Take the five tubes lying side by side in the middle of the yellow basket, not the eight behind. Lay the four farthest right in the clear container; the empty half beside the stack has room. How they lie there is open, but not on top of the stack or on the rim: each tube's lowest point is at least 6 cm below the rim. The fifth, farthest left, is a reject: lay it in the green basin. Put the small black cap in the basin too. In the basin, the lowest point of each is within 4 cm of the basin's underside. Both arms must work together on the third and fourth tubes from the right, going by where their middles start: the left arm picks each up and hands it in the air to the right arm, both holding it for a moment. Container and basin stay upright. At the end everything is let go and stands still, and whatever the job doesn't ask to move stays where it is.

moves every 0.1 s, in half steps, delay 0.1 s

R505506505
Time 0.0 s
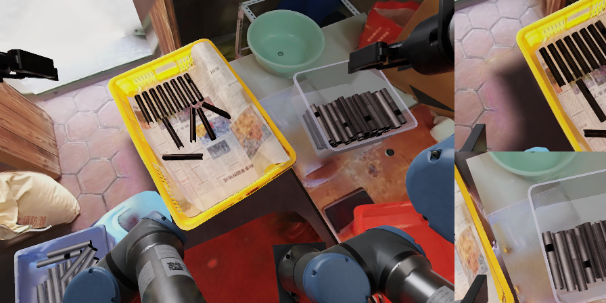C568 R569586328497587550600499508087 L414585318496587550600500507087

R520524519495500497500
R545550537490500491500
R572580552484500488500
R601606557482498488500
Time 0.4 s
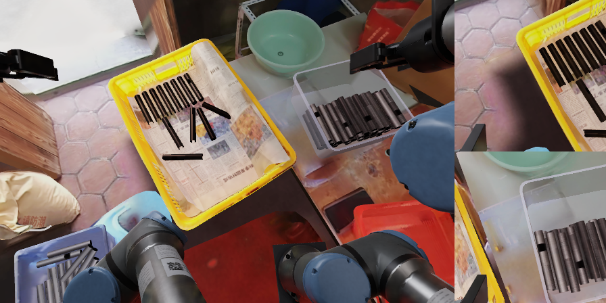C568 R574591332500589546600496508087 L414585318496587550600500507087

R633630554480498491500
R659650542477498492500
R678666520476498496500
R689674492477496501500
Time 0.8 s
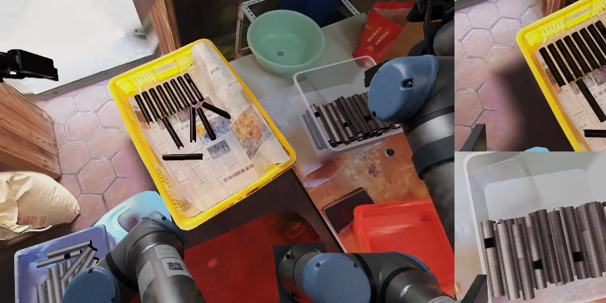C568 R599616341505594534599492510087 L414585318496587550600500507087

R688674463480496506500
R675668441484498506500
R651654427488498507500
R623630425492498508500
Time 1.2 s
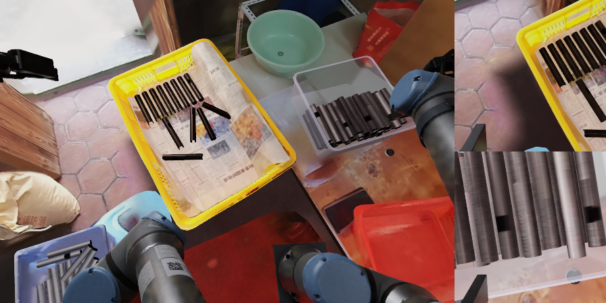C568 R632647334501597522599496513087 L414585318496587550600500507087

R590600433494498507500
R554562455
R524528479
R505506495
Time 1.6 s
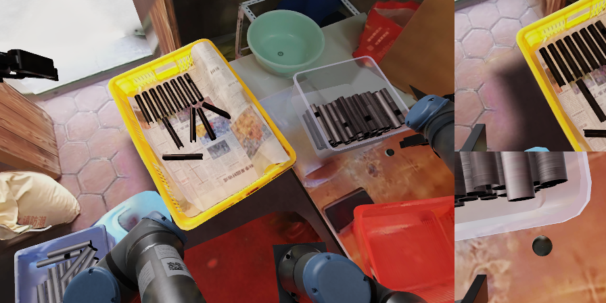C568 R648664324498598519599500514087 L414585318496587550600500507087

hold
hold
hold
R500512502500500502462
R499522504500500502462
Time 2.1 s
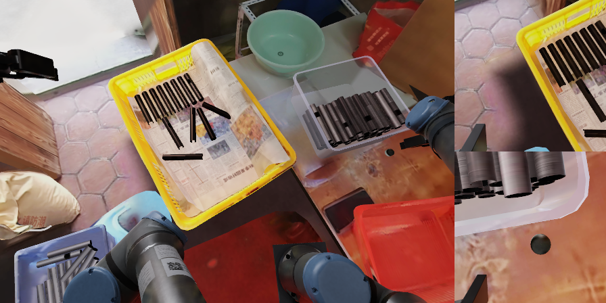C568 R648664324498598519599500514087 L414585318496587550600500507087

R499528504500500500464
R499526504500500500481
R499528504
R501528504
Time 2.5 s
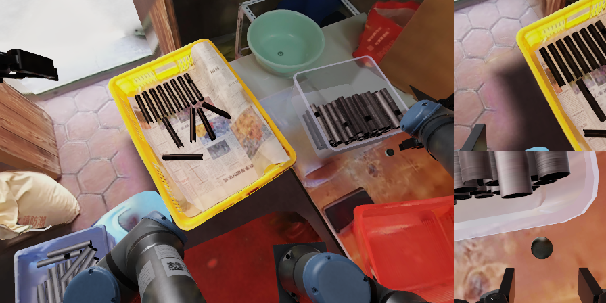C568 R648669324497598519599500514050 L414585318496587550600500507087

R501528504
R499528504
R499530504
R499528506
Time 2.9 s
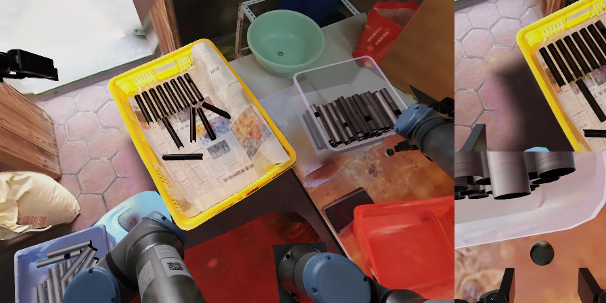C568 R648674325497598519599500514050 L414585318496587550600500507087

R499528506
R499528506
R499528504
R501528504
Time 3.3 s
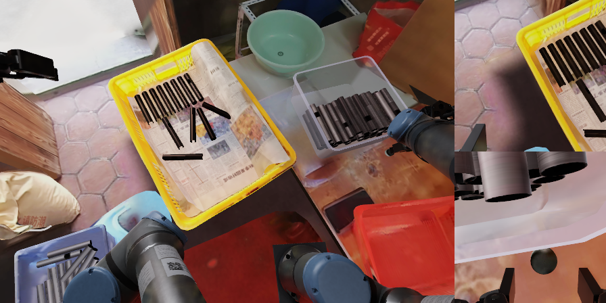C568 R648679326497598519599501514050 L414585318496587550600500507087

R499528504
R499528506
R499528506
R501528506
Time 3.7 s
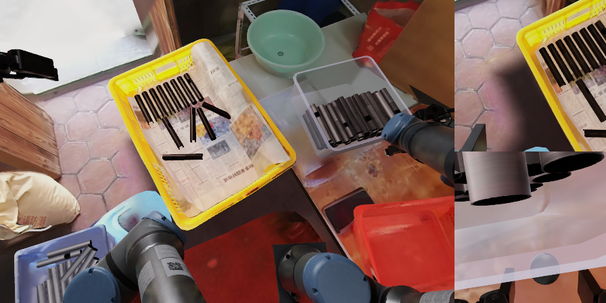C568 R648684327497598519599501514050 L414585318496587550600500507087

R499524504
R499518504
R500510502500500500460
R500504502500500500460
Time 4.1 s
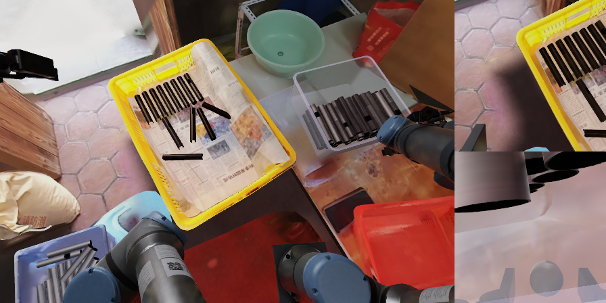C568 R648688327497598519599501514049 L414585318496587550600500507087

R500500502500500500460
R500500500500500500468
R500500500500500500475
R500500500500500500475
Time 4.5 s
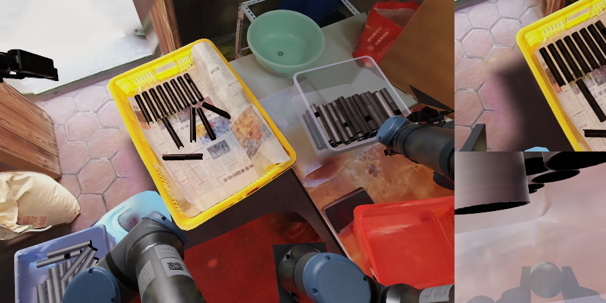C568 R648688327497598519599501514025 L414585318496587550600500507087

R500500500500500500475
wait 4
R500484498
R501468494
R502440490
R503424486
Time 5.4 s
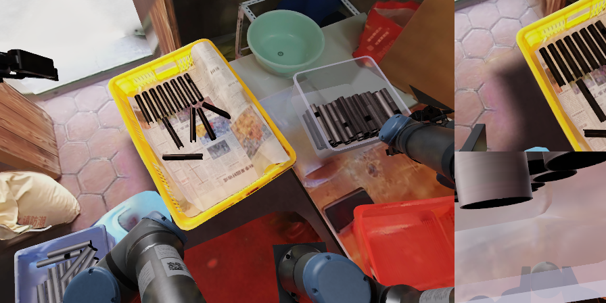C568 R647685327497598518599501514025 L414585318496587550600500507087

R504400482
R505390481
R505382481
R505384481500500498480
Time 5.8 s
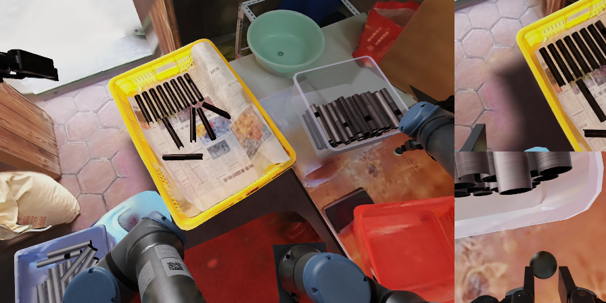C568 R648668323497598518599501514014 L414585318496587550600500507087

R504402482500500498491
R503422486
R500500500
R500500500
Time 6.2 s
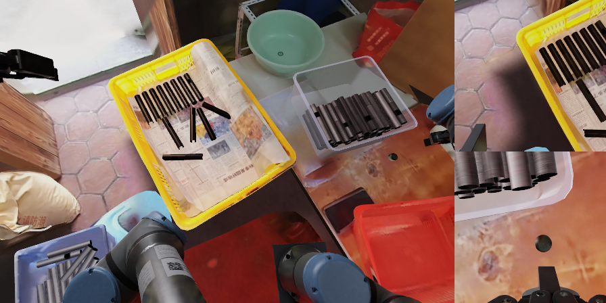C568 R648652320497598519599500514000 L414585318496587550600500507087

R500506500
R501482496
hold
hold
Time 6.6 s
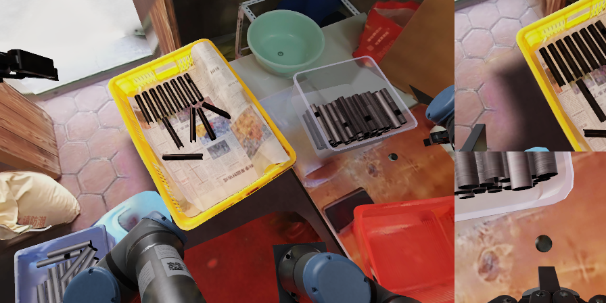C568 R648652320497598519599500514000 L414585318496587550600500507087

R505544505496500499500
R511626507492500498500
R509658504490500500500
R504602499494500501500
R500530500
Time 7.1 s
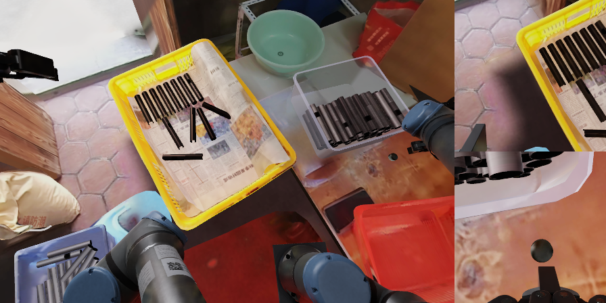C568 R650672321498599514599500514000 L414585318496587550600500507087

hold
hold
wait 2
R500508500500500500540
R500516502500500500540
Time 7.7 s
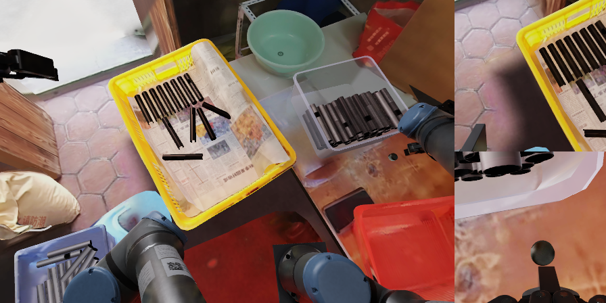C568 R650674321498599514599500514001 L414585318496587550600500507087

R500524502500500500540
R499524504500500500535
R500524502498500500522
R500524502498500500509
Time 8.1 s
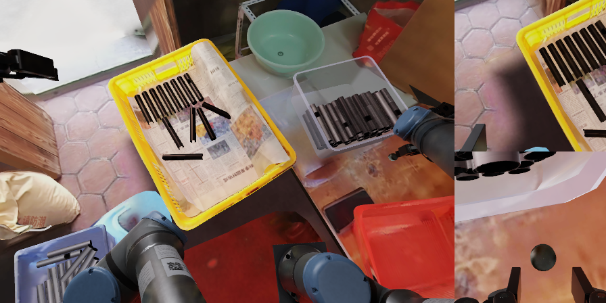C568 R650677322498599514599500514045 L414585318496587550600500507087

R500524502
R499524504
R499524504
R500524502
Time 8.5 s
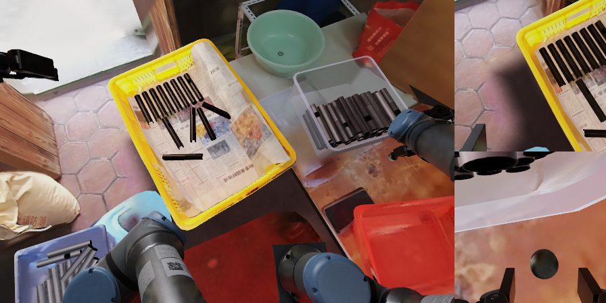C568 R650682322498599513599500514049 L414585318496587550600500507087

R500524502
R500524502
R499524504
R499522504
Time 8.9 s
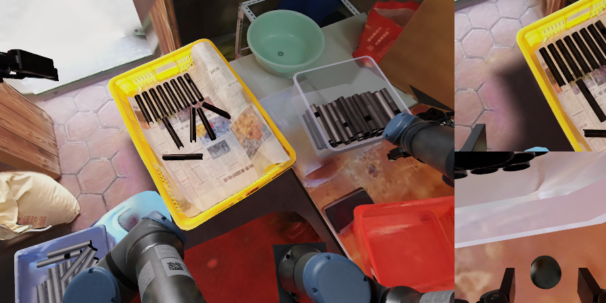C568 R650686323498599513599500514049 L414585318496587550600500507087

R500518502
R500514502
R500508500500500500460
R500504500500500500460
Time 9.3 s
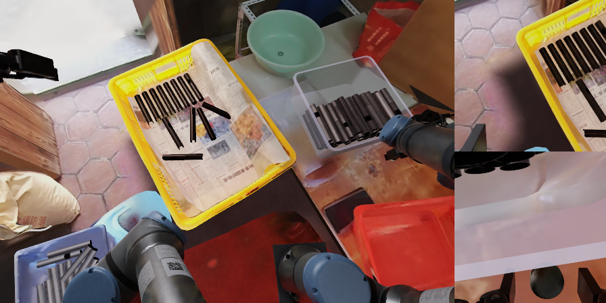C568 R649689323498599513599500514049 L414585318496587550600500507087

R500502500500500500460
R500502500500500500469
R500502500500500500475
R500502500500500500475
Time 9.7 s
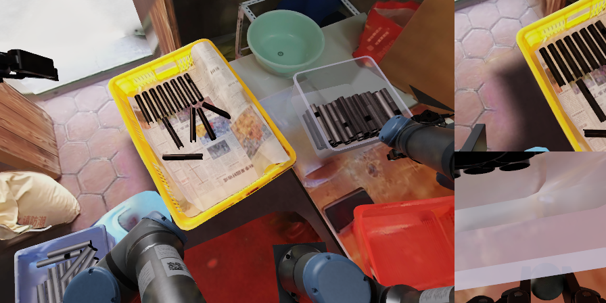C568 R649689323498599514599500514025 L414585318496587550600500507087

R500502498500500500475
R500500498
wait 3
R499486496
R499468494
R502440492
R504420491
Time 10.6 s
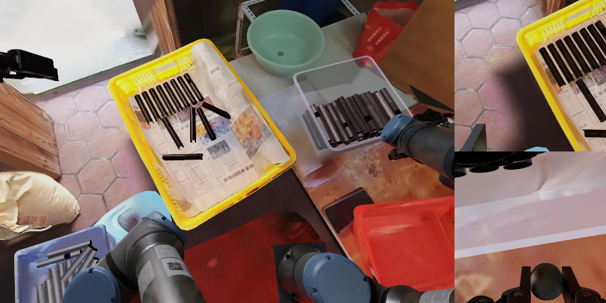C568 R649686322498599513599500514025 L414585318496587550600500507087

R505400487
R503388486
R503380486
R503380486
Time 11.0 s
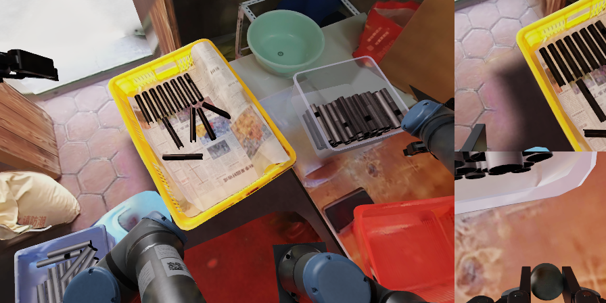C568 R650668320498599513599500514025 L414585318496587550600500507087

R503402486
R503422488
R501458494
R500480498
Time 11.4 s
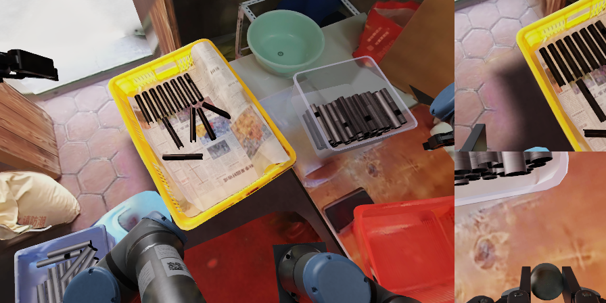C568 R650651318498599513599500514025 L414585318496587550600500507087

hold
hold
R499496514
R495492556502494500490
R487488616502486500490
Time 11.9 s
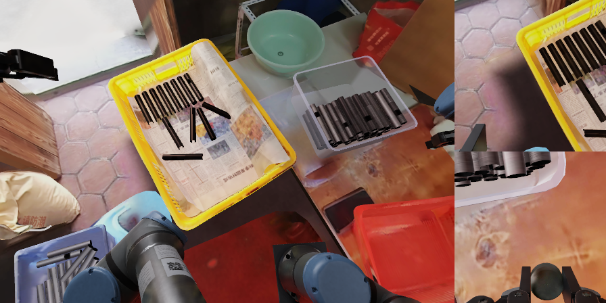C568 R650650319498599514599500514025 L414585318496587550600500507087

R472488676502476500490
R448490724502470500490
R415498759504466501490
R377508783503464503490
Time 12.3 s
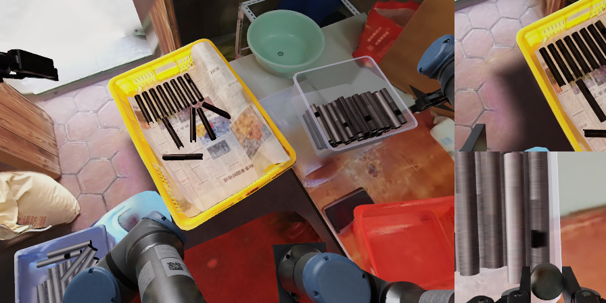C568 R644648353496599515596500529025 L414585318496587550600500507087

R409510682501476502490
R384520682501476502490
R340532704502470500490
R358528680502474500490
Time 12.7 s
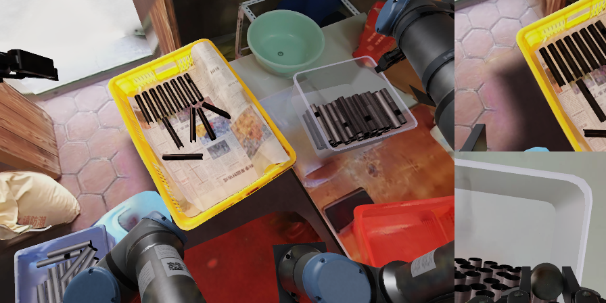C568 R623650392492598516589500546025 L414585318496587550600500507087

R343538656500474500490
R310546658501472502490
R330540636501476502490
R335544605501478502490
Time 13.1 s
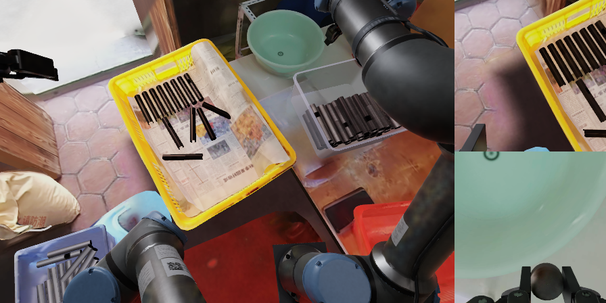C568 R590657425488598515579500562025 L414585318496587550600500507087

R323548595502478500490
R276562611501472502490
R329552570500480502490
R392534540500488502490
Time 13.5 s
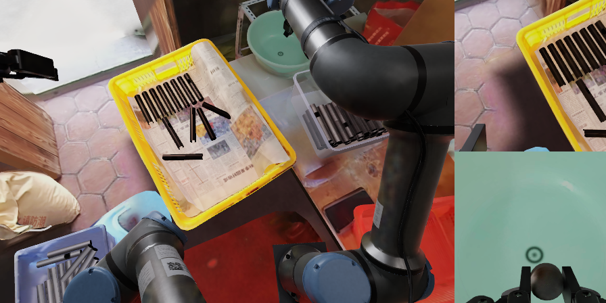C568 R557666443485598514569500572025 L414585318496587550600500507087

R453514516
R489504504
hold
hold
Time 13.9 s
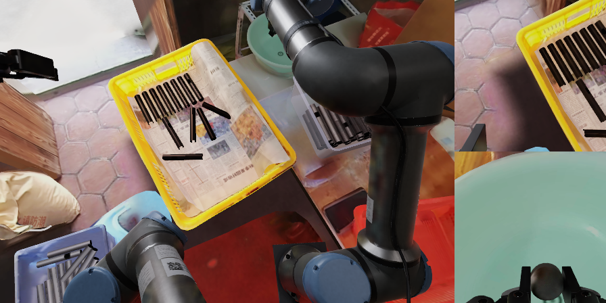C568 R547669447484598514566500575025 L414585318496587550600500507087

hold
R500512500
R500520498
R500528498
R500530498
R500530498
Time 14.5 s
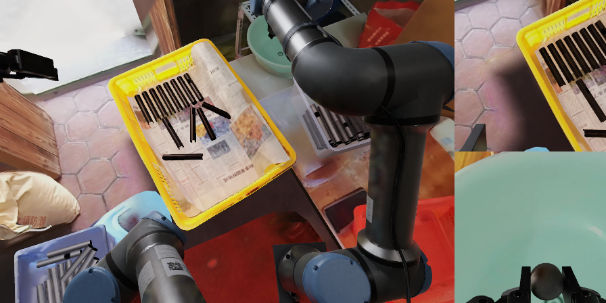C568 R547672446484598514566500575025 L414585318496587550600500507087

R500530498
R500530498
R500530500
R500530498
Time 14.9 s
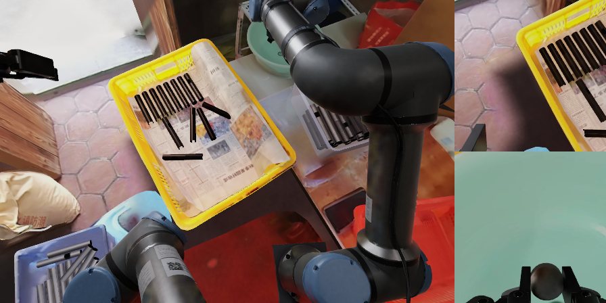C568 R547677446484598514566500575025 L414585318496587550600500507087

R500530498
R500530498
R500530500
R500528500
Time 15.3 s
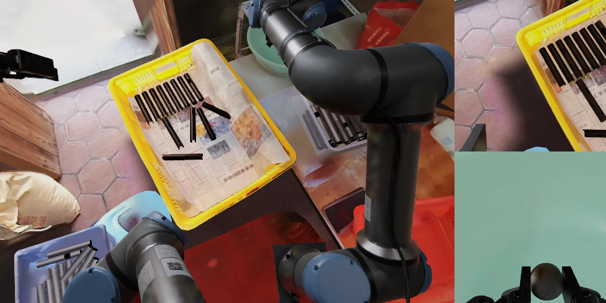C568 R547682446484598514566500575025 L414585318496587550600500507087

R500528500
R500524498
R500520498
R500512498500500500514
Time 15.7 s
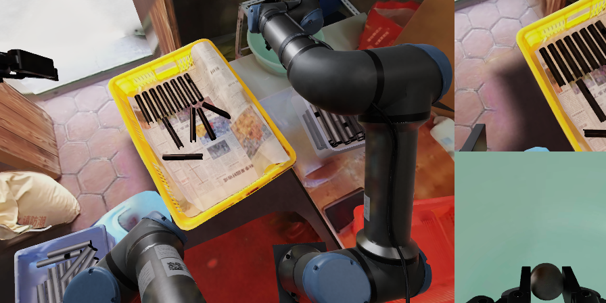C568 R547686446484598514566500575025 L414585318496587550600500507087

R500508500500500500513
R500504500500500500513
R500502500500500500506
R500486490
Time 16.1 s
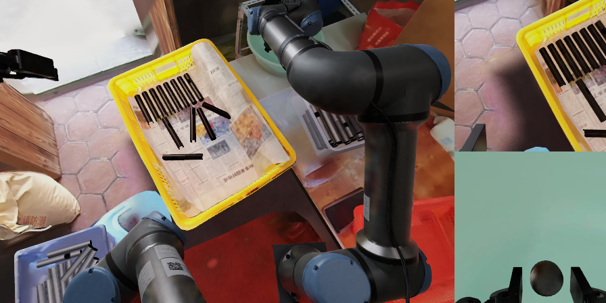C568 R547688446484598514566500575038 L414585318496587550600500507087

R502474482
R502448466
R502432457
R502412441
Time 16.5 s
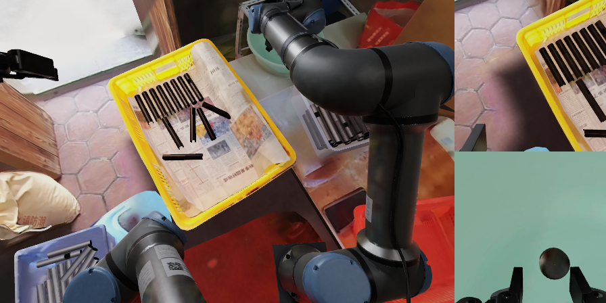C568 R548682442484598514566500575038 L414585318496587550600500507087

R503404435
R504398431
R504398431
R504398431
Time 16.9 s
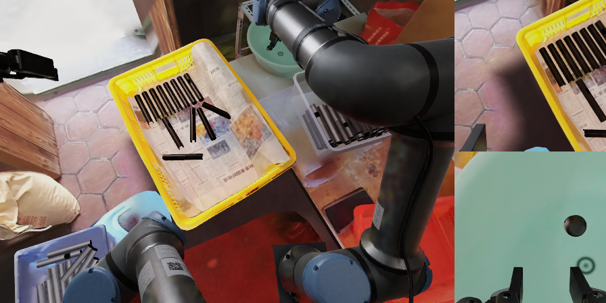C568 R548665430484598514566500575038 L414585318496587550600500507087

R504398431
R504416441
R503432453
R502464476
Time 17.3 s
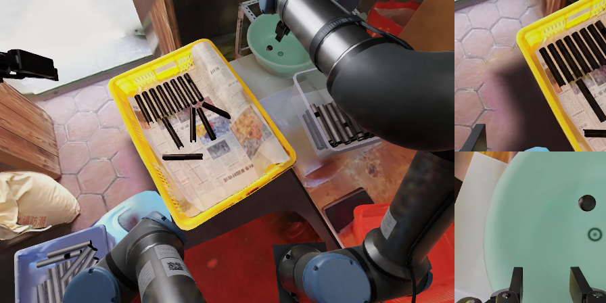C568 R549648419484598514566500575038 L414585318496587550600500507087

R502484490
hold
hold
R478508491497498497500
R419528470486494490500
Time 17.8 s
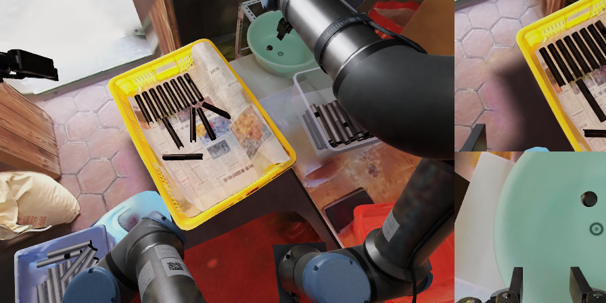C568 R549645416484598514566500575038 L414585318496587550600500507087

R343554436476486482500
R286574399468480470500
R264578368468476462500
R273574347471474456500
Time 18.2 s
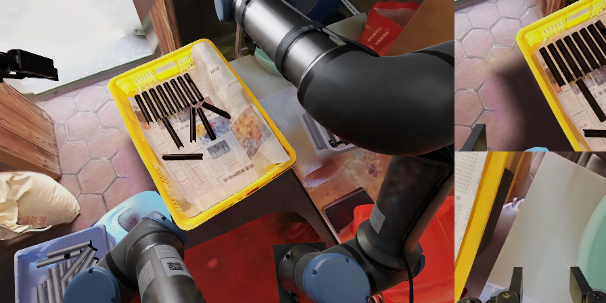C568 R520655403497600497559504580038 L414585318496587550600500507087

R304558346477474458500
R351542368485478461500
R408526410492484473500
R460510462498492489500
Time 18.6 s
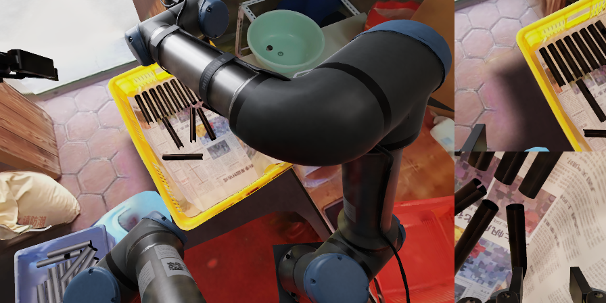C568 R486665377525596485547501588038 L414585318496587550600500507087

R490504491
hold
hold
hold
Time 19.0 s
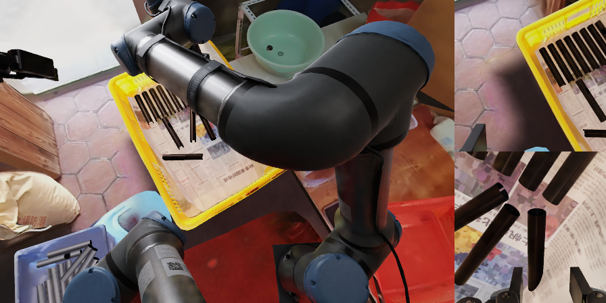C568 R483666374528595486545500589038 L414585318496587550600500507087

R500510500500500500495
R500520500500502500495
R500528498500502500495
R500532498
R500532498
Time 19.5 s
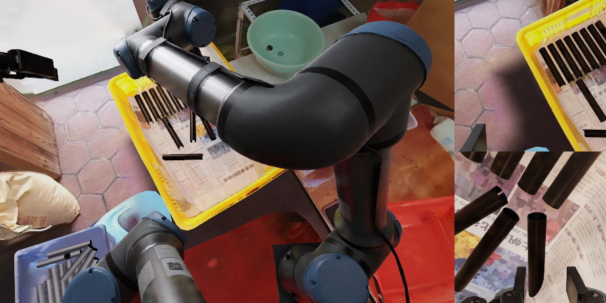C568 R483669374527595486546500589032 L414585318496587550600500507087

R500532498
R500532498
R499532498
R499532498
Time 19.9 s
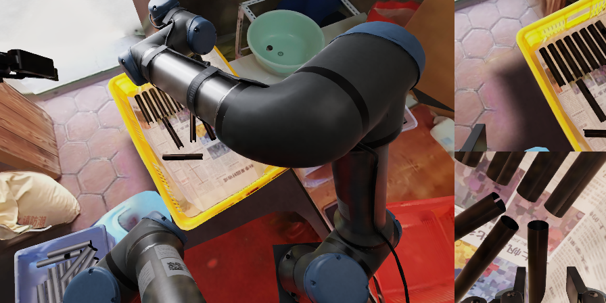C568 R484675374527595486546500589032 L414585318496587550600500507087

R499532498
R499532498
R499532498
R499532498
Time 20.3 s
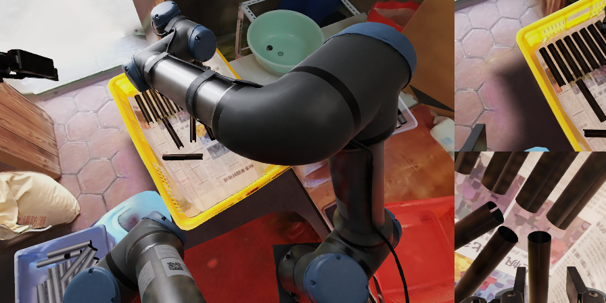C568 R483680373527595486546500589032 L414585318496587550600500507087

R500532498
R500532500
R500532500
R498526500
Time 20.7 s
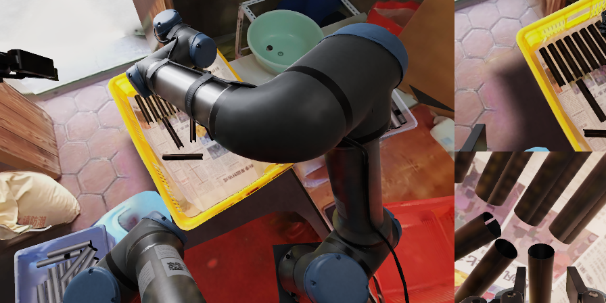C568 R483685373527595486546500589032 L414585318496587550600500507087

R500522498
R500512498500500500467
R500508498500500500467
R498502500500500500469
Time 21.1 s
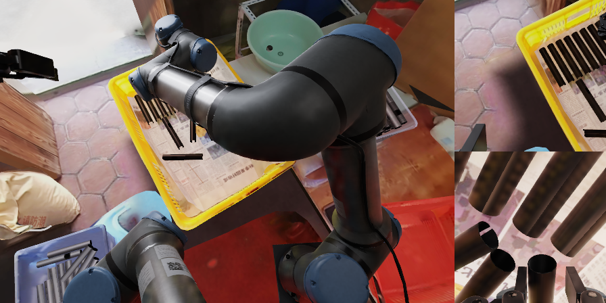C568 R484688373527595486546500589026 L414585318496587550600500507087

R498502500500500500478
R498502500500500500478
R498502500500500500478
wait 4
R500484500
R500468500
R500438500
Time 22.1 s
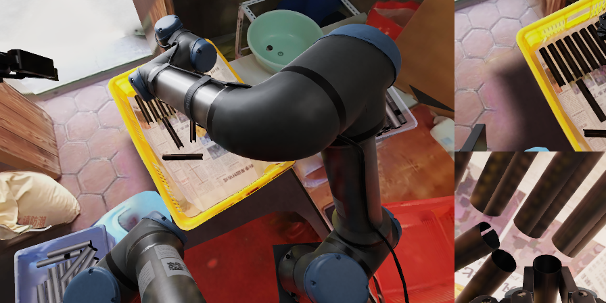C568 R483688373527595486546500589021 L414585318496587550600500507087

R500418502
R500396502
R500384502
R500378502
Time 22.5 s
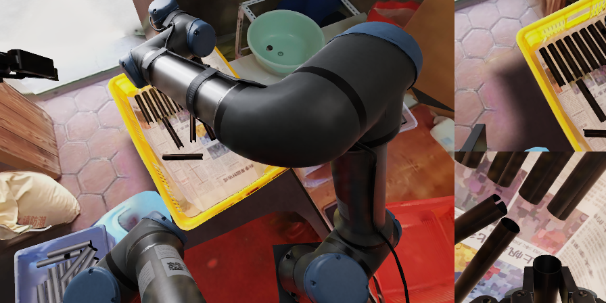C568 R483673373527595486546500589021 L414585318496587550600500507087

R500378500
R500398500
R500418500
R500456500
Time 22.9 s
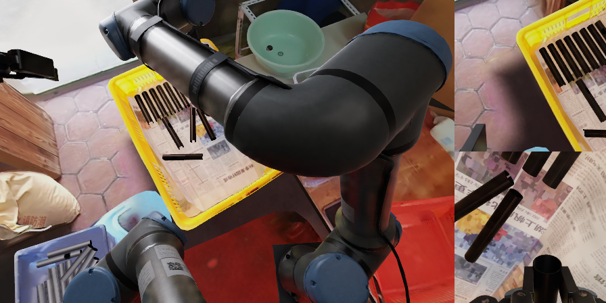C568 R483653373527595486546500589021 L414585318496587550600500507087

R500480500
R502496500
R502496500
hold
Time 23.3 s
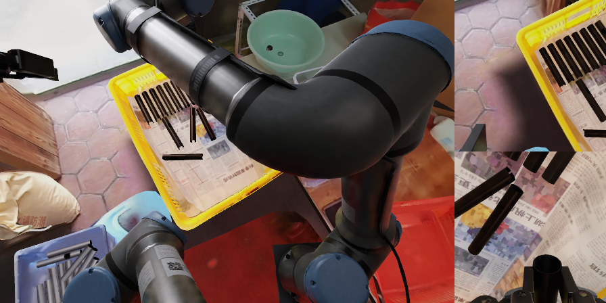C568 R483649373527595486546500589021 L414585318496587550600500507087

hold
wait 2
R507500504500504500490
R526502512501516502490
R554504525503534505490
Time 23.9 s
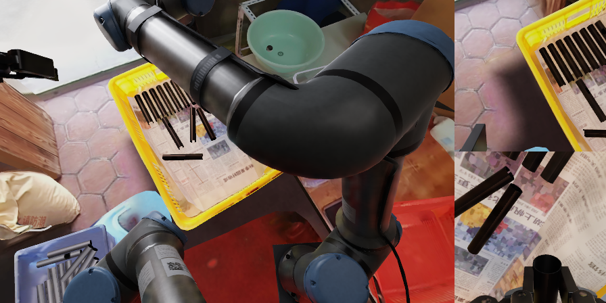C568 R484649374527595485547500588021 L414585318496587550600500507087

R586508537504554507490
R613508545506570510490
R636508549506582510490
R654506551507592512490
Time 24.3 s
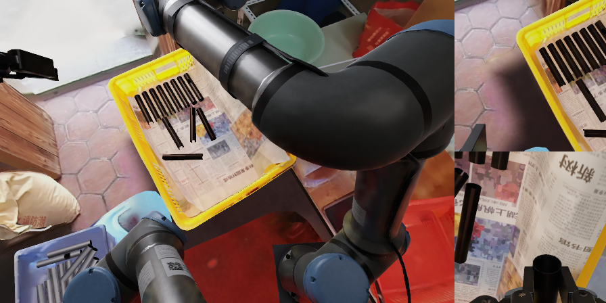C568 R501650380516597481575501566021 L414585318496587550600500507087

R670506547505600512490
R681504541505606514490
R690500531503608513490
R692498521503608515490
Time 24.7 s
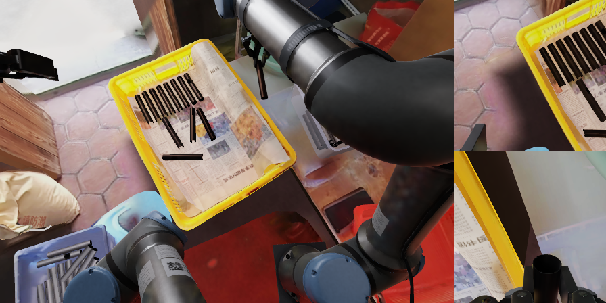C568 R533651389495598480600506507021 L414585318496587550600500507087

R693494511500606516490
R684494503498602516490
R675492492498596516490
R658490486498586516490
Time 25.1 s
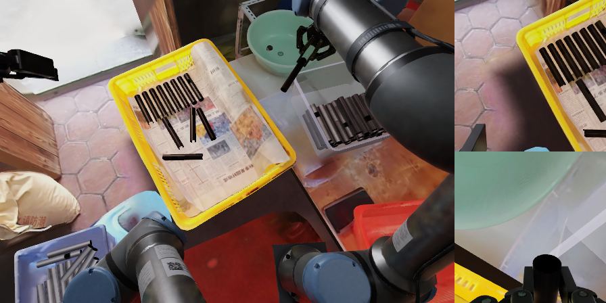C568 R568650391475596491581516443021 L414585318496587550600500507087

R638490482498574516490
R611490481497560514490
R583494481498546510490
R550494487499528506490
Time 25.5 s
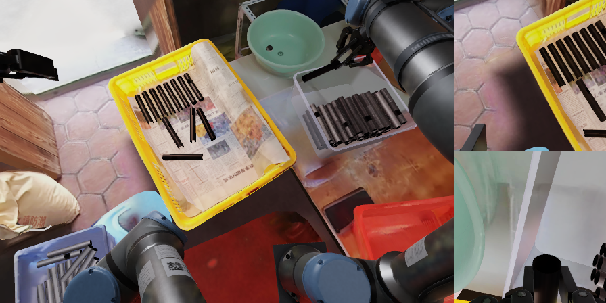C568 R592648387465594503546520413021 L414585318496587550600500507087

R522498495500512502490
R504500501
hold
hold
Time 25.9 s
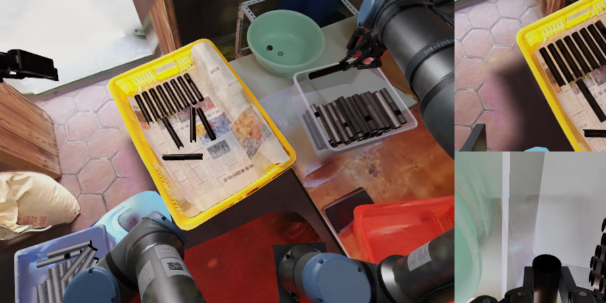C568 R596648386464593506538521410021 L414585318496587550600500507087

hold
R500510502503500497490
R500520502504502493490
R500530498505502487490
R500528498506504485490
R500528498506504483490
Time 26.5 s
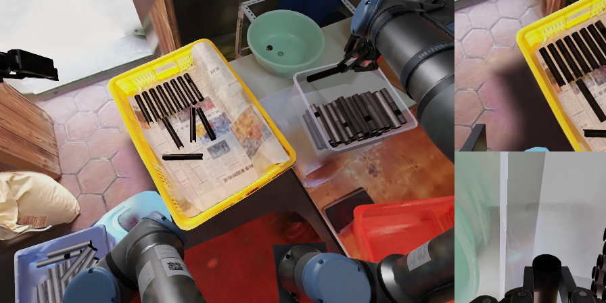C568 R597651386469595509538521410021 L414585318496587550600500507087

R500528498506504483490
R500528498509504481490
R502528499509504481490
R502526500509504481490
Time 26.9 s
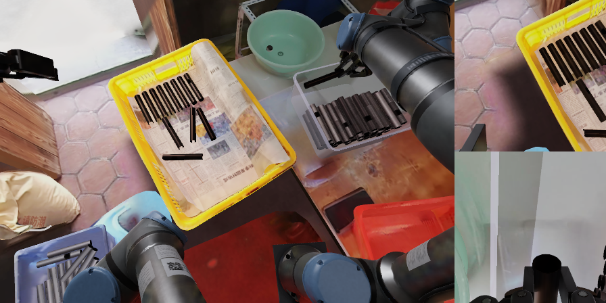C568 R597657386480597514538521410021 L414585318496587550600500507087

R502528500507504481490
R500528498507504481490
R500528498506504483490
R500526498508504485490
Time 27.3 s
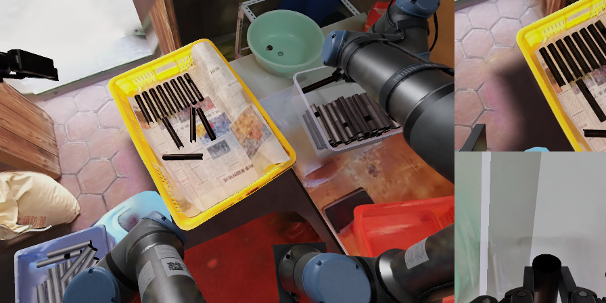C568 R597662386493598519538520410021 L414585318496587550600500507087

R500526500508504485490
R500528500505502487490
R500528500502502490490
R500530498
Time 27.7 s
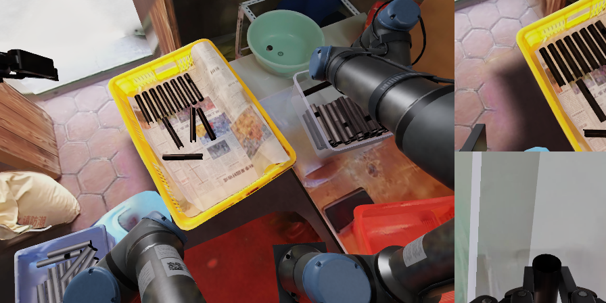C568 R597666386502597523538521410021 L414585318496587550600500507087

R500530498
R500530498
R500530498
R499526498
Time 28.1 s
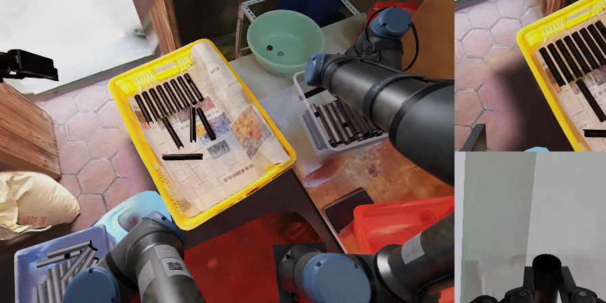C568 R597671386503597524538521410021 L414585318496587550600500507087

R500520498
R500512498500500500514
R500508498500500500509
R500506498500500500509
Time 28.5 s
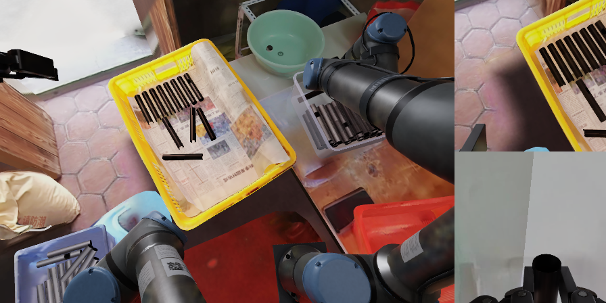C568 R597674386503597524538521410024 L414585318496587550600500507087

R500504500
R500490498
R500474498
R500446500
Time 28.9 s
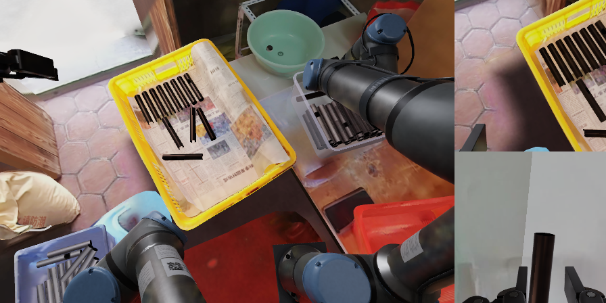C568 R597674386503597523538521410030 L414585318496587550600500507087

R500430502
R500410502500500500510
R500400502500500500510
R500392502502500500509
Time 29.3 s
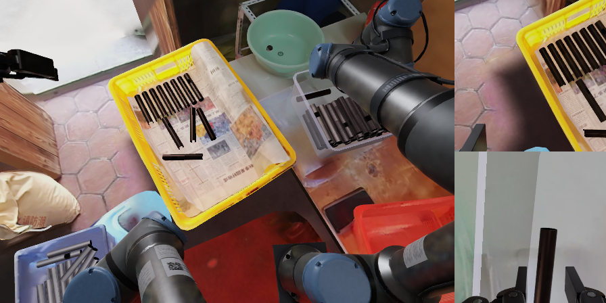C568 R597661386503597523538520410035 L414585318496587550600500507087

R500394502
R500412500
R500430500
R500462500
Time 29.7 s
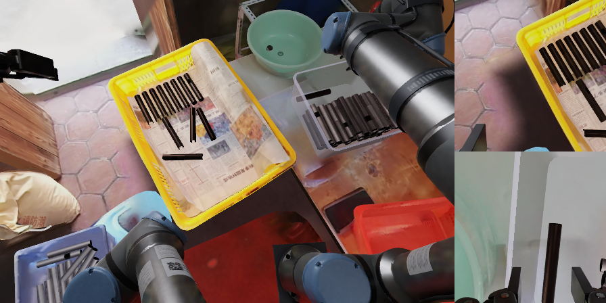C568 R597643386503597524538521410040 L414585318496587550600500507087

R500482502
hold
hold
R485502501500494500500
R448512504499482496500
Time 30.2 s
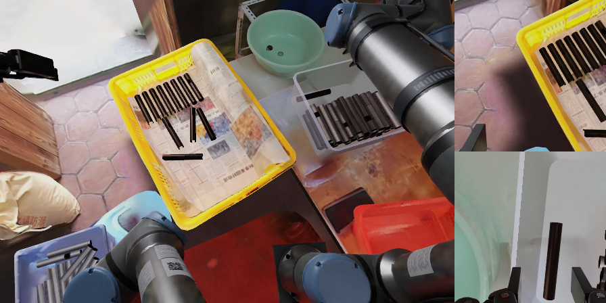C568 R597640386503597524538521410040 L414585318496587550600500507087

R390526503499462494500
R336540496502444490500
R295550482503428488500
R266556463504418484500
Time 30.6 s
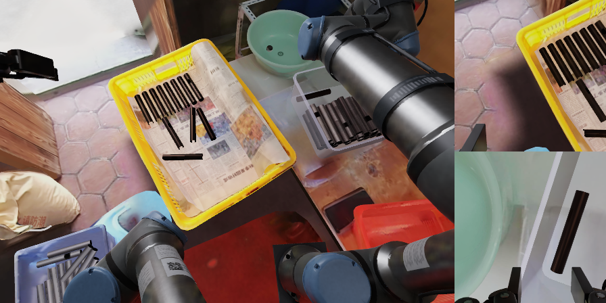C568 R576645386501597525561519423040 L414585318496587550600500507087

R253560439504410482500
R253564414506404483500
R265564392508402483500
R285560377508404485500
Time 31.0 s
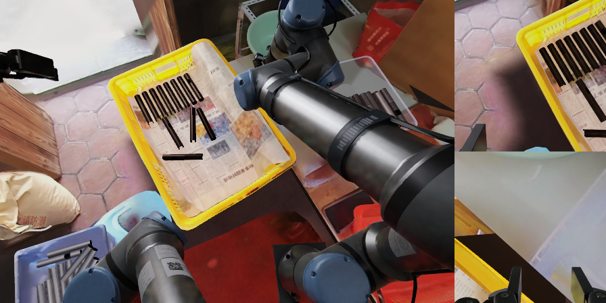C568 R531657374496596527595512471040 L414585318496587550600500507087

R313552369508410485500
R347546373509420488500
R381538385509434490500
R417530410506450491500
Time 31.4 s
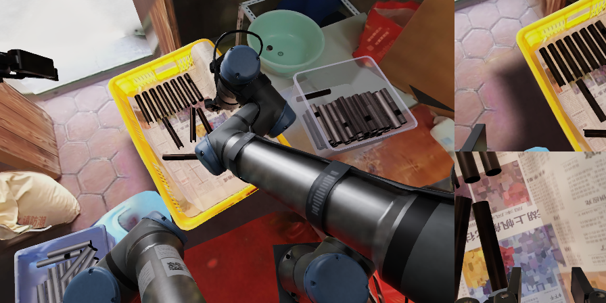C568 R497666351489595528596504526040 L414585318496587550600500507087

R452518443503468495500
R481508475502486499500
R496502493
hold
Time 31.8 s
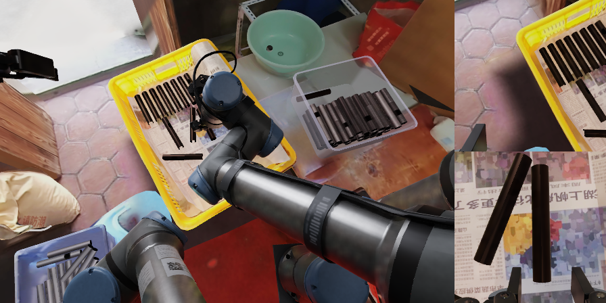C568 R489669341486595528590500544040 L414585318496587550600500507087

hold
hold
R500510500
R500520500
R502528500
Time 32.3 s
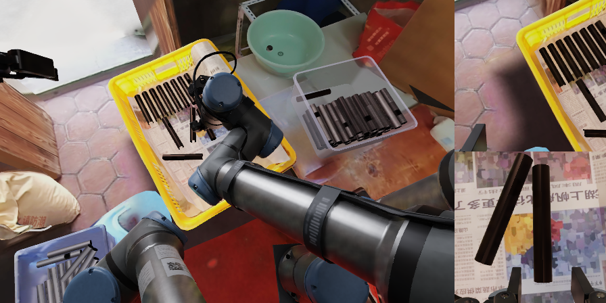C568 R489670341486595528590500544040 L414585318496587550600500507087

R502530500
R500530500
R500530500
R500528500
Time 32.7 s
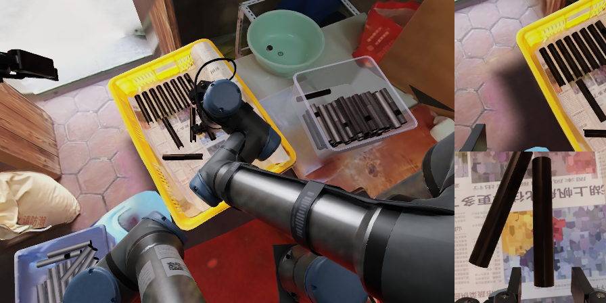C568 R489675341486595528590500544040 L414585318496587550600500507087

R502528500500498500500
R502530500
R502530500
R500530500
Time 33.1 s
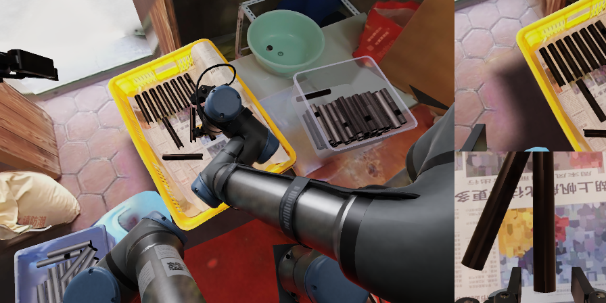C568 R489680341486595528589500545040 L414585318496587550600500507087

R500528500
R500530498
R500528498
R500524498
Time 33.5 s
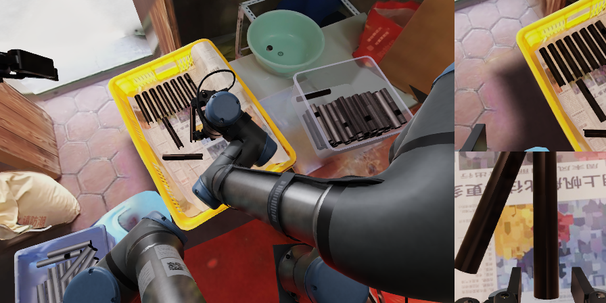C568 R489685341486595528589500545040 L414585318496587550600500507087

R500520500
R500512500500500500460
R500506500500500500460
R502502500500500500461
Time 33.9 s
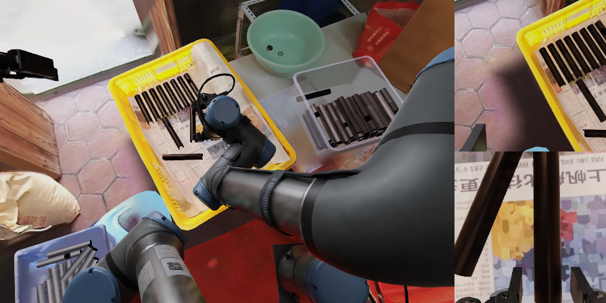C568 R489688341486595528589500545030 L414585318496587550600500507087

R500502500500500500478
R500502500498500500478
R500500498499500498478
hold
hold
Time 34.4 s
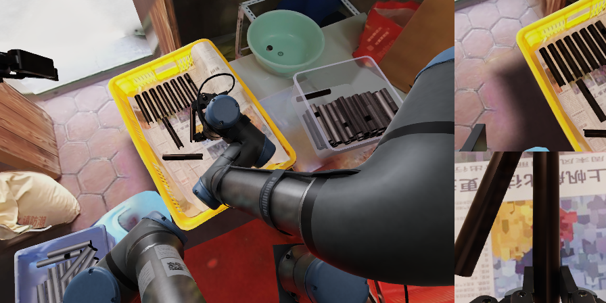C568 R489688341486595527589500545021 L414585318496587550600500507087

hold
hold
R500484500
R500468500
R500438502
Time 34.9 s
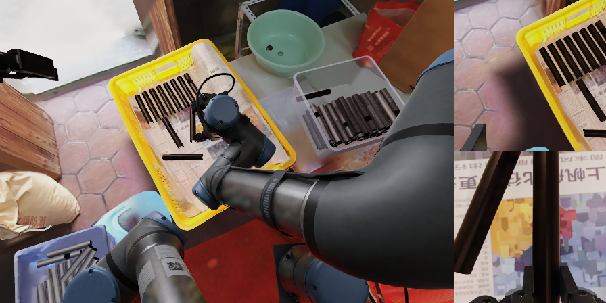C568 R489687341487595527589500545021 L414585318496587550600500507087

R498420501
R498398501
R498388501
R498380501
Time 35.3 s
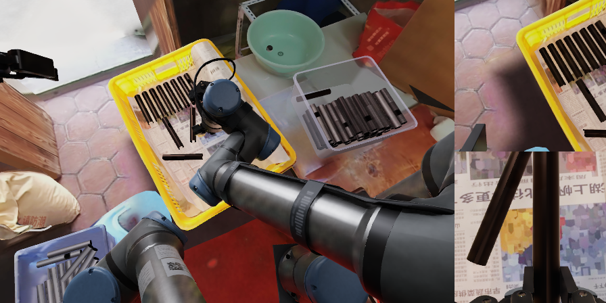C568 R489672341487595527589499545021 L414585318496587550600500507087

R498380501
R500400502
R500420502
R500458502
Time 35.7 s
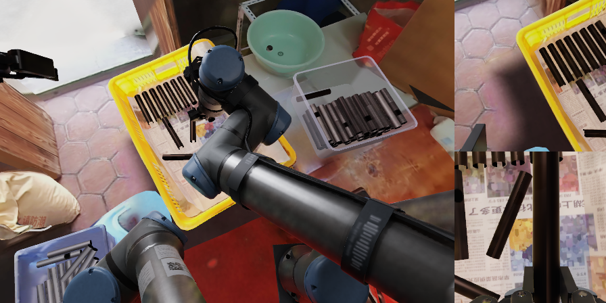C568 R489652341487595527589500545021 L414585318496587550600500507087

R498482501
hold
hold
R509498513501506502490
R539498542500522502490
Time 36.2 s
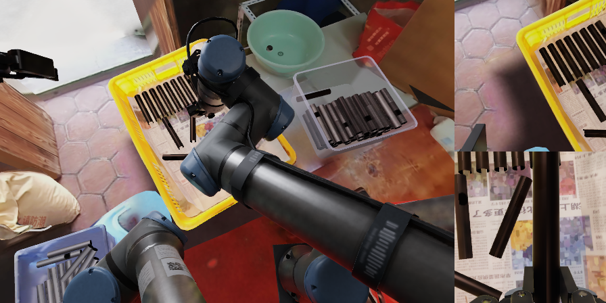C568 R489649341487595527590500544021 L414585318496587550600500507087

R587498583499546504490
R638498619499568504490
R687500639501584506490
R729500643501596506490
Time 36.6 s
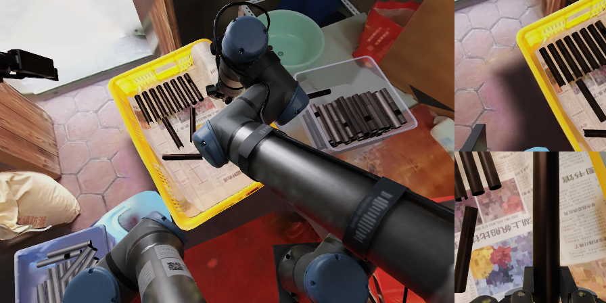C568 R507648357493595530599502514021 L414585318496587550600500507087

R765502631501604506490
R787504608501606506490
R794508579502602507490
R780508549505594505490
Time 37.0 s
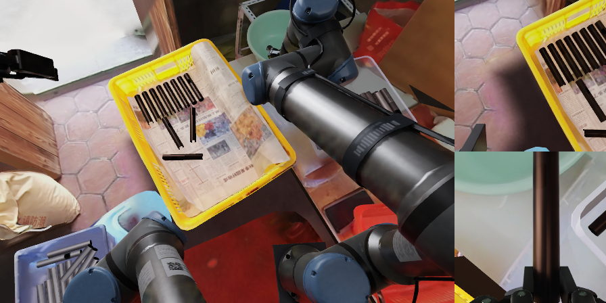C568 R555649380510595530587507451021 L414585318496587550600500507087

R745508524505582503490
R694506507503564503490
R624504499501540502490
R554502498500516500490
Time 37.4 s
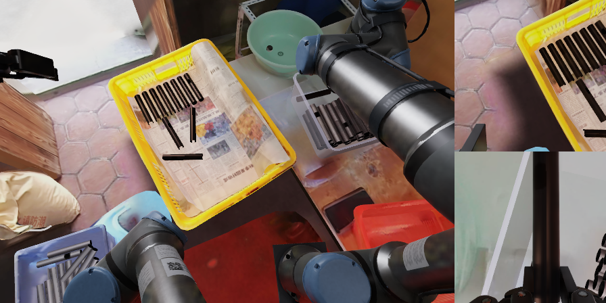C568 R598650384521595525553510416021 L414585318496587550600500507087

R513500499
hold
hold
hold
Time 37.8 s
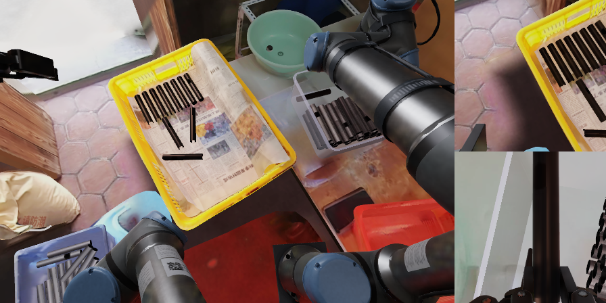C568 R602651384522595524550510414021 L414585318496587550600500507087

L501504504499500498500
L504514519493500494500
L507532541488500489500
L515552565481502485500
L528574583474502481500
L544596599467502482500
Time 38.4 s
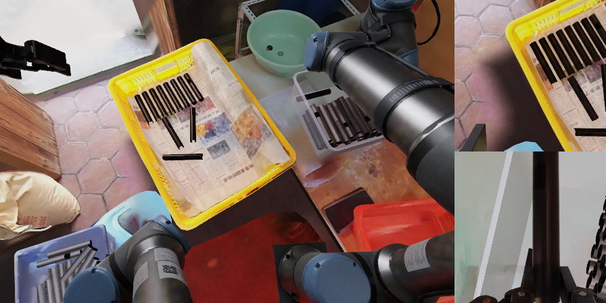C568 R602650384522595524550510414021 L416592326503591542600493507087

L565620608462500485500
L588640614460502488500
L610656609456502494500
L627668596457502500500
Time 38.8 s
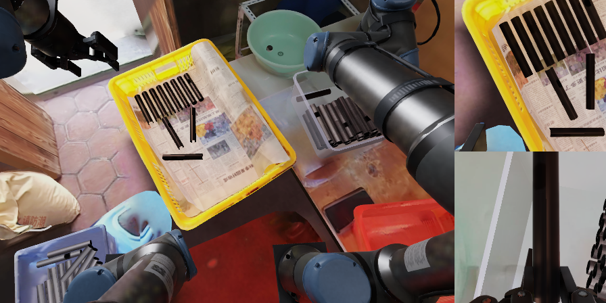C568 R602650384522595524550510414021 L429615346512597519599486508087

L640674577459502507500
L643672557465504510500
L635660536468504513500
L619638520474504512500
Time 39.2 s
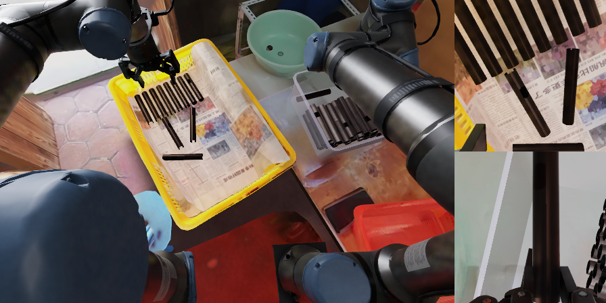C568 R602650384522595524550510414021 L455646359509599493599492509087

L593608508483504512500
L557568501490502508500
L525530500
L504506501
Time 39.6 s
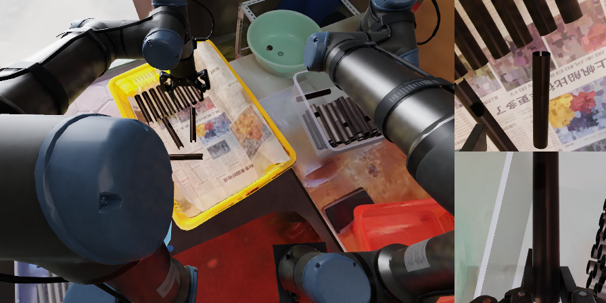C568 R602650384522595524550510414021 L470664361502598482600499508087

hold
hold
hold
R500510500499500504490 L500510500500500500460
R500522500496500509490 L500520500500500500460
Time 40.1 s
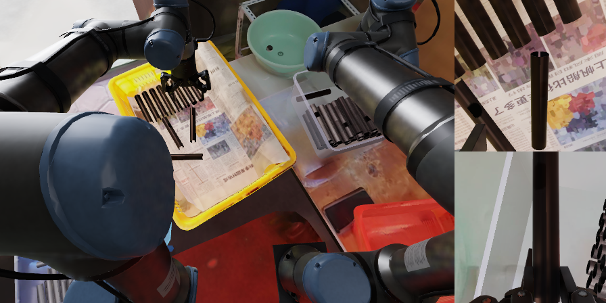C568 R602650384522595524550510414021 L470664361502598482600500508087

R500530500492498515490 L500530500500500500460
R500532500490498516490 L500530500500500500471
R498532500490498516490 L500530500500500500487
R498532500490500518490 L500530500500500500493
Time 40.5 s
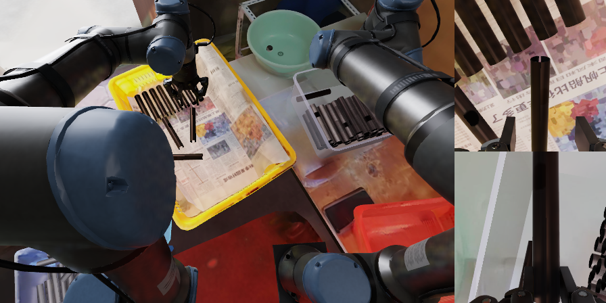C568 R601655384513597520550511414021 L470669361502598482600500508044

R500532500489498520490 L499530498
R500530498489498520490 L499530498
R500532498487498520490 L498530500
R499530498487498520490 L500530500
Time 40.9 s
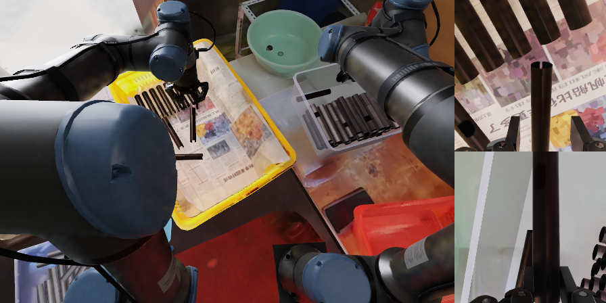C568 R601660384501599513550511414021 L470674361502598482600500508040

R500532500490498518490 L500530500
R500532498492498517490 L500528498
R500532498493500513490 L500530500
R500530498493500511490 L500530500
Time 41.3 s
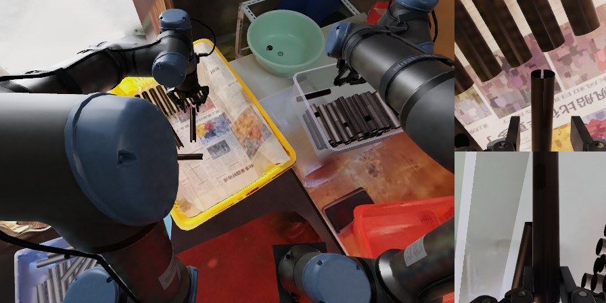C568 R601665384490599507549511414021 L470679361502598482600500508040

R500530500495500505490 L500530500
R500532500 L500528498
R500532500 L500528498
R500532498 L500530498
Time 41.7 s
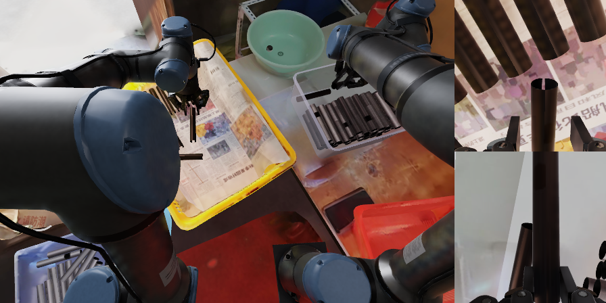C568 R601670384487599504549510414021 L470684361502598482600500508040

R500528498 L500526500
R500522498 L500520500
R500514498500500500514 L500510500500500500460
R500508498500500500509 L500506498500500500460
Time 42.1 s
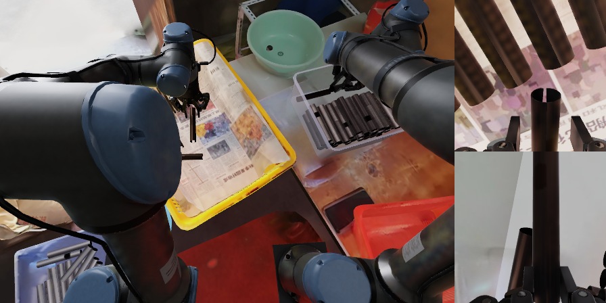C568 R601674384487599504549510414021 L470688361502598482600500508040

R500506498500500500509 L500502498500500500461
R500504498 L500502498500500500478
R500504498 L500502498500500500479
R500504498 L500502498500500500479
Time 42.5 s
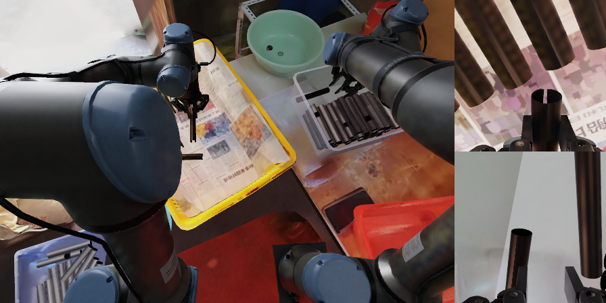C568 R601675384487599504549510414030 L470688361502598482600500508021

hold
hold
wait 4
R500488500 L500482498
R500474500 L500464498
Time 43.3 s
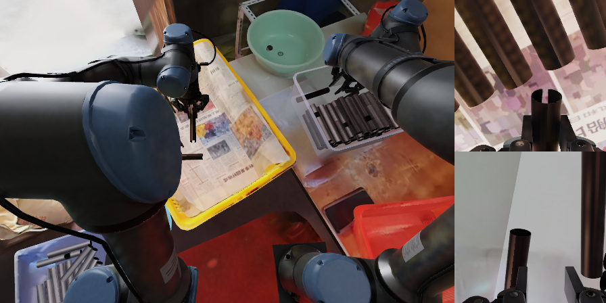C568 R601675384487599504549510414030 L470688361502598482600500508021

R500448500 L500432500
R500430502 L500414502
R500412502502500500510 L500388502
R500402502502500500510 L500376502
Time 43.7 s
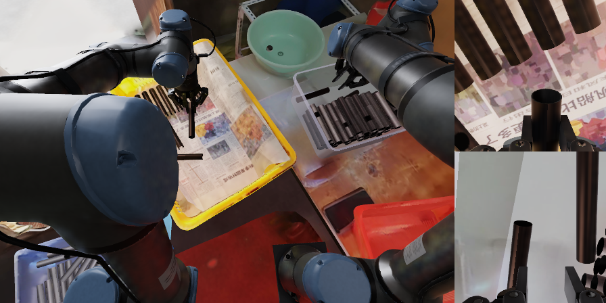C568 R601666384487599504549510414030 L470676361502598482600500508021

R500412502500500500509 L500390502
R500430502 L500414502
R500464502 L500456500
R500482502 L500480502
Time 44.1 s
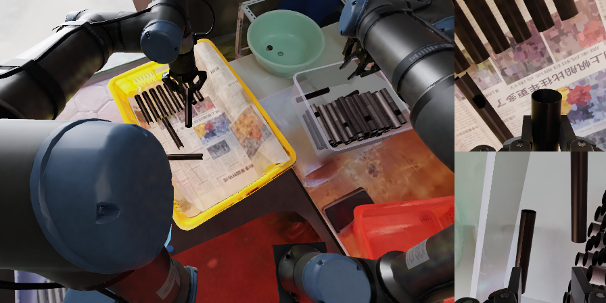C568 R601652384487599504549510414040 L470658361502598482600500508021

R500494500
R500494500
R500496500
hold
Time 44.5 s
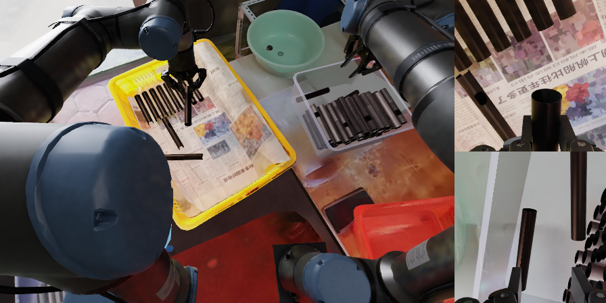C568 R601651384487599504549510414040 L470657361502598482600500508021

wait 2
L500498498500496500490
L502498490500488500490
L505498481502478500490
L507498471502468500490
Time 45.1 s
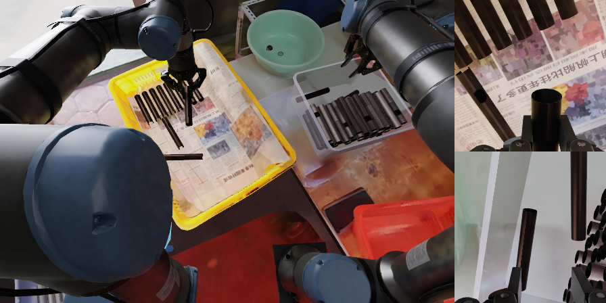C568 R601651384487599504549510414040 L470657360502598483599500513021

L510498465502458500490
L512498460502450500490
L513500454502446500490
L514500452502444500490
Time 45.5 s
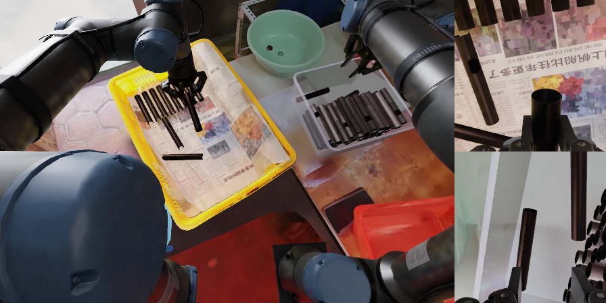C568 R601651384487599504549510414040 L472656353506599485592500539021

L514500452500442498490
L514500452500444498490
L513502454499448498490
L512504458498454500490
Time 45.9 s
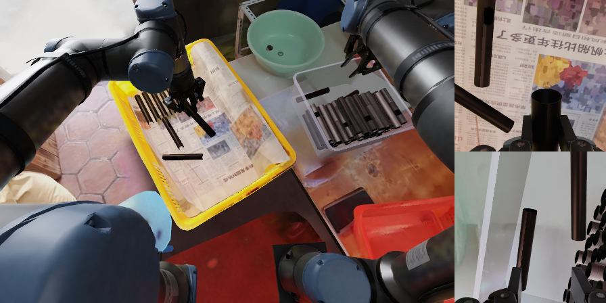C568 R601651384487599504549510414040 L474657345512599489572500569021

L510504465499460498490
L508502473499470498490
L506502485499480498490
L502502492500492500490
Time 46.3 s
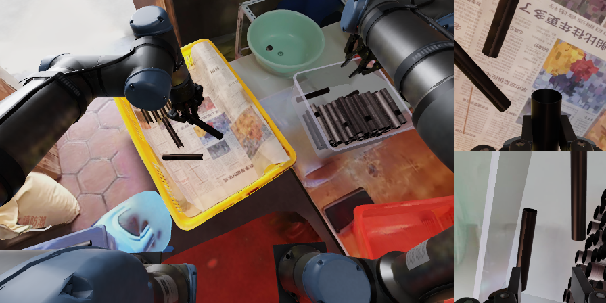C568 R601651384487599504549510414040 L476657339515598491554500584021

hold
hold
hold
hold
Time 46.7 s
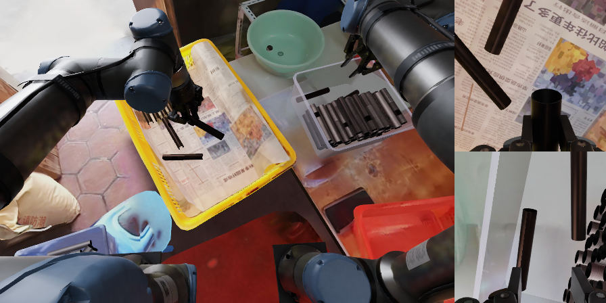C568 R601651384487599504549510414040 L476657338515598491552500585021

R488498499502496500500
R459494498504484499500
R417490495509466498500
R374486486511448496500
R342482474515434495500
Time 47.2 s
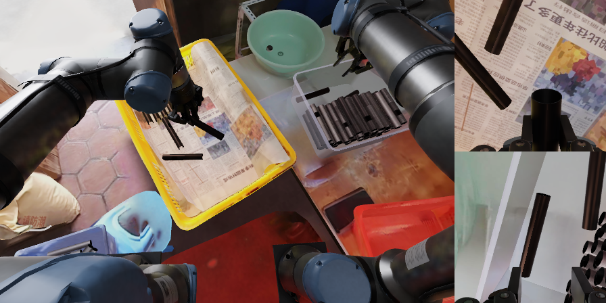C568 R591649383487599506561513422040 L476657338515598491552500585021

R317480458520420494500
R302482440522410495500
R295484420524404493500
R297486402526400494500
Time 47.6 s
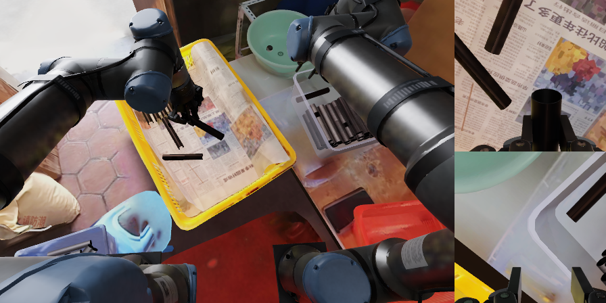C568 R557646375486598511592517464040 L476657338515598491552500585021

R309490386528398494500
R326496376528396494500
R346502369528400496500
R369504370528406496500
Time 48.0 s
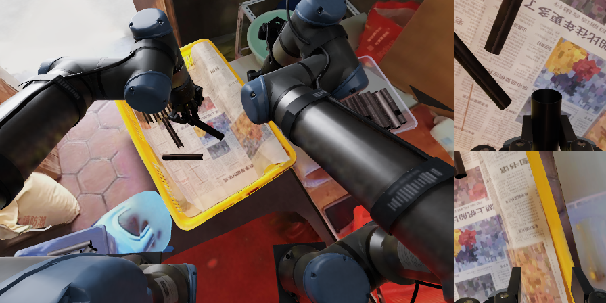C568 R523644354480596517594514531040 L476657338515598491552500585021

R392508375525416498500
R413510389523426497500
R436512405519440498500
R458510428515454499500
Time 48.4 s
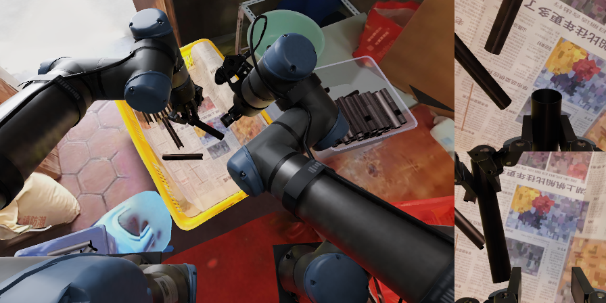C568 R503645332471594520565504576040 L476657338515598491552500585021

R476506455508472500500
R490504481502488500500
R497502495
hold
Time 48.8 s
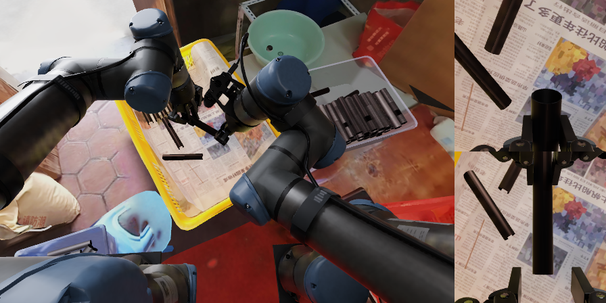C568 R499646324468593519552500586040 L476657338515598491552500585021

hold
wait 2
R498512501
R493522504
R491528504
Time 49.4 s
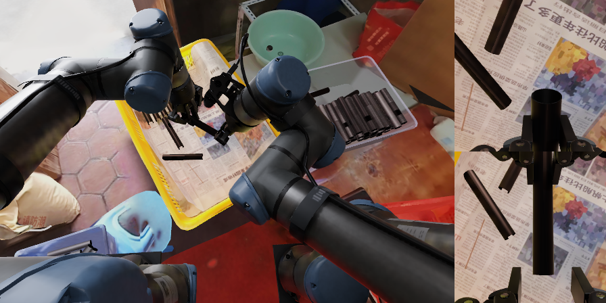C568 R499647325468593519552500586040 L476657338515598491552500585021

R491528504
R493528504
R493528504
R493528504
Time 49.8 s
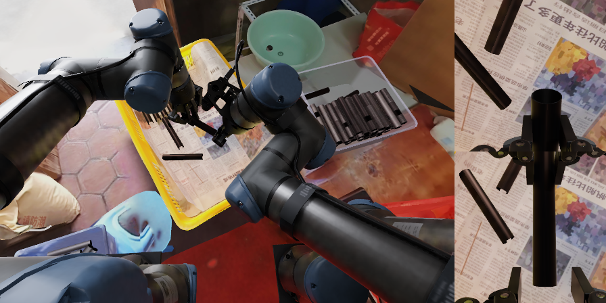C568 R497652326468593519552500586040 L476657338515598491552500585021

R491528504
R493524504
R493520502
R498512501500502500460
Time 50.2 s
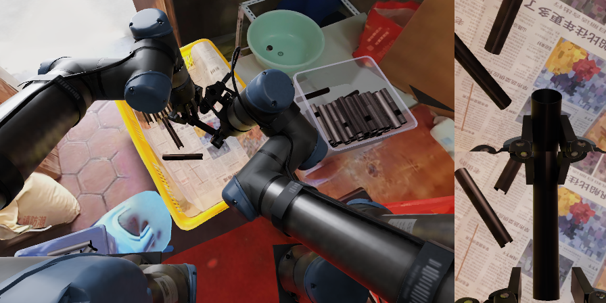C568 R495656326468593519552500586040 L476657338515598491552500585021

R498506500500502500460
R500502500500502500461
R500500500500500500478
R500500500500500500479
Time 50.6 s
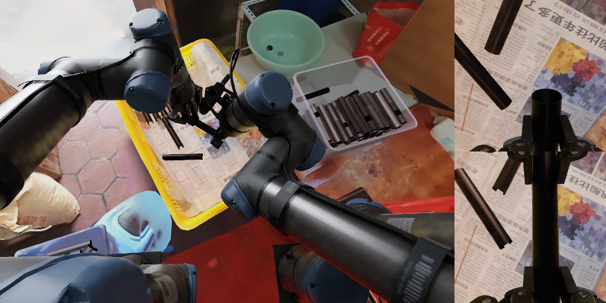C568 R495657327468593519552501585021 L476657338515598491552500585021

R500500500500500500479
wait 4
L500498500500500500519
L500498500500500500519
L500498500500500500519
L500498502500500500511
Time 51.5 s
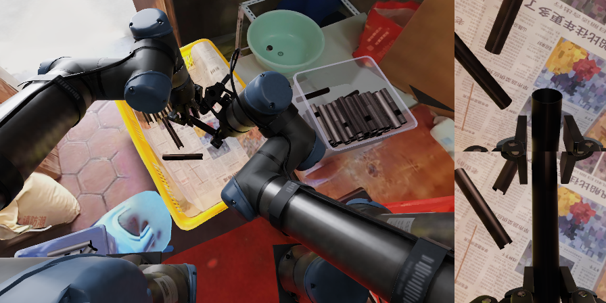C568 R495657327468593519553501585021 L476657338515598491552500585035

R503492497 L495484505
R507484496 L490470508
R514468491 L478446513
R517458490 L473432516
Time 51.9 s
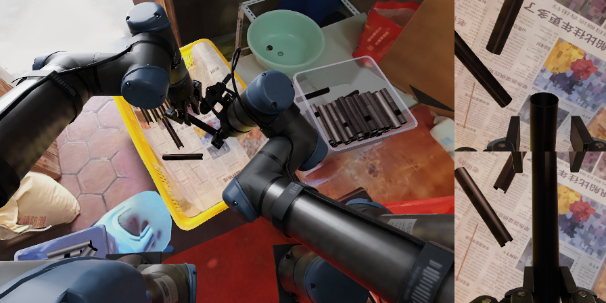C568 R496656326468593519553501585021 L475654339515598491552500585040

R522446487 L464412520
R524442487 L462404522
R521448489 L464414520
R517458490 L473432516
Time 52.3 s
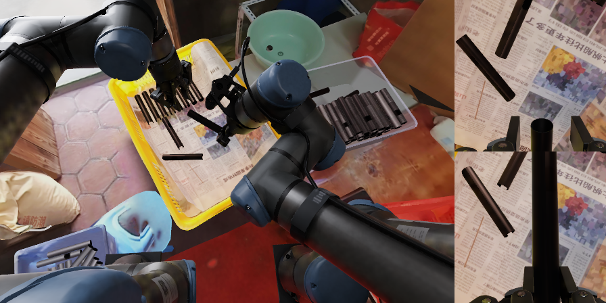C568 R500646324468593519553501585021 L469638342515598491552500585040

R508478494 L486466509
R502488499 L493486504
hold
hold
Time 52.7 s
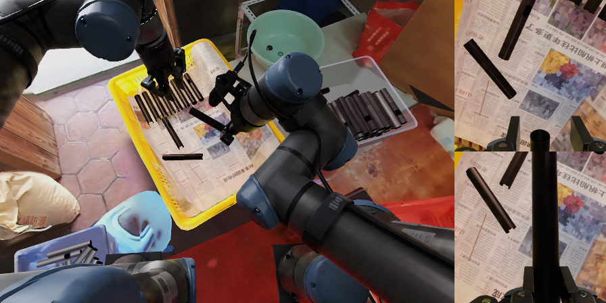C568 R502642323468593519553501585021 L467631344515598491552500585040

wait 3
R503500505500504500490
R513500524500514500490
R530500548498530500490
R548498575496548499490
R568498594494562499490
R588500612494574499490
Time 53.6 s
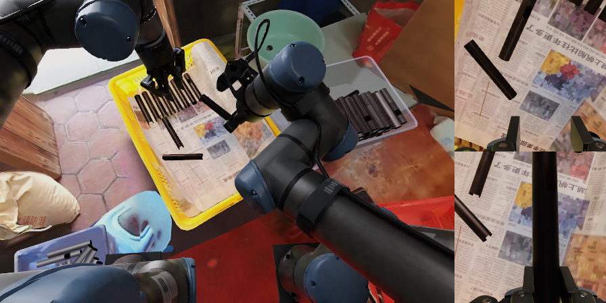C568 R508642332473593524570502572021 L467631344515598491552500585040

R609504621494584501490
R628508627496592501490
R647510626498598501490
R664512622500600502490
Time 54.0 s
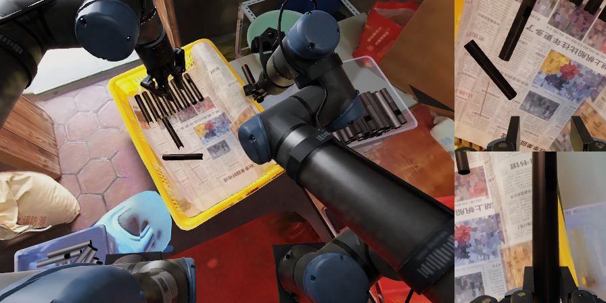C568 R528643355488594531597504525021 L467631344515598491552500585040

R677514610501600504490
R686518598501598502490
R690520582503596503490
R687522567506590501490
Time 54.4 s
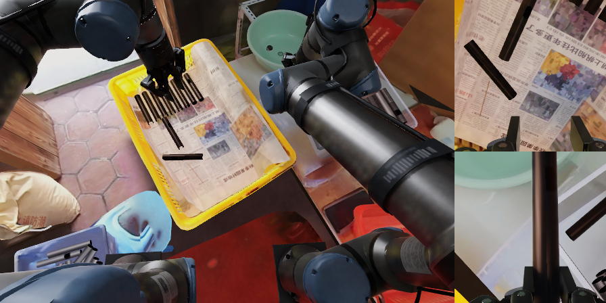C568 R561646375508594533592506462021 L467631344515598491552500585040

R677522551508582502490
R658518538508570500490
R632516523506558499490
R600512514504542499490
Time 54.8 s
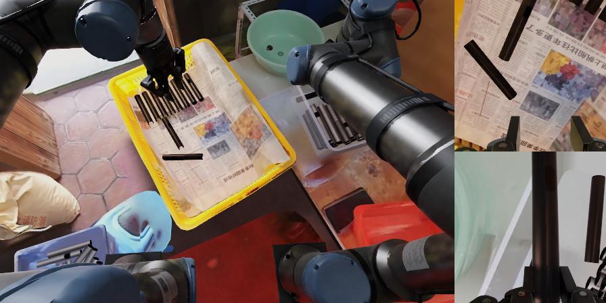C568 R593649384523593529562509422021 L467631344515598491552500585040

R562510507502526500490
R526504504502510500490
R506502501
hold
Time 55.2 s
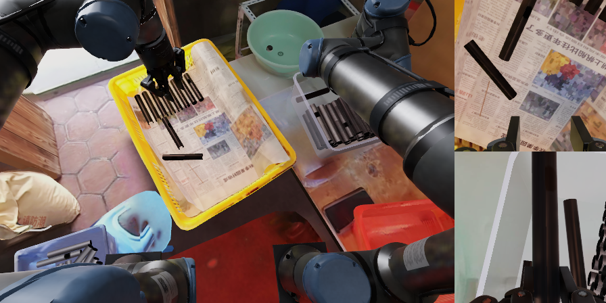C568 R603651385528592527549510414021 L467631344515598491552500585040

hold
hold
L497510495500496500500
L493534486500486500500
L487568470500470500500
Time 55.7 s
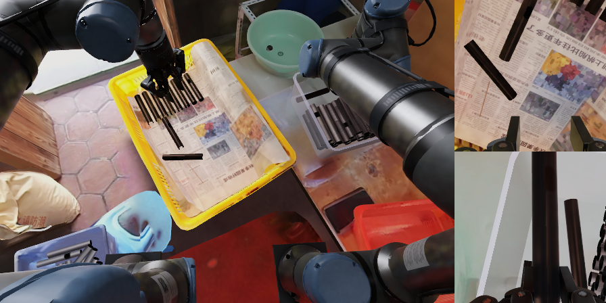C568 R603651385528592527549510414021 L466633344515598491551500586040

L483596453500458500500
L480614438500450500500
L483620426500446500500
L487618419500446500500
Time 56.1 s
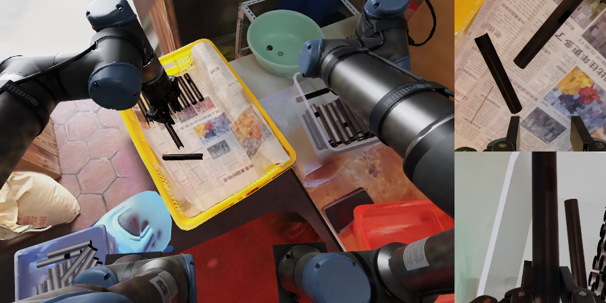C568 R603651385528592527549510414021 L463651334517598495526500596040

L491604418500452500500
L494580431500462500500
L499550454500474498500
L500520482502488499500
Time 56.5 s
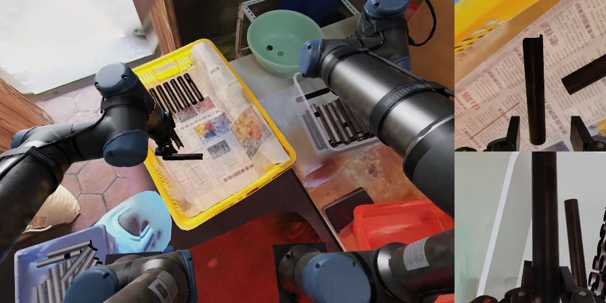C568 R603651385528592527549510414021 L461669320517598500498501600040

L501504496
hold
hold
hold
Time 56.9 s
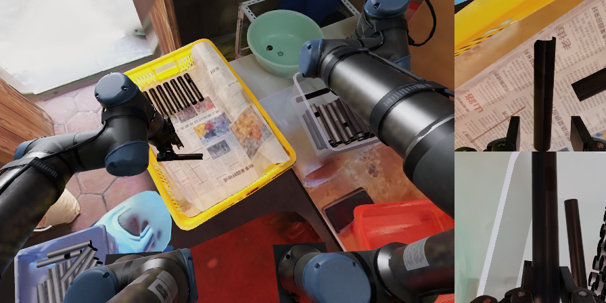C568 R603651385528592527549510414021 L461671319518598501495500600040

hold
R500510500497500505490 L500506500500500500493
R500520500494500509490 L500514500500500500493
R500528498490498514490 L500520500498500500493
R500530500490498516490 L500522502
R500530500489498520490 L500522502
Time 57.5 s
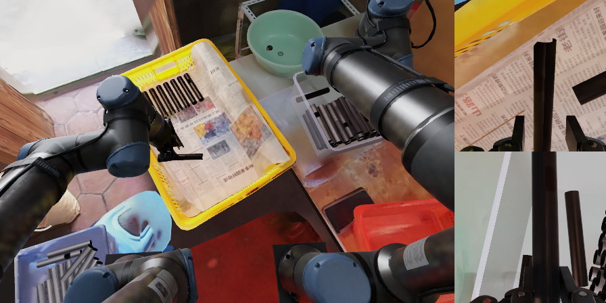C568 R603654385522595524550510414021 L461673319518598501495500600033

R498530500489498520490 L498522501
R499528498489498520490 L498520500
R499528498487498521490 L498522500
R500530500487498521490 L500522500
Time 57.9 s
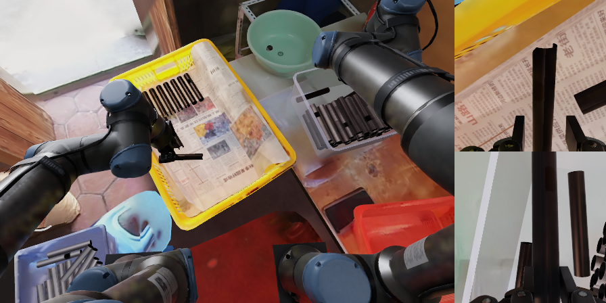C568 R603659385509598517549511414021 L461677319518598501495500600033

R500530500487496521490 L500522500
R498530500490498518490 L500520500
R498528500490498518490 L500522500
R500528500493498513490 L500522500
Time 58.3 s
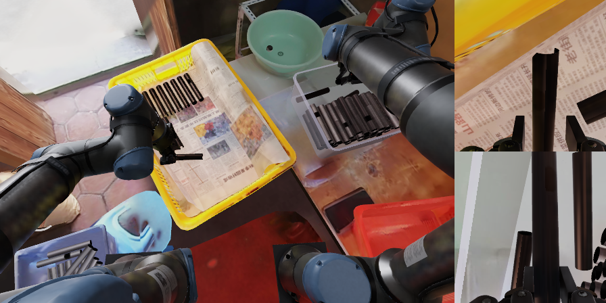C568 R602664385496599510550510414021 L461681319518598501495500600033

R502528500493498511490 L500522500
R500530498 L500520500
R500530500 L500522500
R500530500 L500520500
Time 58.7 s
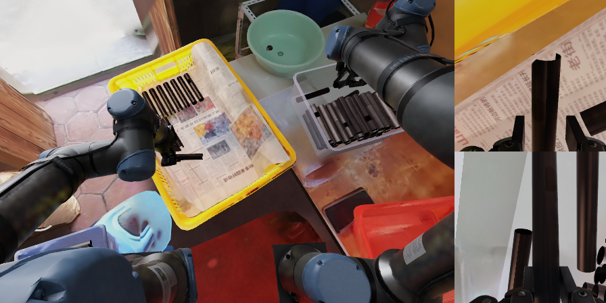C568 R602669385490599506550510414021 L461685319518598501495500600033

R502530500 L500520500
R500524500 L500516500
R500520500 L500514498
R500512498500500500514 L500508498500502500467
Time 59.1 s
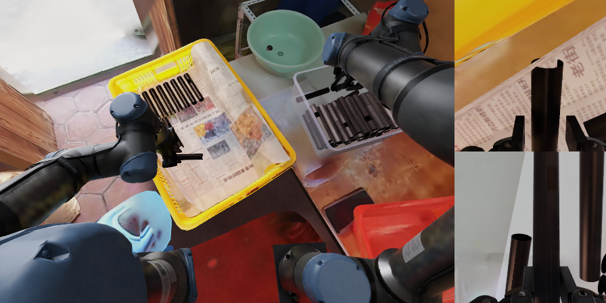C568 R602674385490599506550510414021 L461688319518598501495500600033

R500508498500500500508 L500504498500502500467
R500504498500500500509 L500500500500500500468
L500500500500500500479
L500500500500500500479
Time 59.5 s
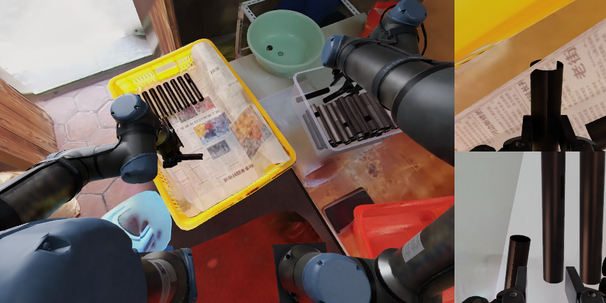C568 R602675384490599506550510414030 L461689319518598501495500600021

L500500500500500500479
hold
hold
hold
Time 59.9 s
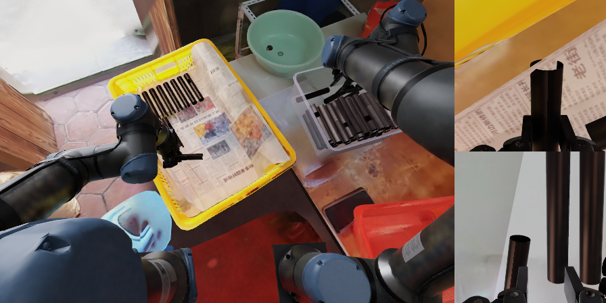C568 R602675384490599506550510414029 L461689319518598501495500600021

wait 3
R500486500 L500482500
R500472500 L500464500
R500446502 L500432502
R501432502 L500414502
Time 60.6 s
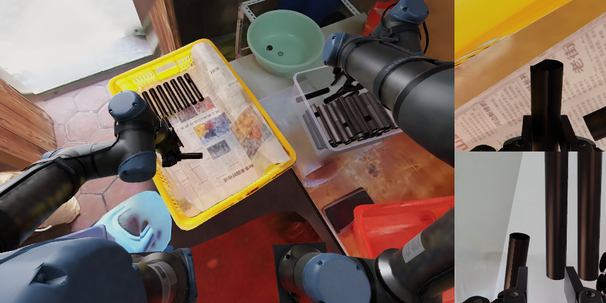C568 R602672384490599506550510414029 L461684319518598500495500600021

R501412502502500500510 L500390502
R500404502500500500510 L500378502
R500414502500500500510 L500392502
R500432502 L500414500
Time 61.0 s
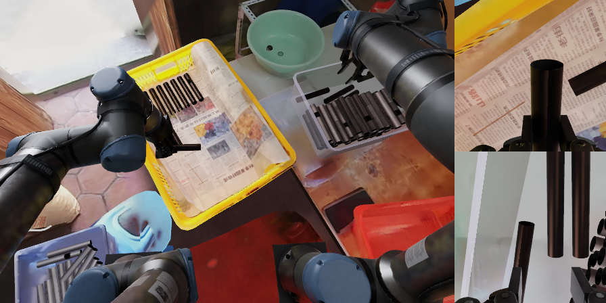C568 R602658384490599506550510414039 L461665319518598501495500600021

R500462502 L500456500
R500480502 L500480500
R498496500
R498496500
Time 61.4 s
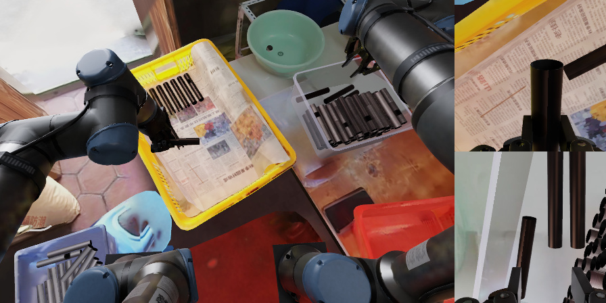C568 R602651384490599506550510414040 L461657319518598501495500600021

R498496500
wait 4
L510500509
L536498531500494500490
L569498556500488502490
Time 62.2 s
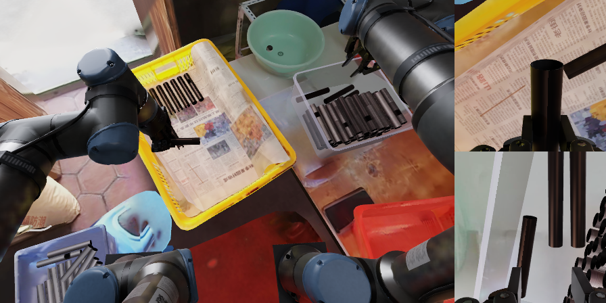C568 R602651384490599506550510414040 L462657320518598501495500600021

L595500568500484500490
L598506563500486500490
L574506542500490498490
L539504519
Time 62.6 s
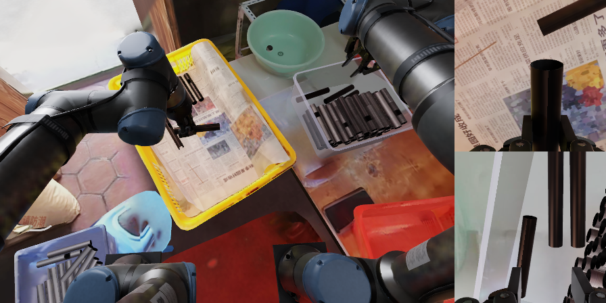C568 R602651384490599506550510414040 L478657331517598502486500599021

L509500504
L500500502
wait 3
R490500500
R457496498501504502500
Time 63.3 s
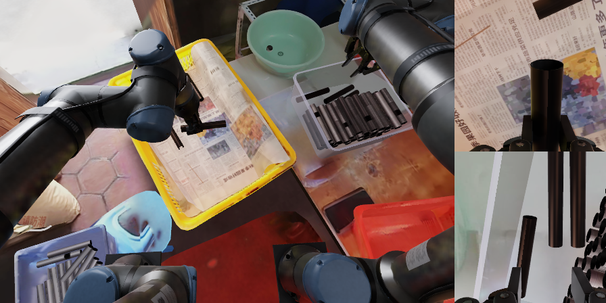C568 R602651384490599506550510414040 L481657333518598503485500599021

R411492495501508506500
R363488488502512511500
R329488476499514514500
R304488459496518516500
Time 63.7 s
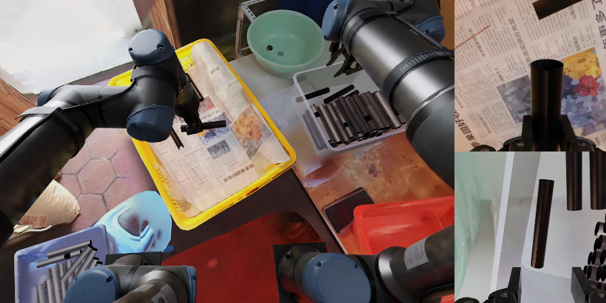C568 R584650383486599507545512411040 L480657333518598503485500599021

R288488441494520517500
R284488422491520519500
R288488404490518518500
R302490389488518518500
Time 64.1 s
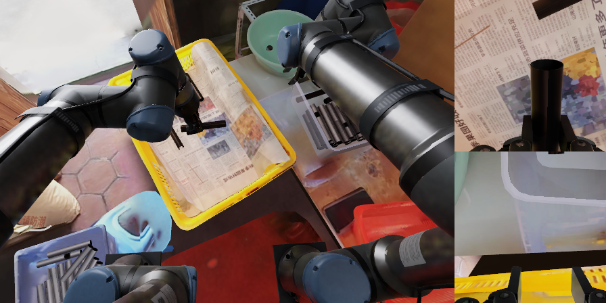C568 R546648371476597505532513406040 L480657333518598503485500599021

R321492381486518517500
R346494379484516515500
R373496385483514512500
R401498400486510509500
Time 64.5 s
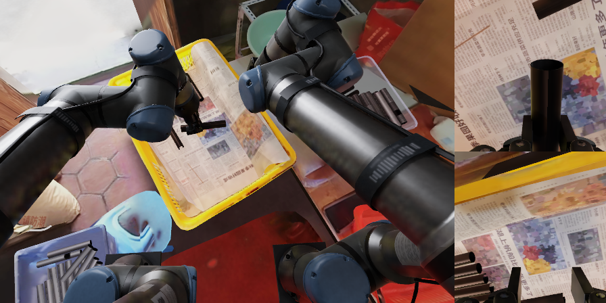C568 R514646349467594499520506402040 L480657333518598503485500599021

R428500421488508507500
R458500451493504504500
R482500479
R495500497
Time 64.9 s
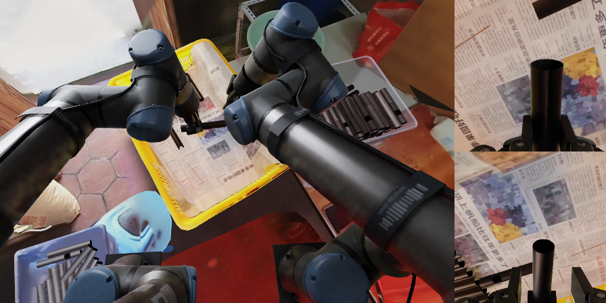C568 R502646336463593494516500401040 L480657333518598503485500599021

hold
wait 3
R498510501
R494520501
R492528500
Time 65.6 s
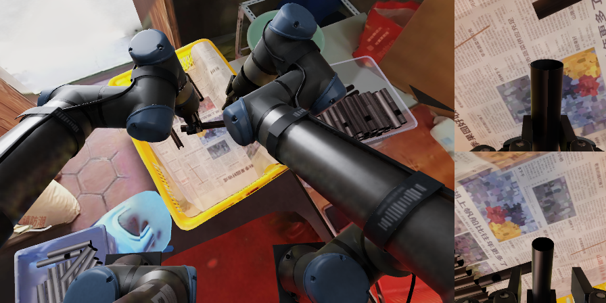C568 R501647336463593494516500401040 L480657333518598503485500599021

R492528498
R492528498
R492528498
R492528500
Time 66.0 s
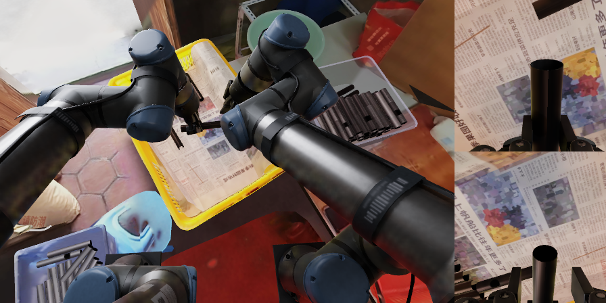C568 R499652336463593494516500401040 L480657333518598503485500599021

R492528500
R492524498
R495520497
R497510497500502500460
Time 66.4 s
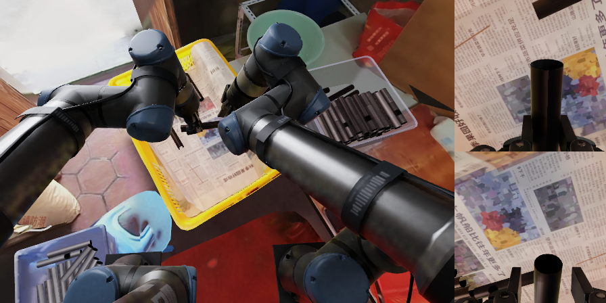C568 R498656336463593494516500401040 L480657333518598503485500599021

R500504500500502500460
R500502500500500500461
R502500500500500500478
R502500500500500500478
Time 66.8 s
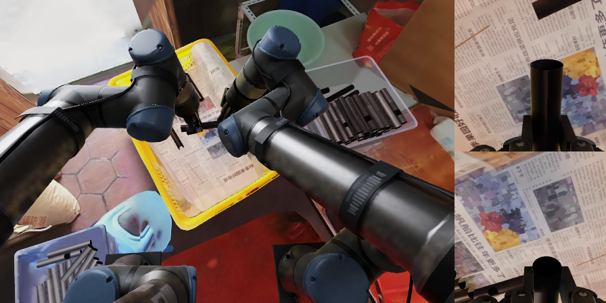C568 R497657336463593494515500401021 L480657333518598503485500599021

R502500500500500500478
hold
hold
hold
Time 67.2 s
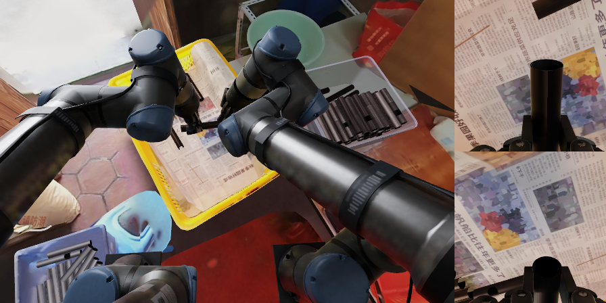C568 R497657336462592494515500401021 L481657333518598503485500599021

hold
L500500500500500502519
L500500500500500502519
L500500500500500500519
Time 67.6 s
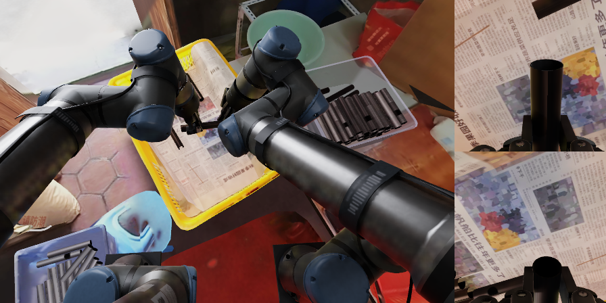C568 R497657336462593494515500401021 L480657333517598503485500599025

L500500498500500500511
R504492501 L494486499
R508484500 L488470497
R514466503 L478444497
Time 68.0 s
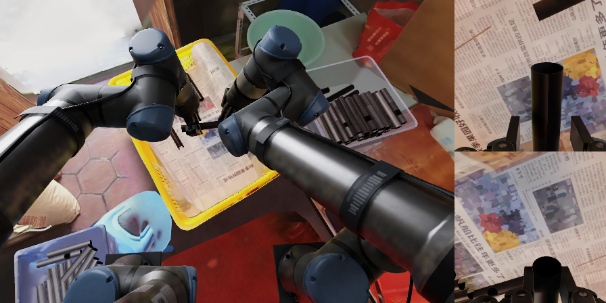C568 R498657336463593494515500401021 L480656333517598502485500599040

R518458504 L470430497
R523446506 L460410497
R528442505 L456402494
R524446504 L462412495
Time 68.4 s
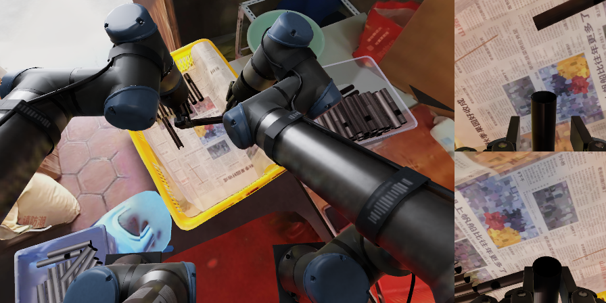C568 R502649336463593494515500401021 L474642332517598502485500599040

R518458504 L470432497
R508478502 L486466499
R502488500 L494484499
R498498500
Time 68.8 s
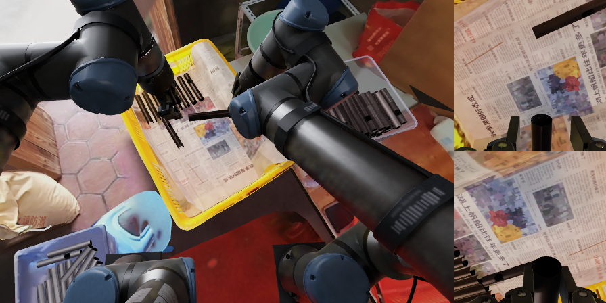C568 R505643337463593494515500401021 L469632331517598503485500599040

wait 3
R503498505
R514498520502498499490
R530498540502494499490
R547500561504492499490
R566500575504488501490
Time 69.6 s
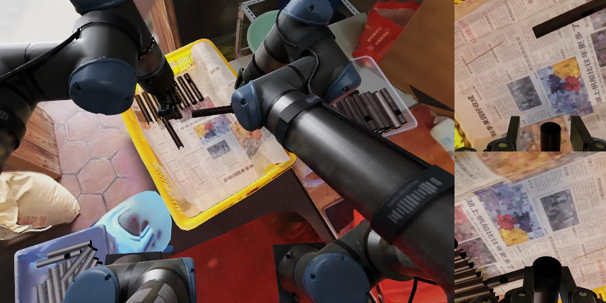C568 R508642341463593495517501402021 L469631331517598503485500599040

R584500588506486501490
R602502596506484501490
R620504599508484500490
R637508599508484502490
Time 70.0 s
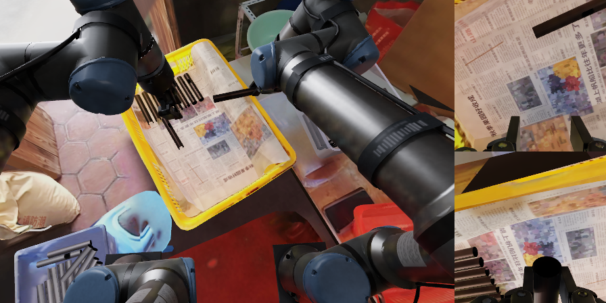C568 R524642358463593495526505404021 L469631331517598503485500599040

R650512594508482502490
R660516588507482504490
R667518575509482504490
R668520563509484506490
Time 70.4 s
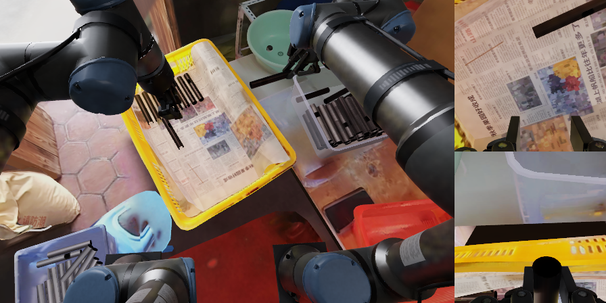C568 R552644375462592496537511408021 L469631331517598503485500599040

R665522550509484504490
R654522537507486504490
R638520525507488504490
R616518515505490503490
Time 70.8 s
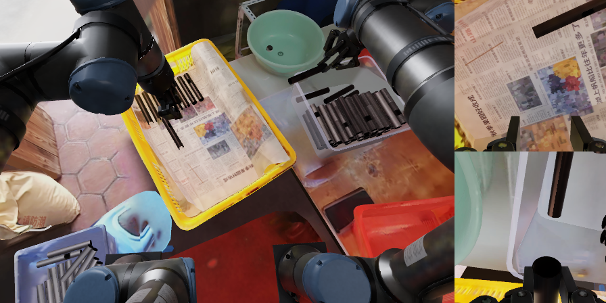C568 R581648384460591497545517413021 L469631331517598503485500599040

R586514510505492503490
R552510504
R524504502
R506502499
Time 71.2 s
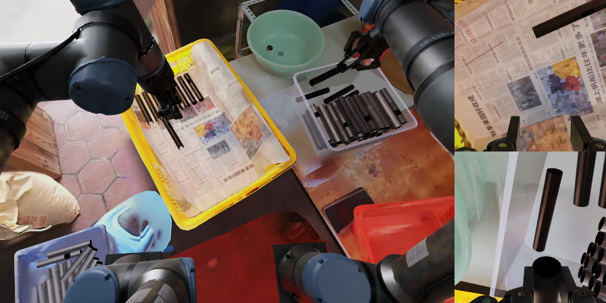C568 R596650386458591498549521415021 L469631331517598503485500599040

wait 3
L498504501502502500500
L494512507503510503500
L489522512507520506500
L483534519510530511500
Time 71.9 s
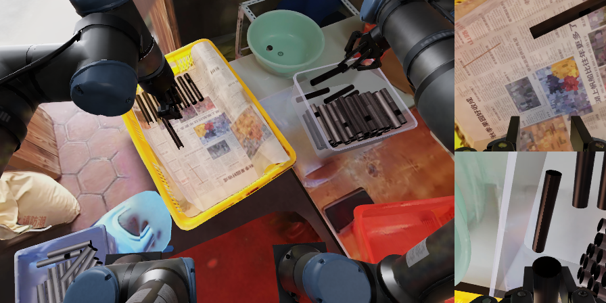C568 R596650386458591498549521415021 L469632332516599504488498599040

L478546522511538513500
L476554525512544517500
L474558525514550520500
L472558524515554522500
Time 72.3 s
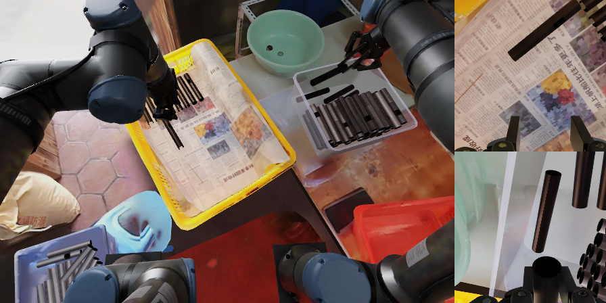C568 R596650386458591498549521415021 L465640336509599508513491599040

L470558524513558524500
L468558521512558526500
L469556519510556527500
L472552516508554527500
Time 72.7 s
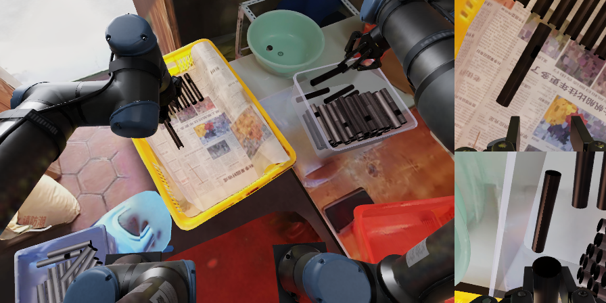C568 R596650386458591498549521415021 L460650340498599516549487586040

L474546512506550526500
L475542508507546524500
L478534505505540522500
L481528504502534519500
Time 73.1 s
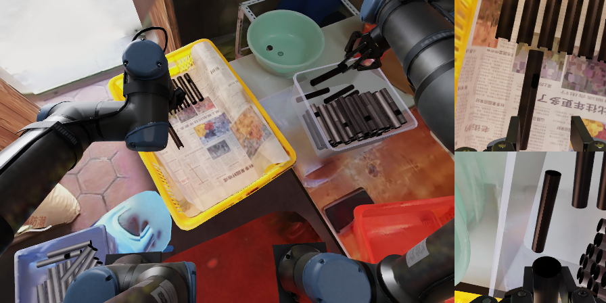C568 R596650386458591498549521415021 L455658343488597523575493566040

L487520501501524515500
L492514500500514508500
L496508499501506504500
L498504500
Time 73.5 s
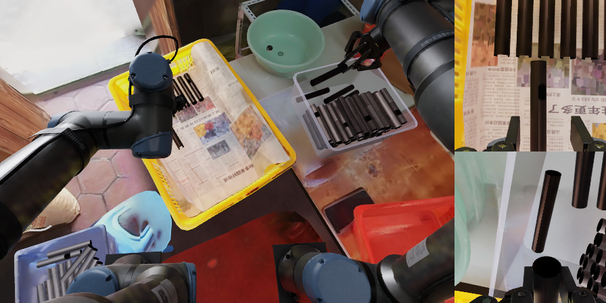C568 R596650386458591498549521415021 L453661343484595526584499554040

hold
hold
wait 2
R500508500503500497490 L498512500
R502518500506502493490 L498522500
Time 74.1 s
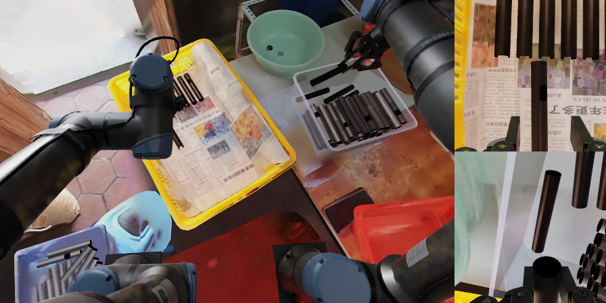C568 R596650385458591498549521415021 L453662343484595526584500554040

R501524502509504488490 L500528500
R500520502510504484490 L500526500
R500520502510504482490 L500526500
R500520502510504482490 L500528500
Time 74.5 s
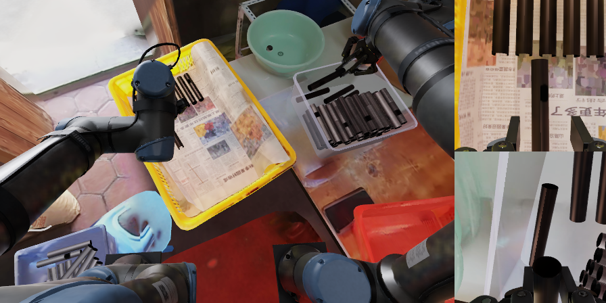C568 R597655385466594503549521415021 L453666343484595526584500554040

R500520502511504480490 L500528500
R500520502513504480490 L500528500
R500520502513504480490 L500528500
R501520502513506480490 L500528500
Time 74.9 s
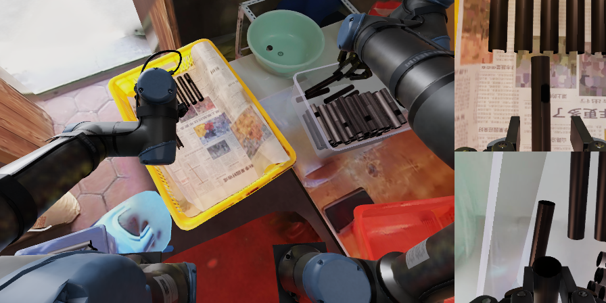C568 R597660385478597510549520415021 L453672343484595526584500554040

R499520504511506480490 L498528500
R499520504510504482490 L498526500
R499520504510504484490 L500528500
R500520502510504486490 L500528500
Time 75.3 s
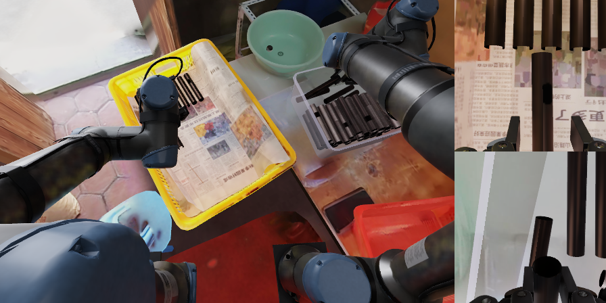C568 R597665386490598517549520415021 L453677343484595526584500554040

R500520502509502490490 L500528500
R500520502506500493490 L500526500
R500520502 L500528500
R498524501 L500528500
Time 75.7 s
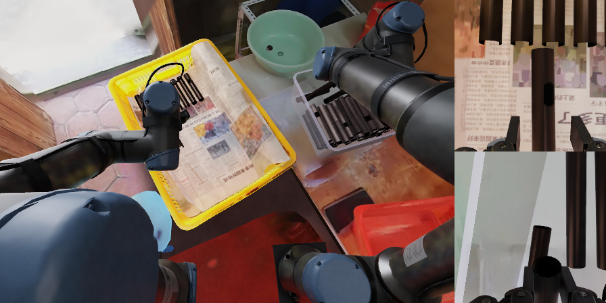C568 R598669386496598522549521415021 L453682343484595526584500554040

R498524501 L500528500
R498522501 L500526500
R500518502 L500522500
R500514502 L500518500
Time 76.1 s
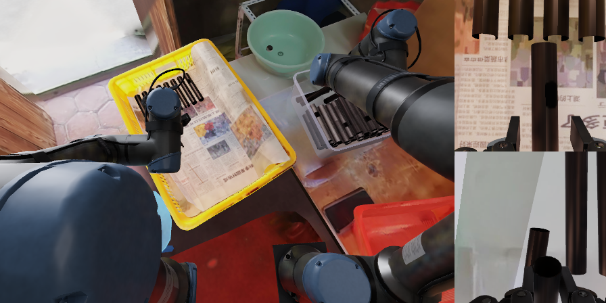C568 R597673386497598522549521415021 L453687343484595526584500554040

R500508502500500500514 L500510500500500500460
R500502502500500500508 L500504500500500500460
R500500502500500500508 L500500500500500500461
L500500500500500500478
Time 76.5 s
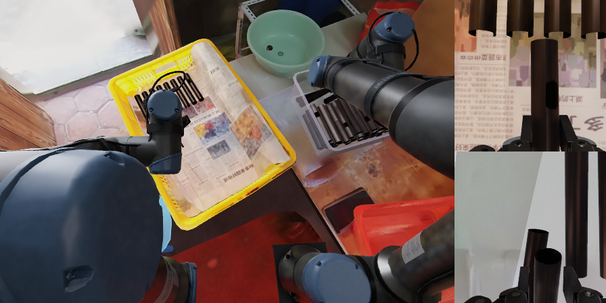C568 R597675386497598522549520415029 L453688343484595526584500554022

L500500500500500500478
R500496502 L500500500500500500478
hold
hold
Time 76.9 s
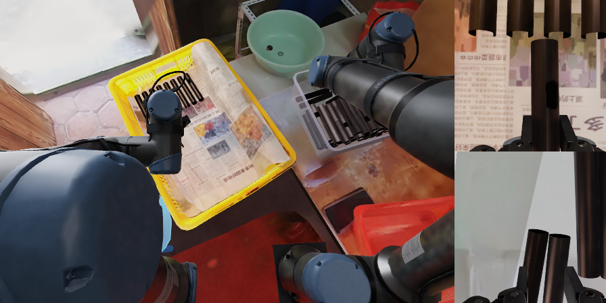C568 R597675386497598522549520415029 L453688343484595526584500554022

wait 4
R500490500 L500482500
R500482500 L500466500
R500466500 L500434500
R500456500 L500418500
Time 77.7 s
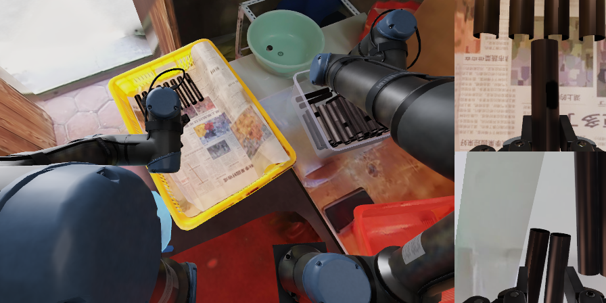C568 R597672386497598522549521415029 L453684343484595526584500554022

R500442500 L500394502
R500438500 L500384502
R500434500500500500510 L500376502
R500434500500500500510 L500376502
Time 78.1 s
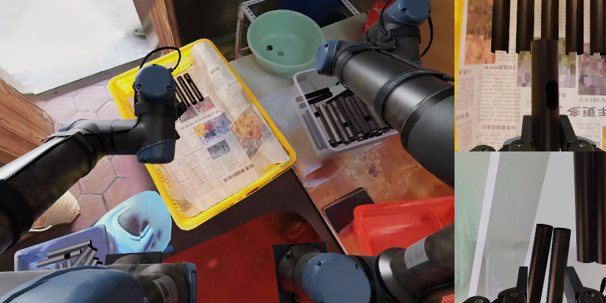C568 R597662386497598522549521415030 L453666343484595526584500554022

R500432502500500500510 L500376502
R500432500 L500374502
R498444500 L500396500
R498456500 L500418500
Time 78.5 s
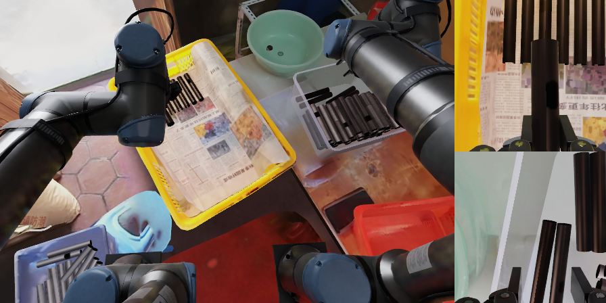C568 R597649386497598522549520415039 L453643343484595526584500554022

R500478500 L500458500
R500490500 L500480500
hold
hold
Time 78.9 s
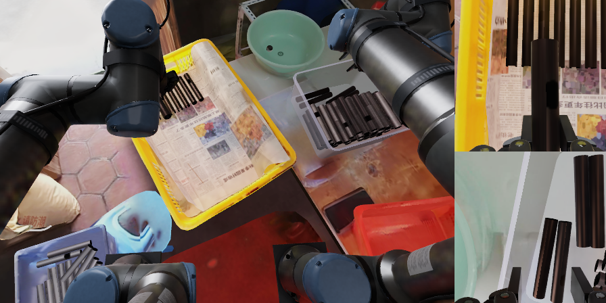C568 R597645386497598522549521415039 L453636343484595526584500554022

L504498507500502500490
L513492530500510500490
L529486560500522500490
L546480593500534500490
L564480620500544502490
L582482645500552502490
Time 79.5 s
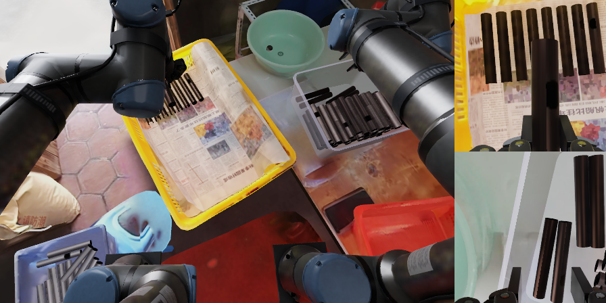C568 R597645386497598522549521415039 L458633355487595528592500540022

L602492660501558502490
L620502671501564502490
L637518675503570505490
L654532675505574505490
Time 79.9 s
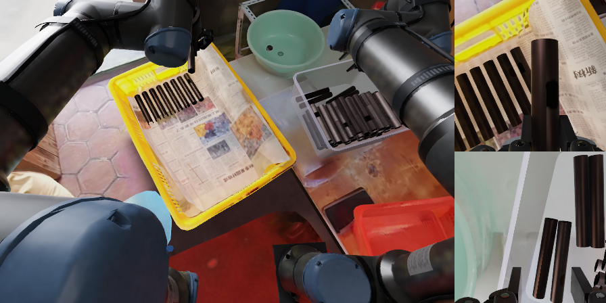C568 R597645386497598522549521415039 L478631385497595532600502503022

L667550663507576506490
L676564651509576506490
L682578634511576507490
L683588614511572507490
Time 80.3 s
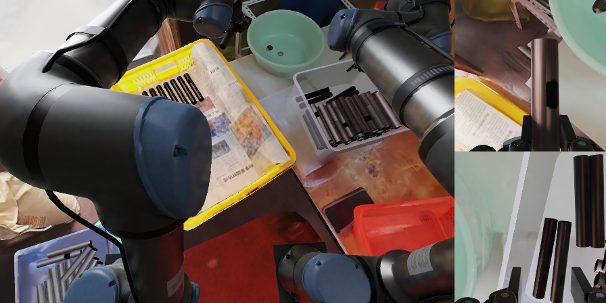C568 R597645386497598522549521415039 L508641415510593535590507456022

L678594592511568505490
L667596569511564505490
L650596550511558505490
L632586534511550505490
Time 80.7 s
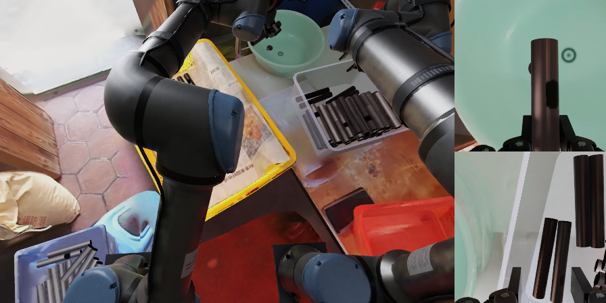C568 R597645386497598522549521415039 L540657431522591535562514423022

L608574520510540502490
L580556511506530501490
L548536505504518501490
L520516501502508500490
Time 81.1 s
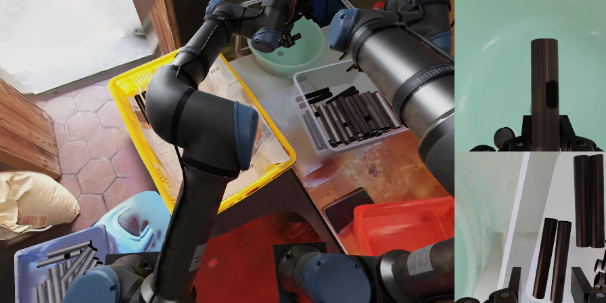C568 R597645386497598522549521415039 L558670435529590534542520411022

L506506499
hold
hold
hold
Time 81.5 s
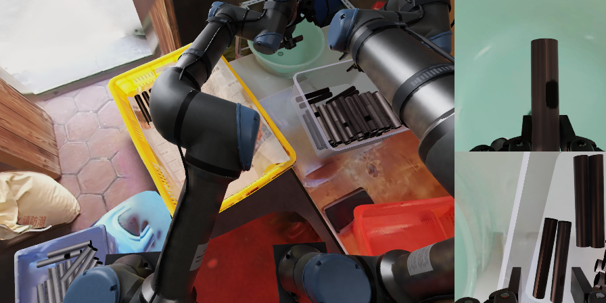C568 R597645386497598522549521415039 L560671435529590534540521411022

hold
L500510500
L500520500
L500528500
L500530498
L500530498
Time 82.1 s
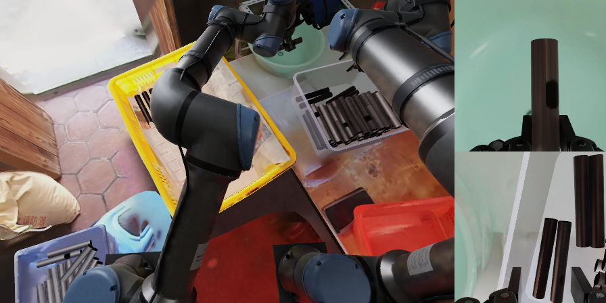C568 R597645386497598522549521415039 L560674436529589534540521411022

L500530498
L500530500
L500530500
L500530500
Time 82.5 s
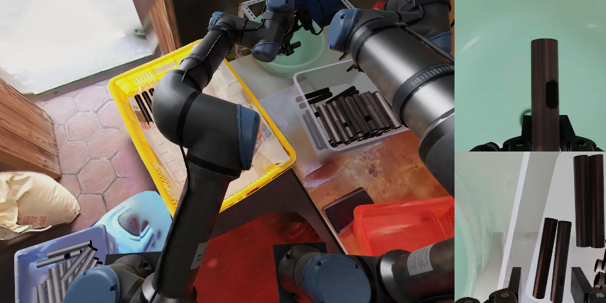C568 R597645386497598522549521415039 L560679435529589534540521411022

L500530498
L500524498
L500518498
L500510500500500500516
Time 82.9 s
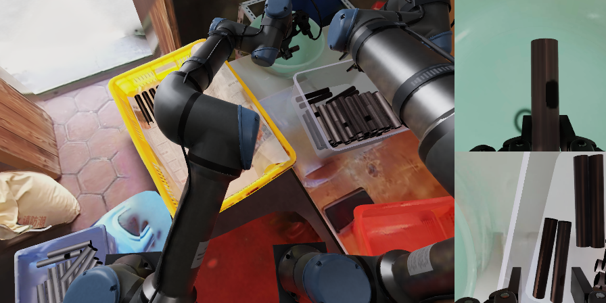C568 R597645386497598522549521415039 L560683435529589534540521411022

L500508500500500500516
L500504500500500500516
L500504498500500500509
L496490491
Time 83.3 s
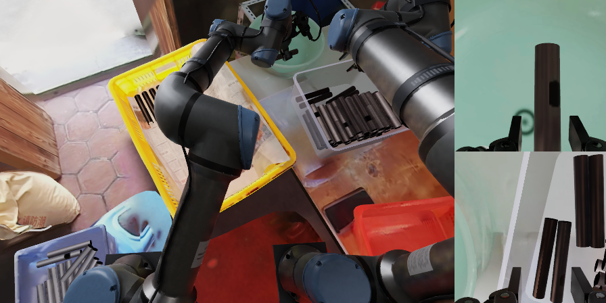C568 R597645386497598522549521415039 L560684436529589534540521411038

L492476484
L482448471
L477432466
L470414454
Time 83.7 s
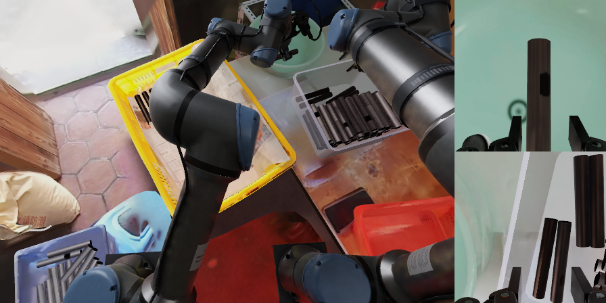C568 R597645386497598522549521415039 L558680432529590533540520411037

L469404449
L466400445
L466400447
L466402447
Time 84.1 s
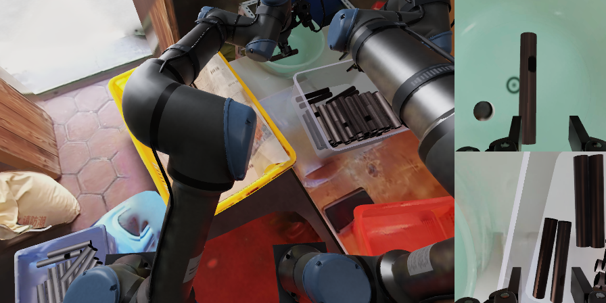C568 R597645386497598522549521415039 L553663422529589534540521411037

L466402445
L470418454
L476434463
L488464483
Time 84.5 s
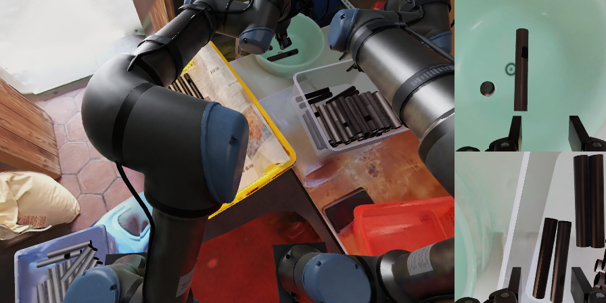C568 R597645386497598522549521415039 L547648413529589534540521411037

L494484492
hold
hold
hold
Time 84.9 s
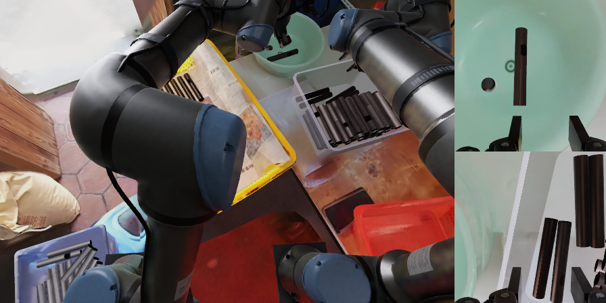C568 R597645386497598522549521415039 L546645411529589534540521411037

hold
hold
hold
hold
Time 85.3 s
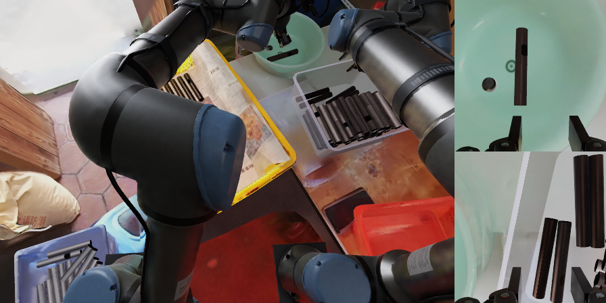C568 R597645386497598522549521415039 L546645411529589534540521411037

hold
hold
hold
hold
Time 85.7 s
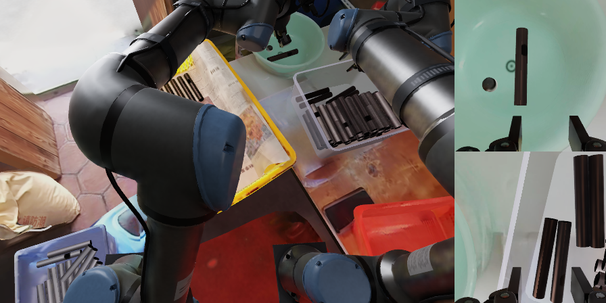C568 R597645386497598522549521415039 L546644411529589534540521411037

hold
hold
hold
hold
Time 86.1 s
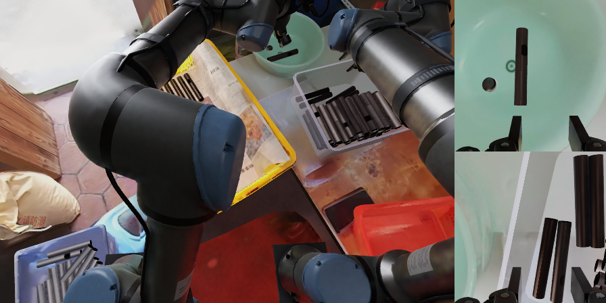C568 R597645386497598522549521415039 L546644411529589534540521411037

done
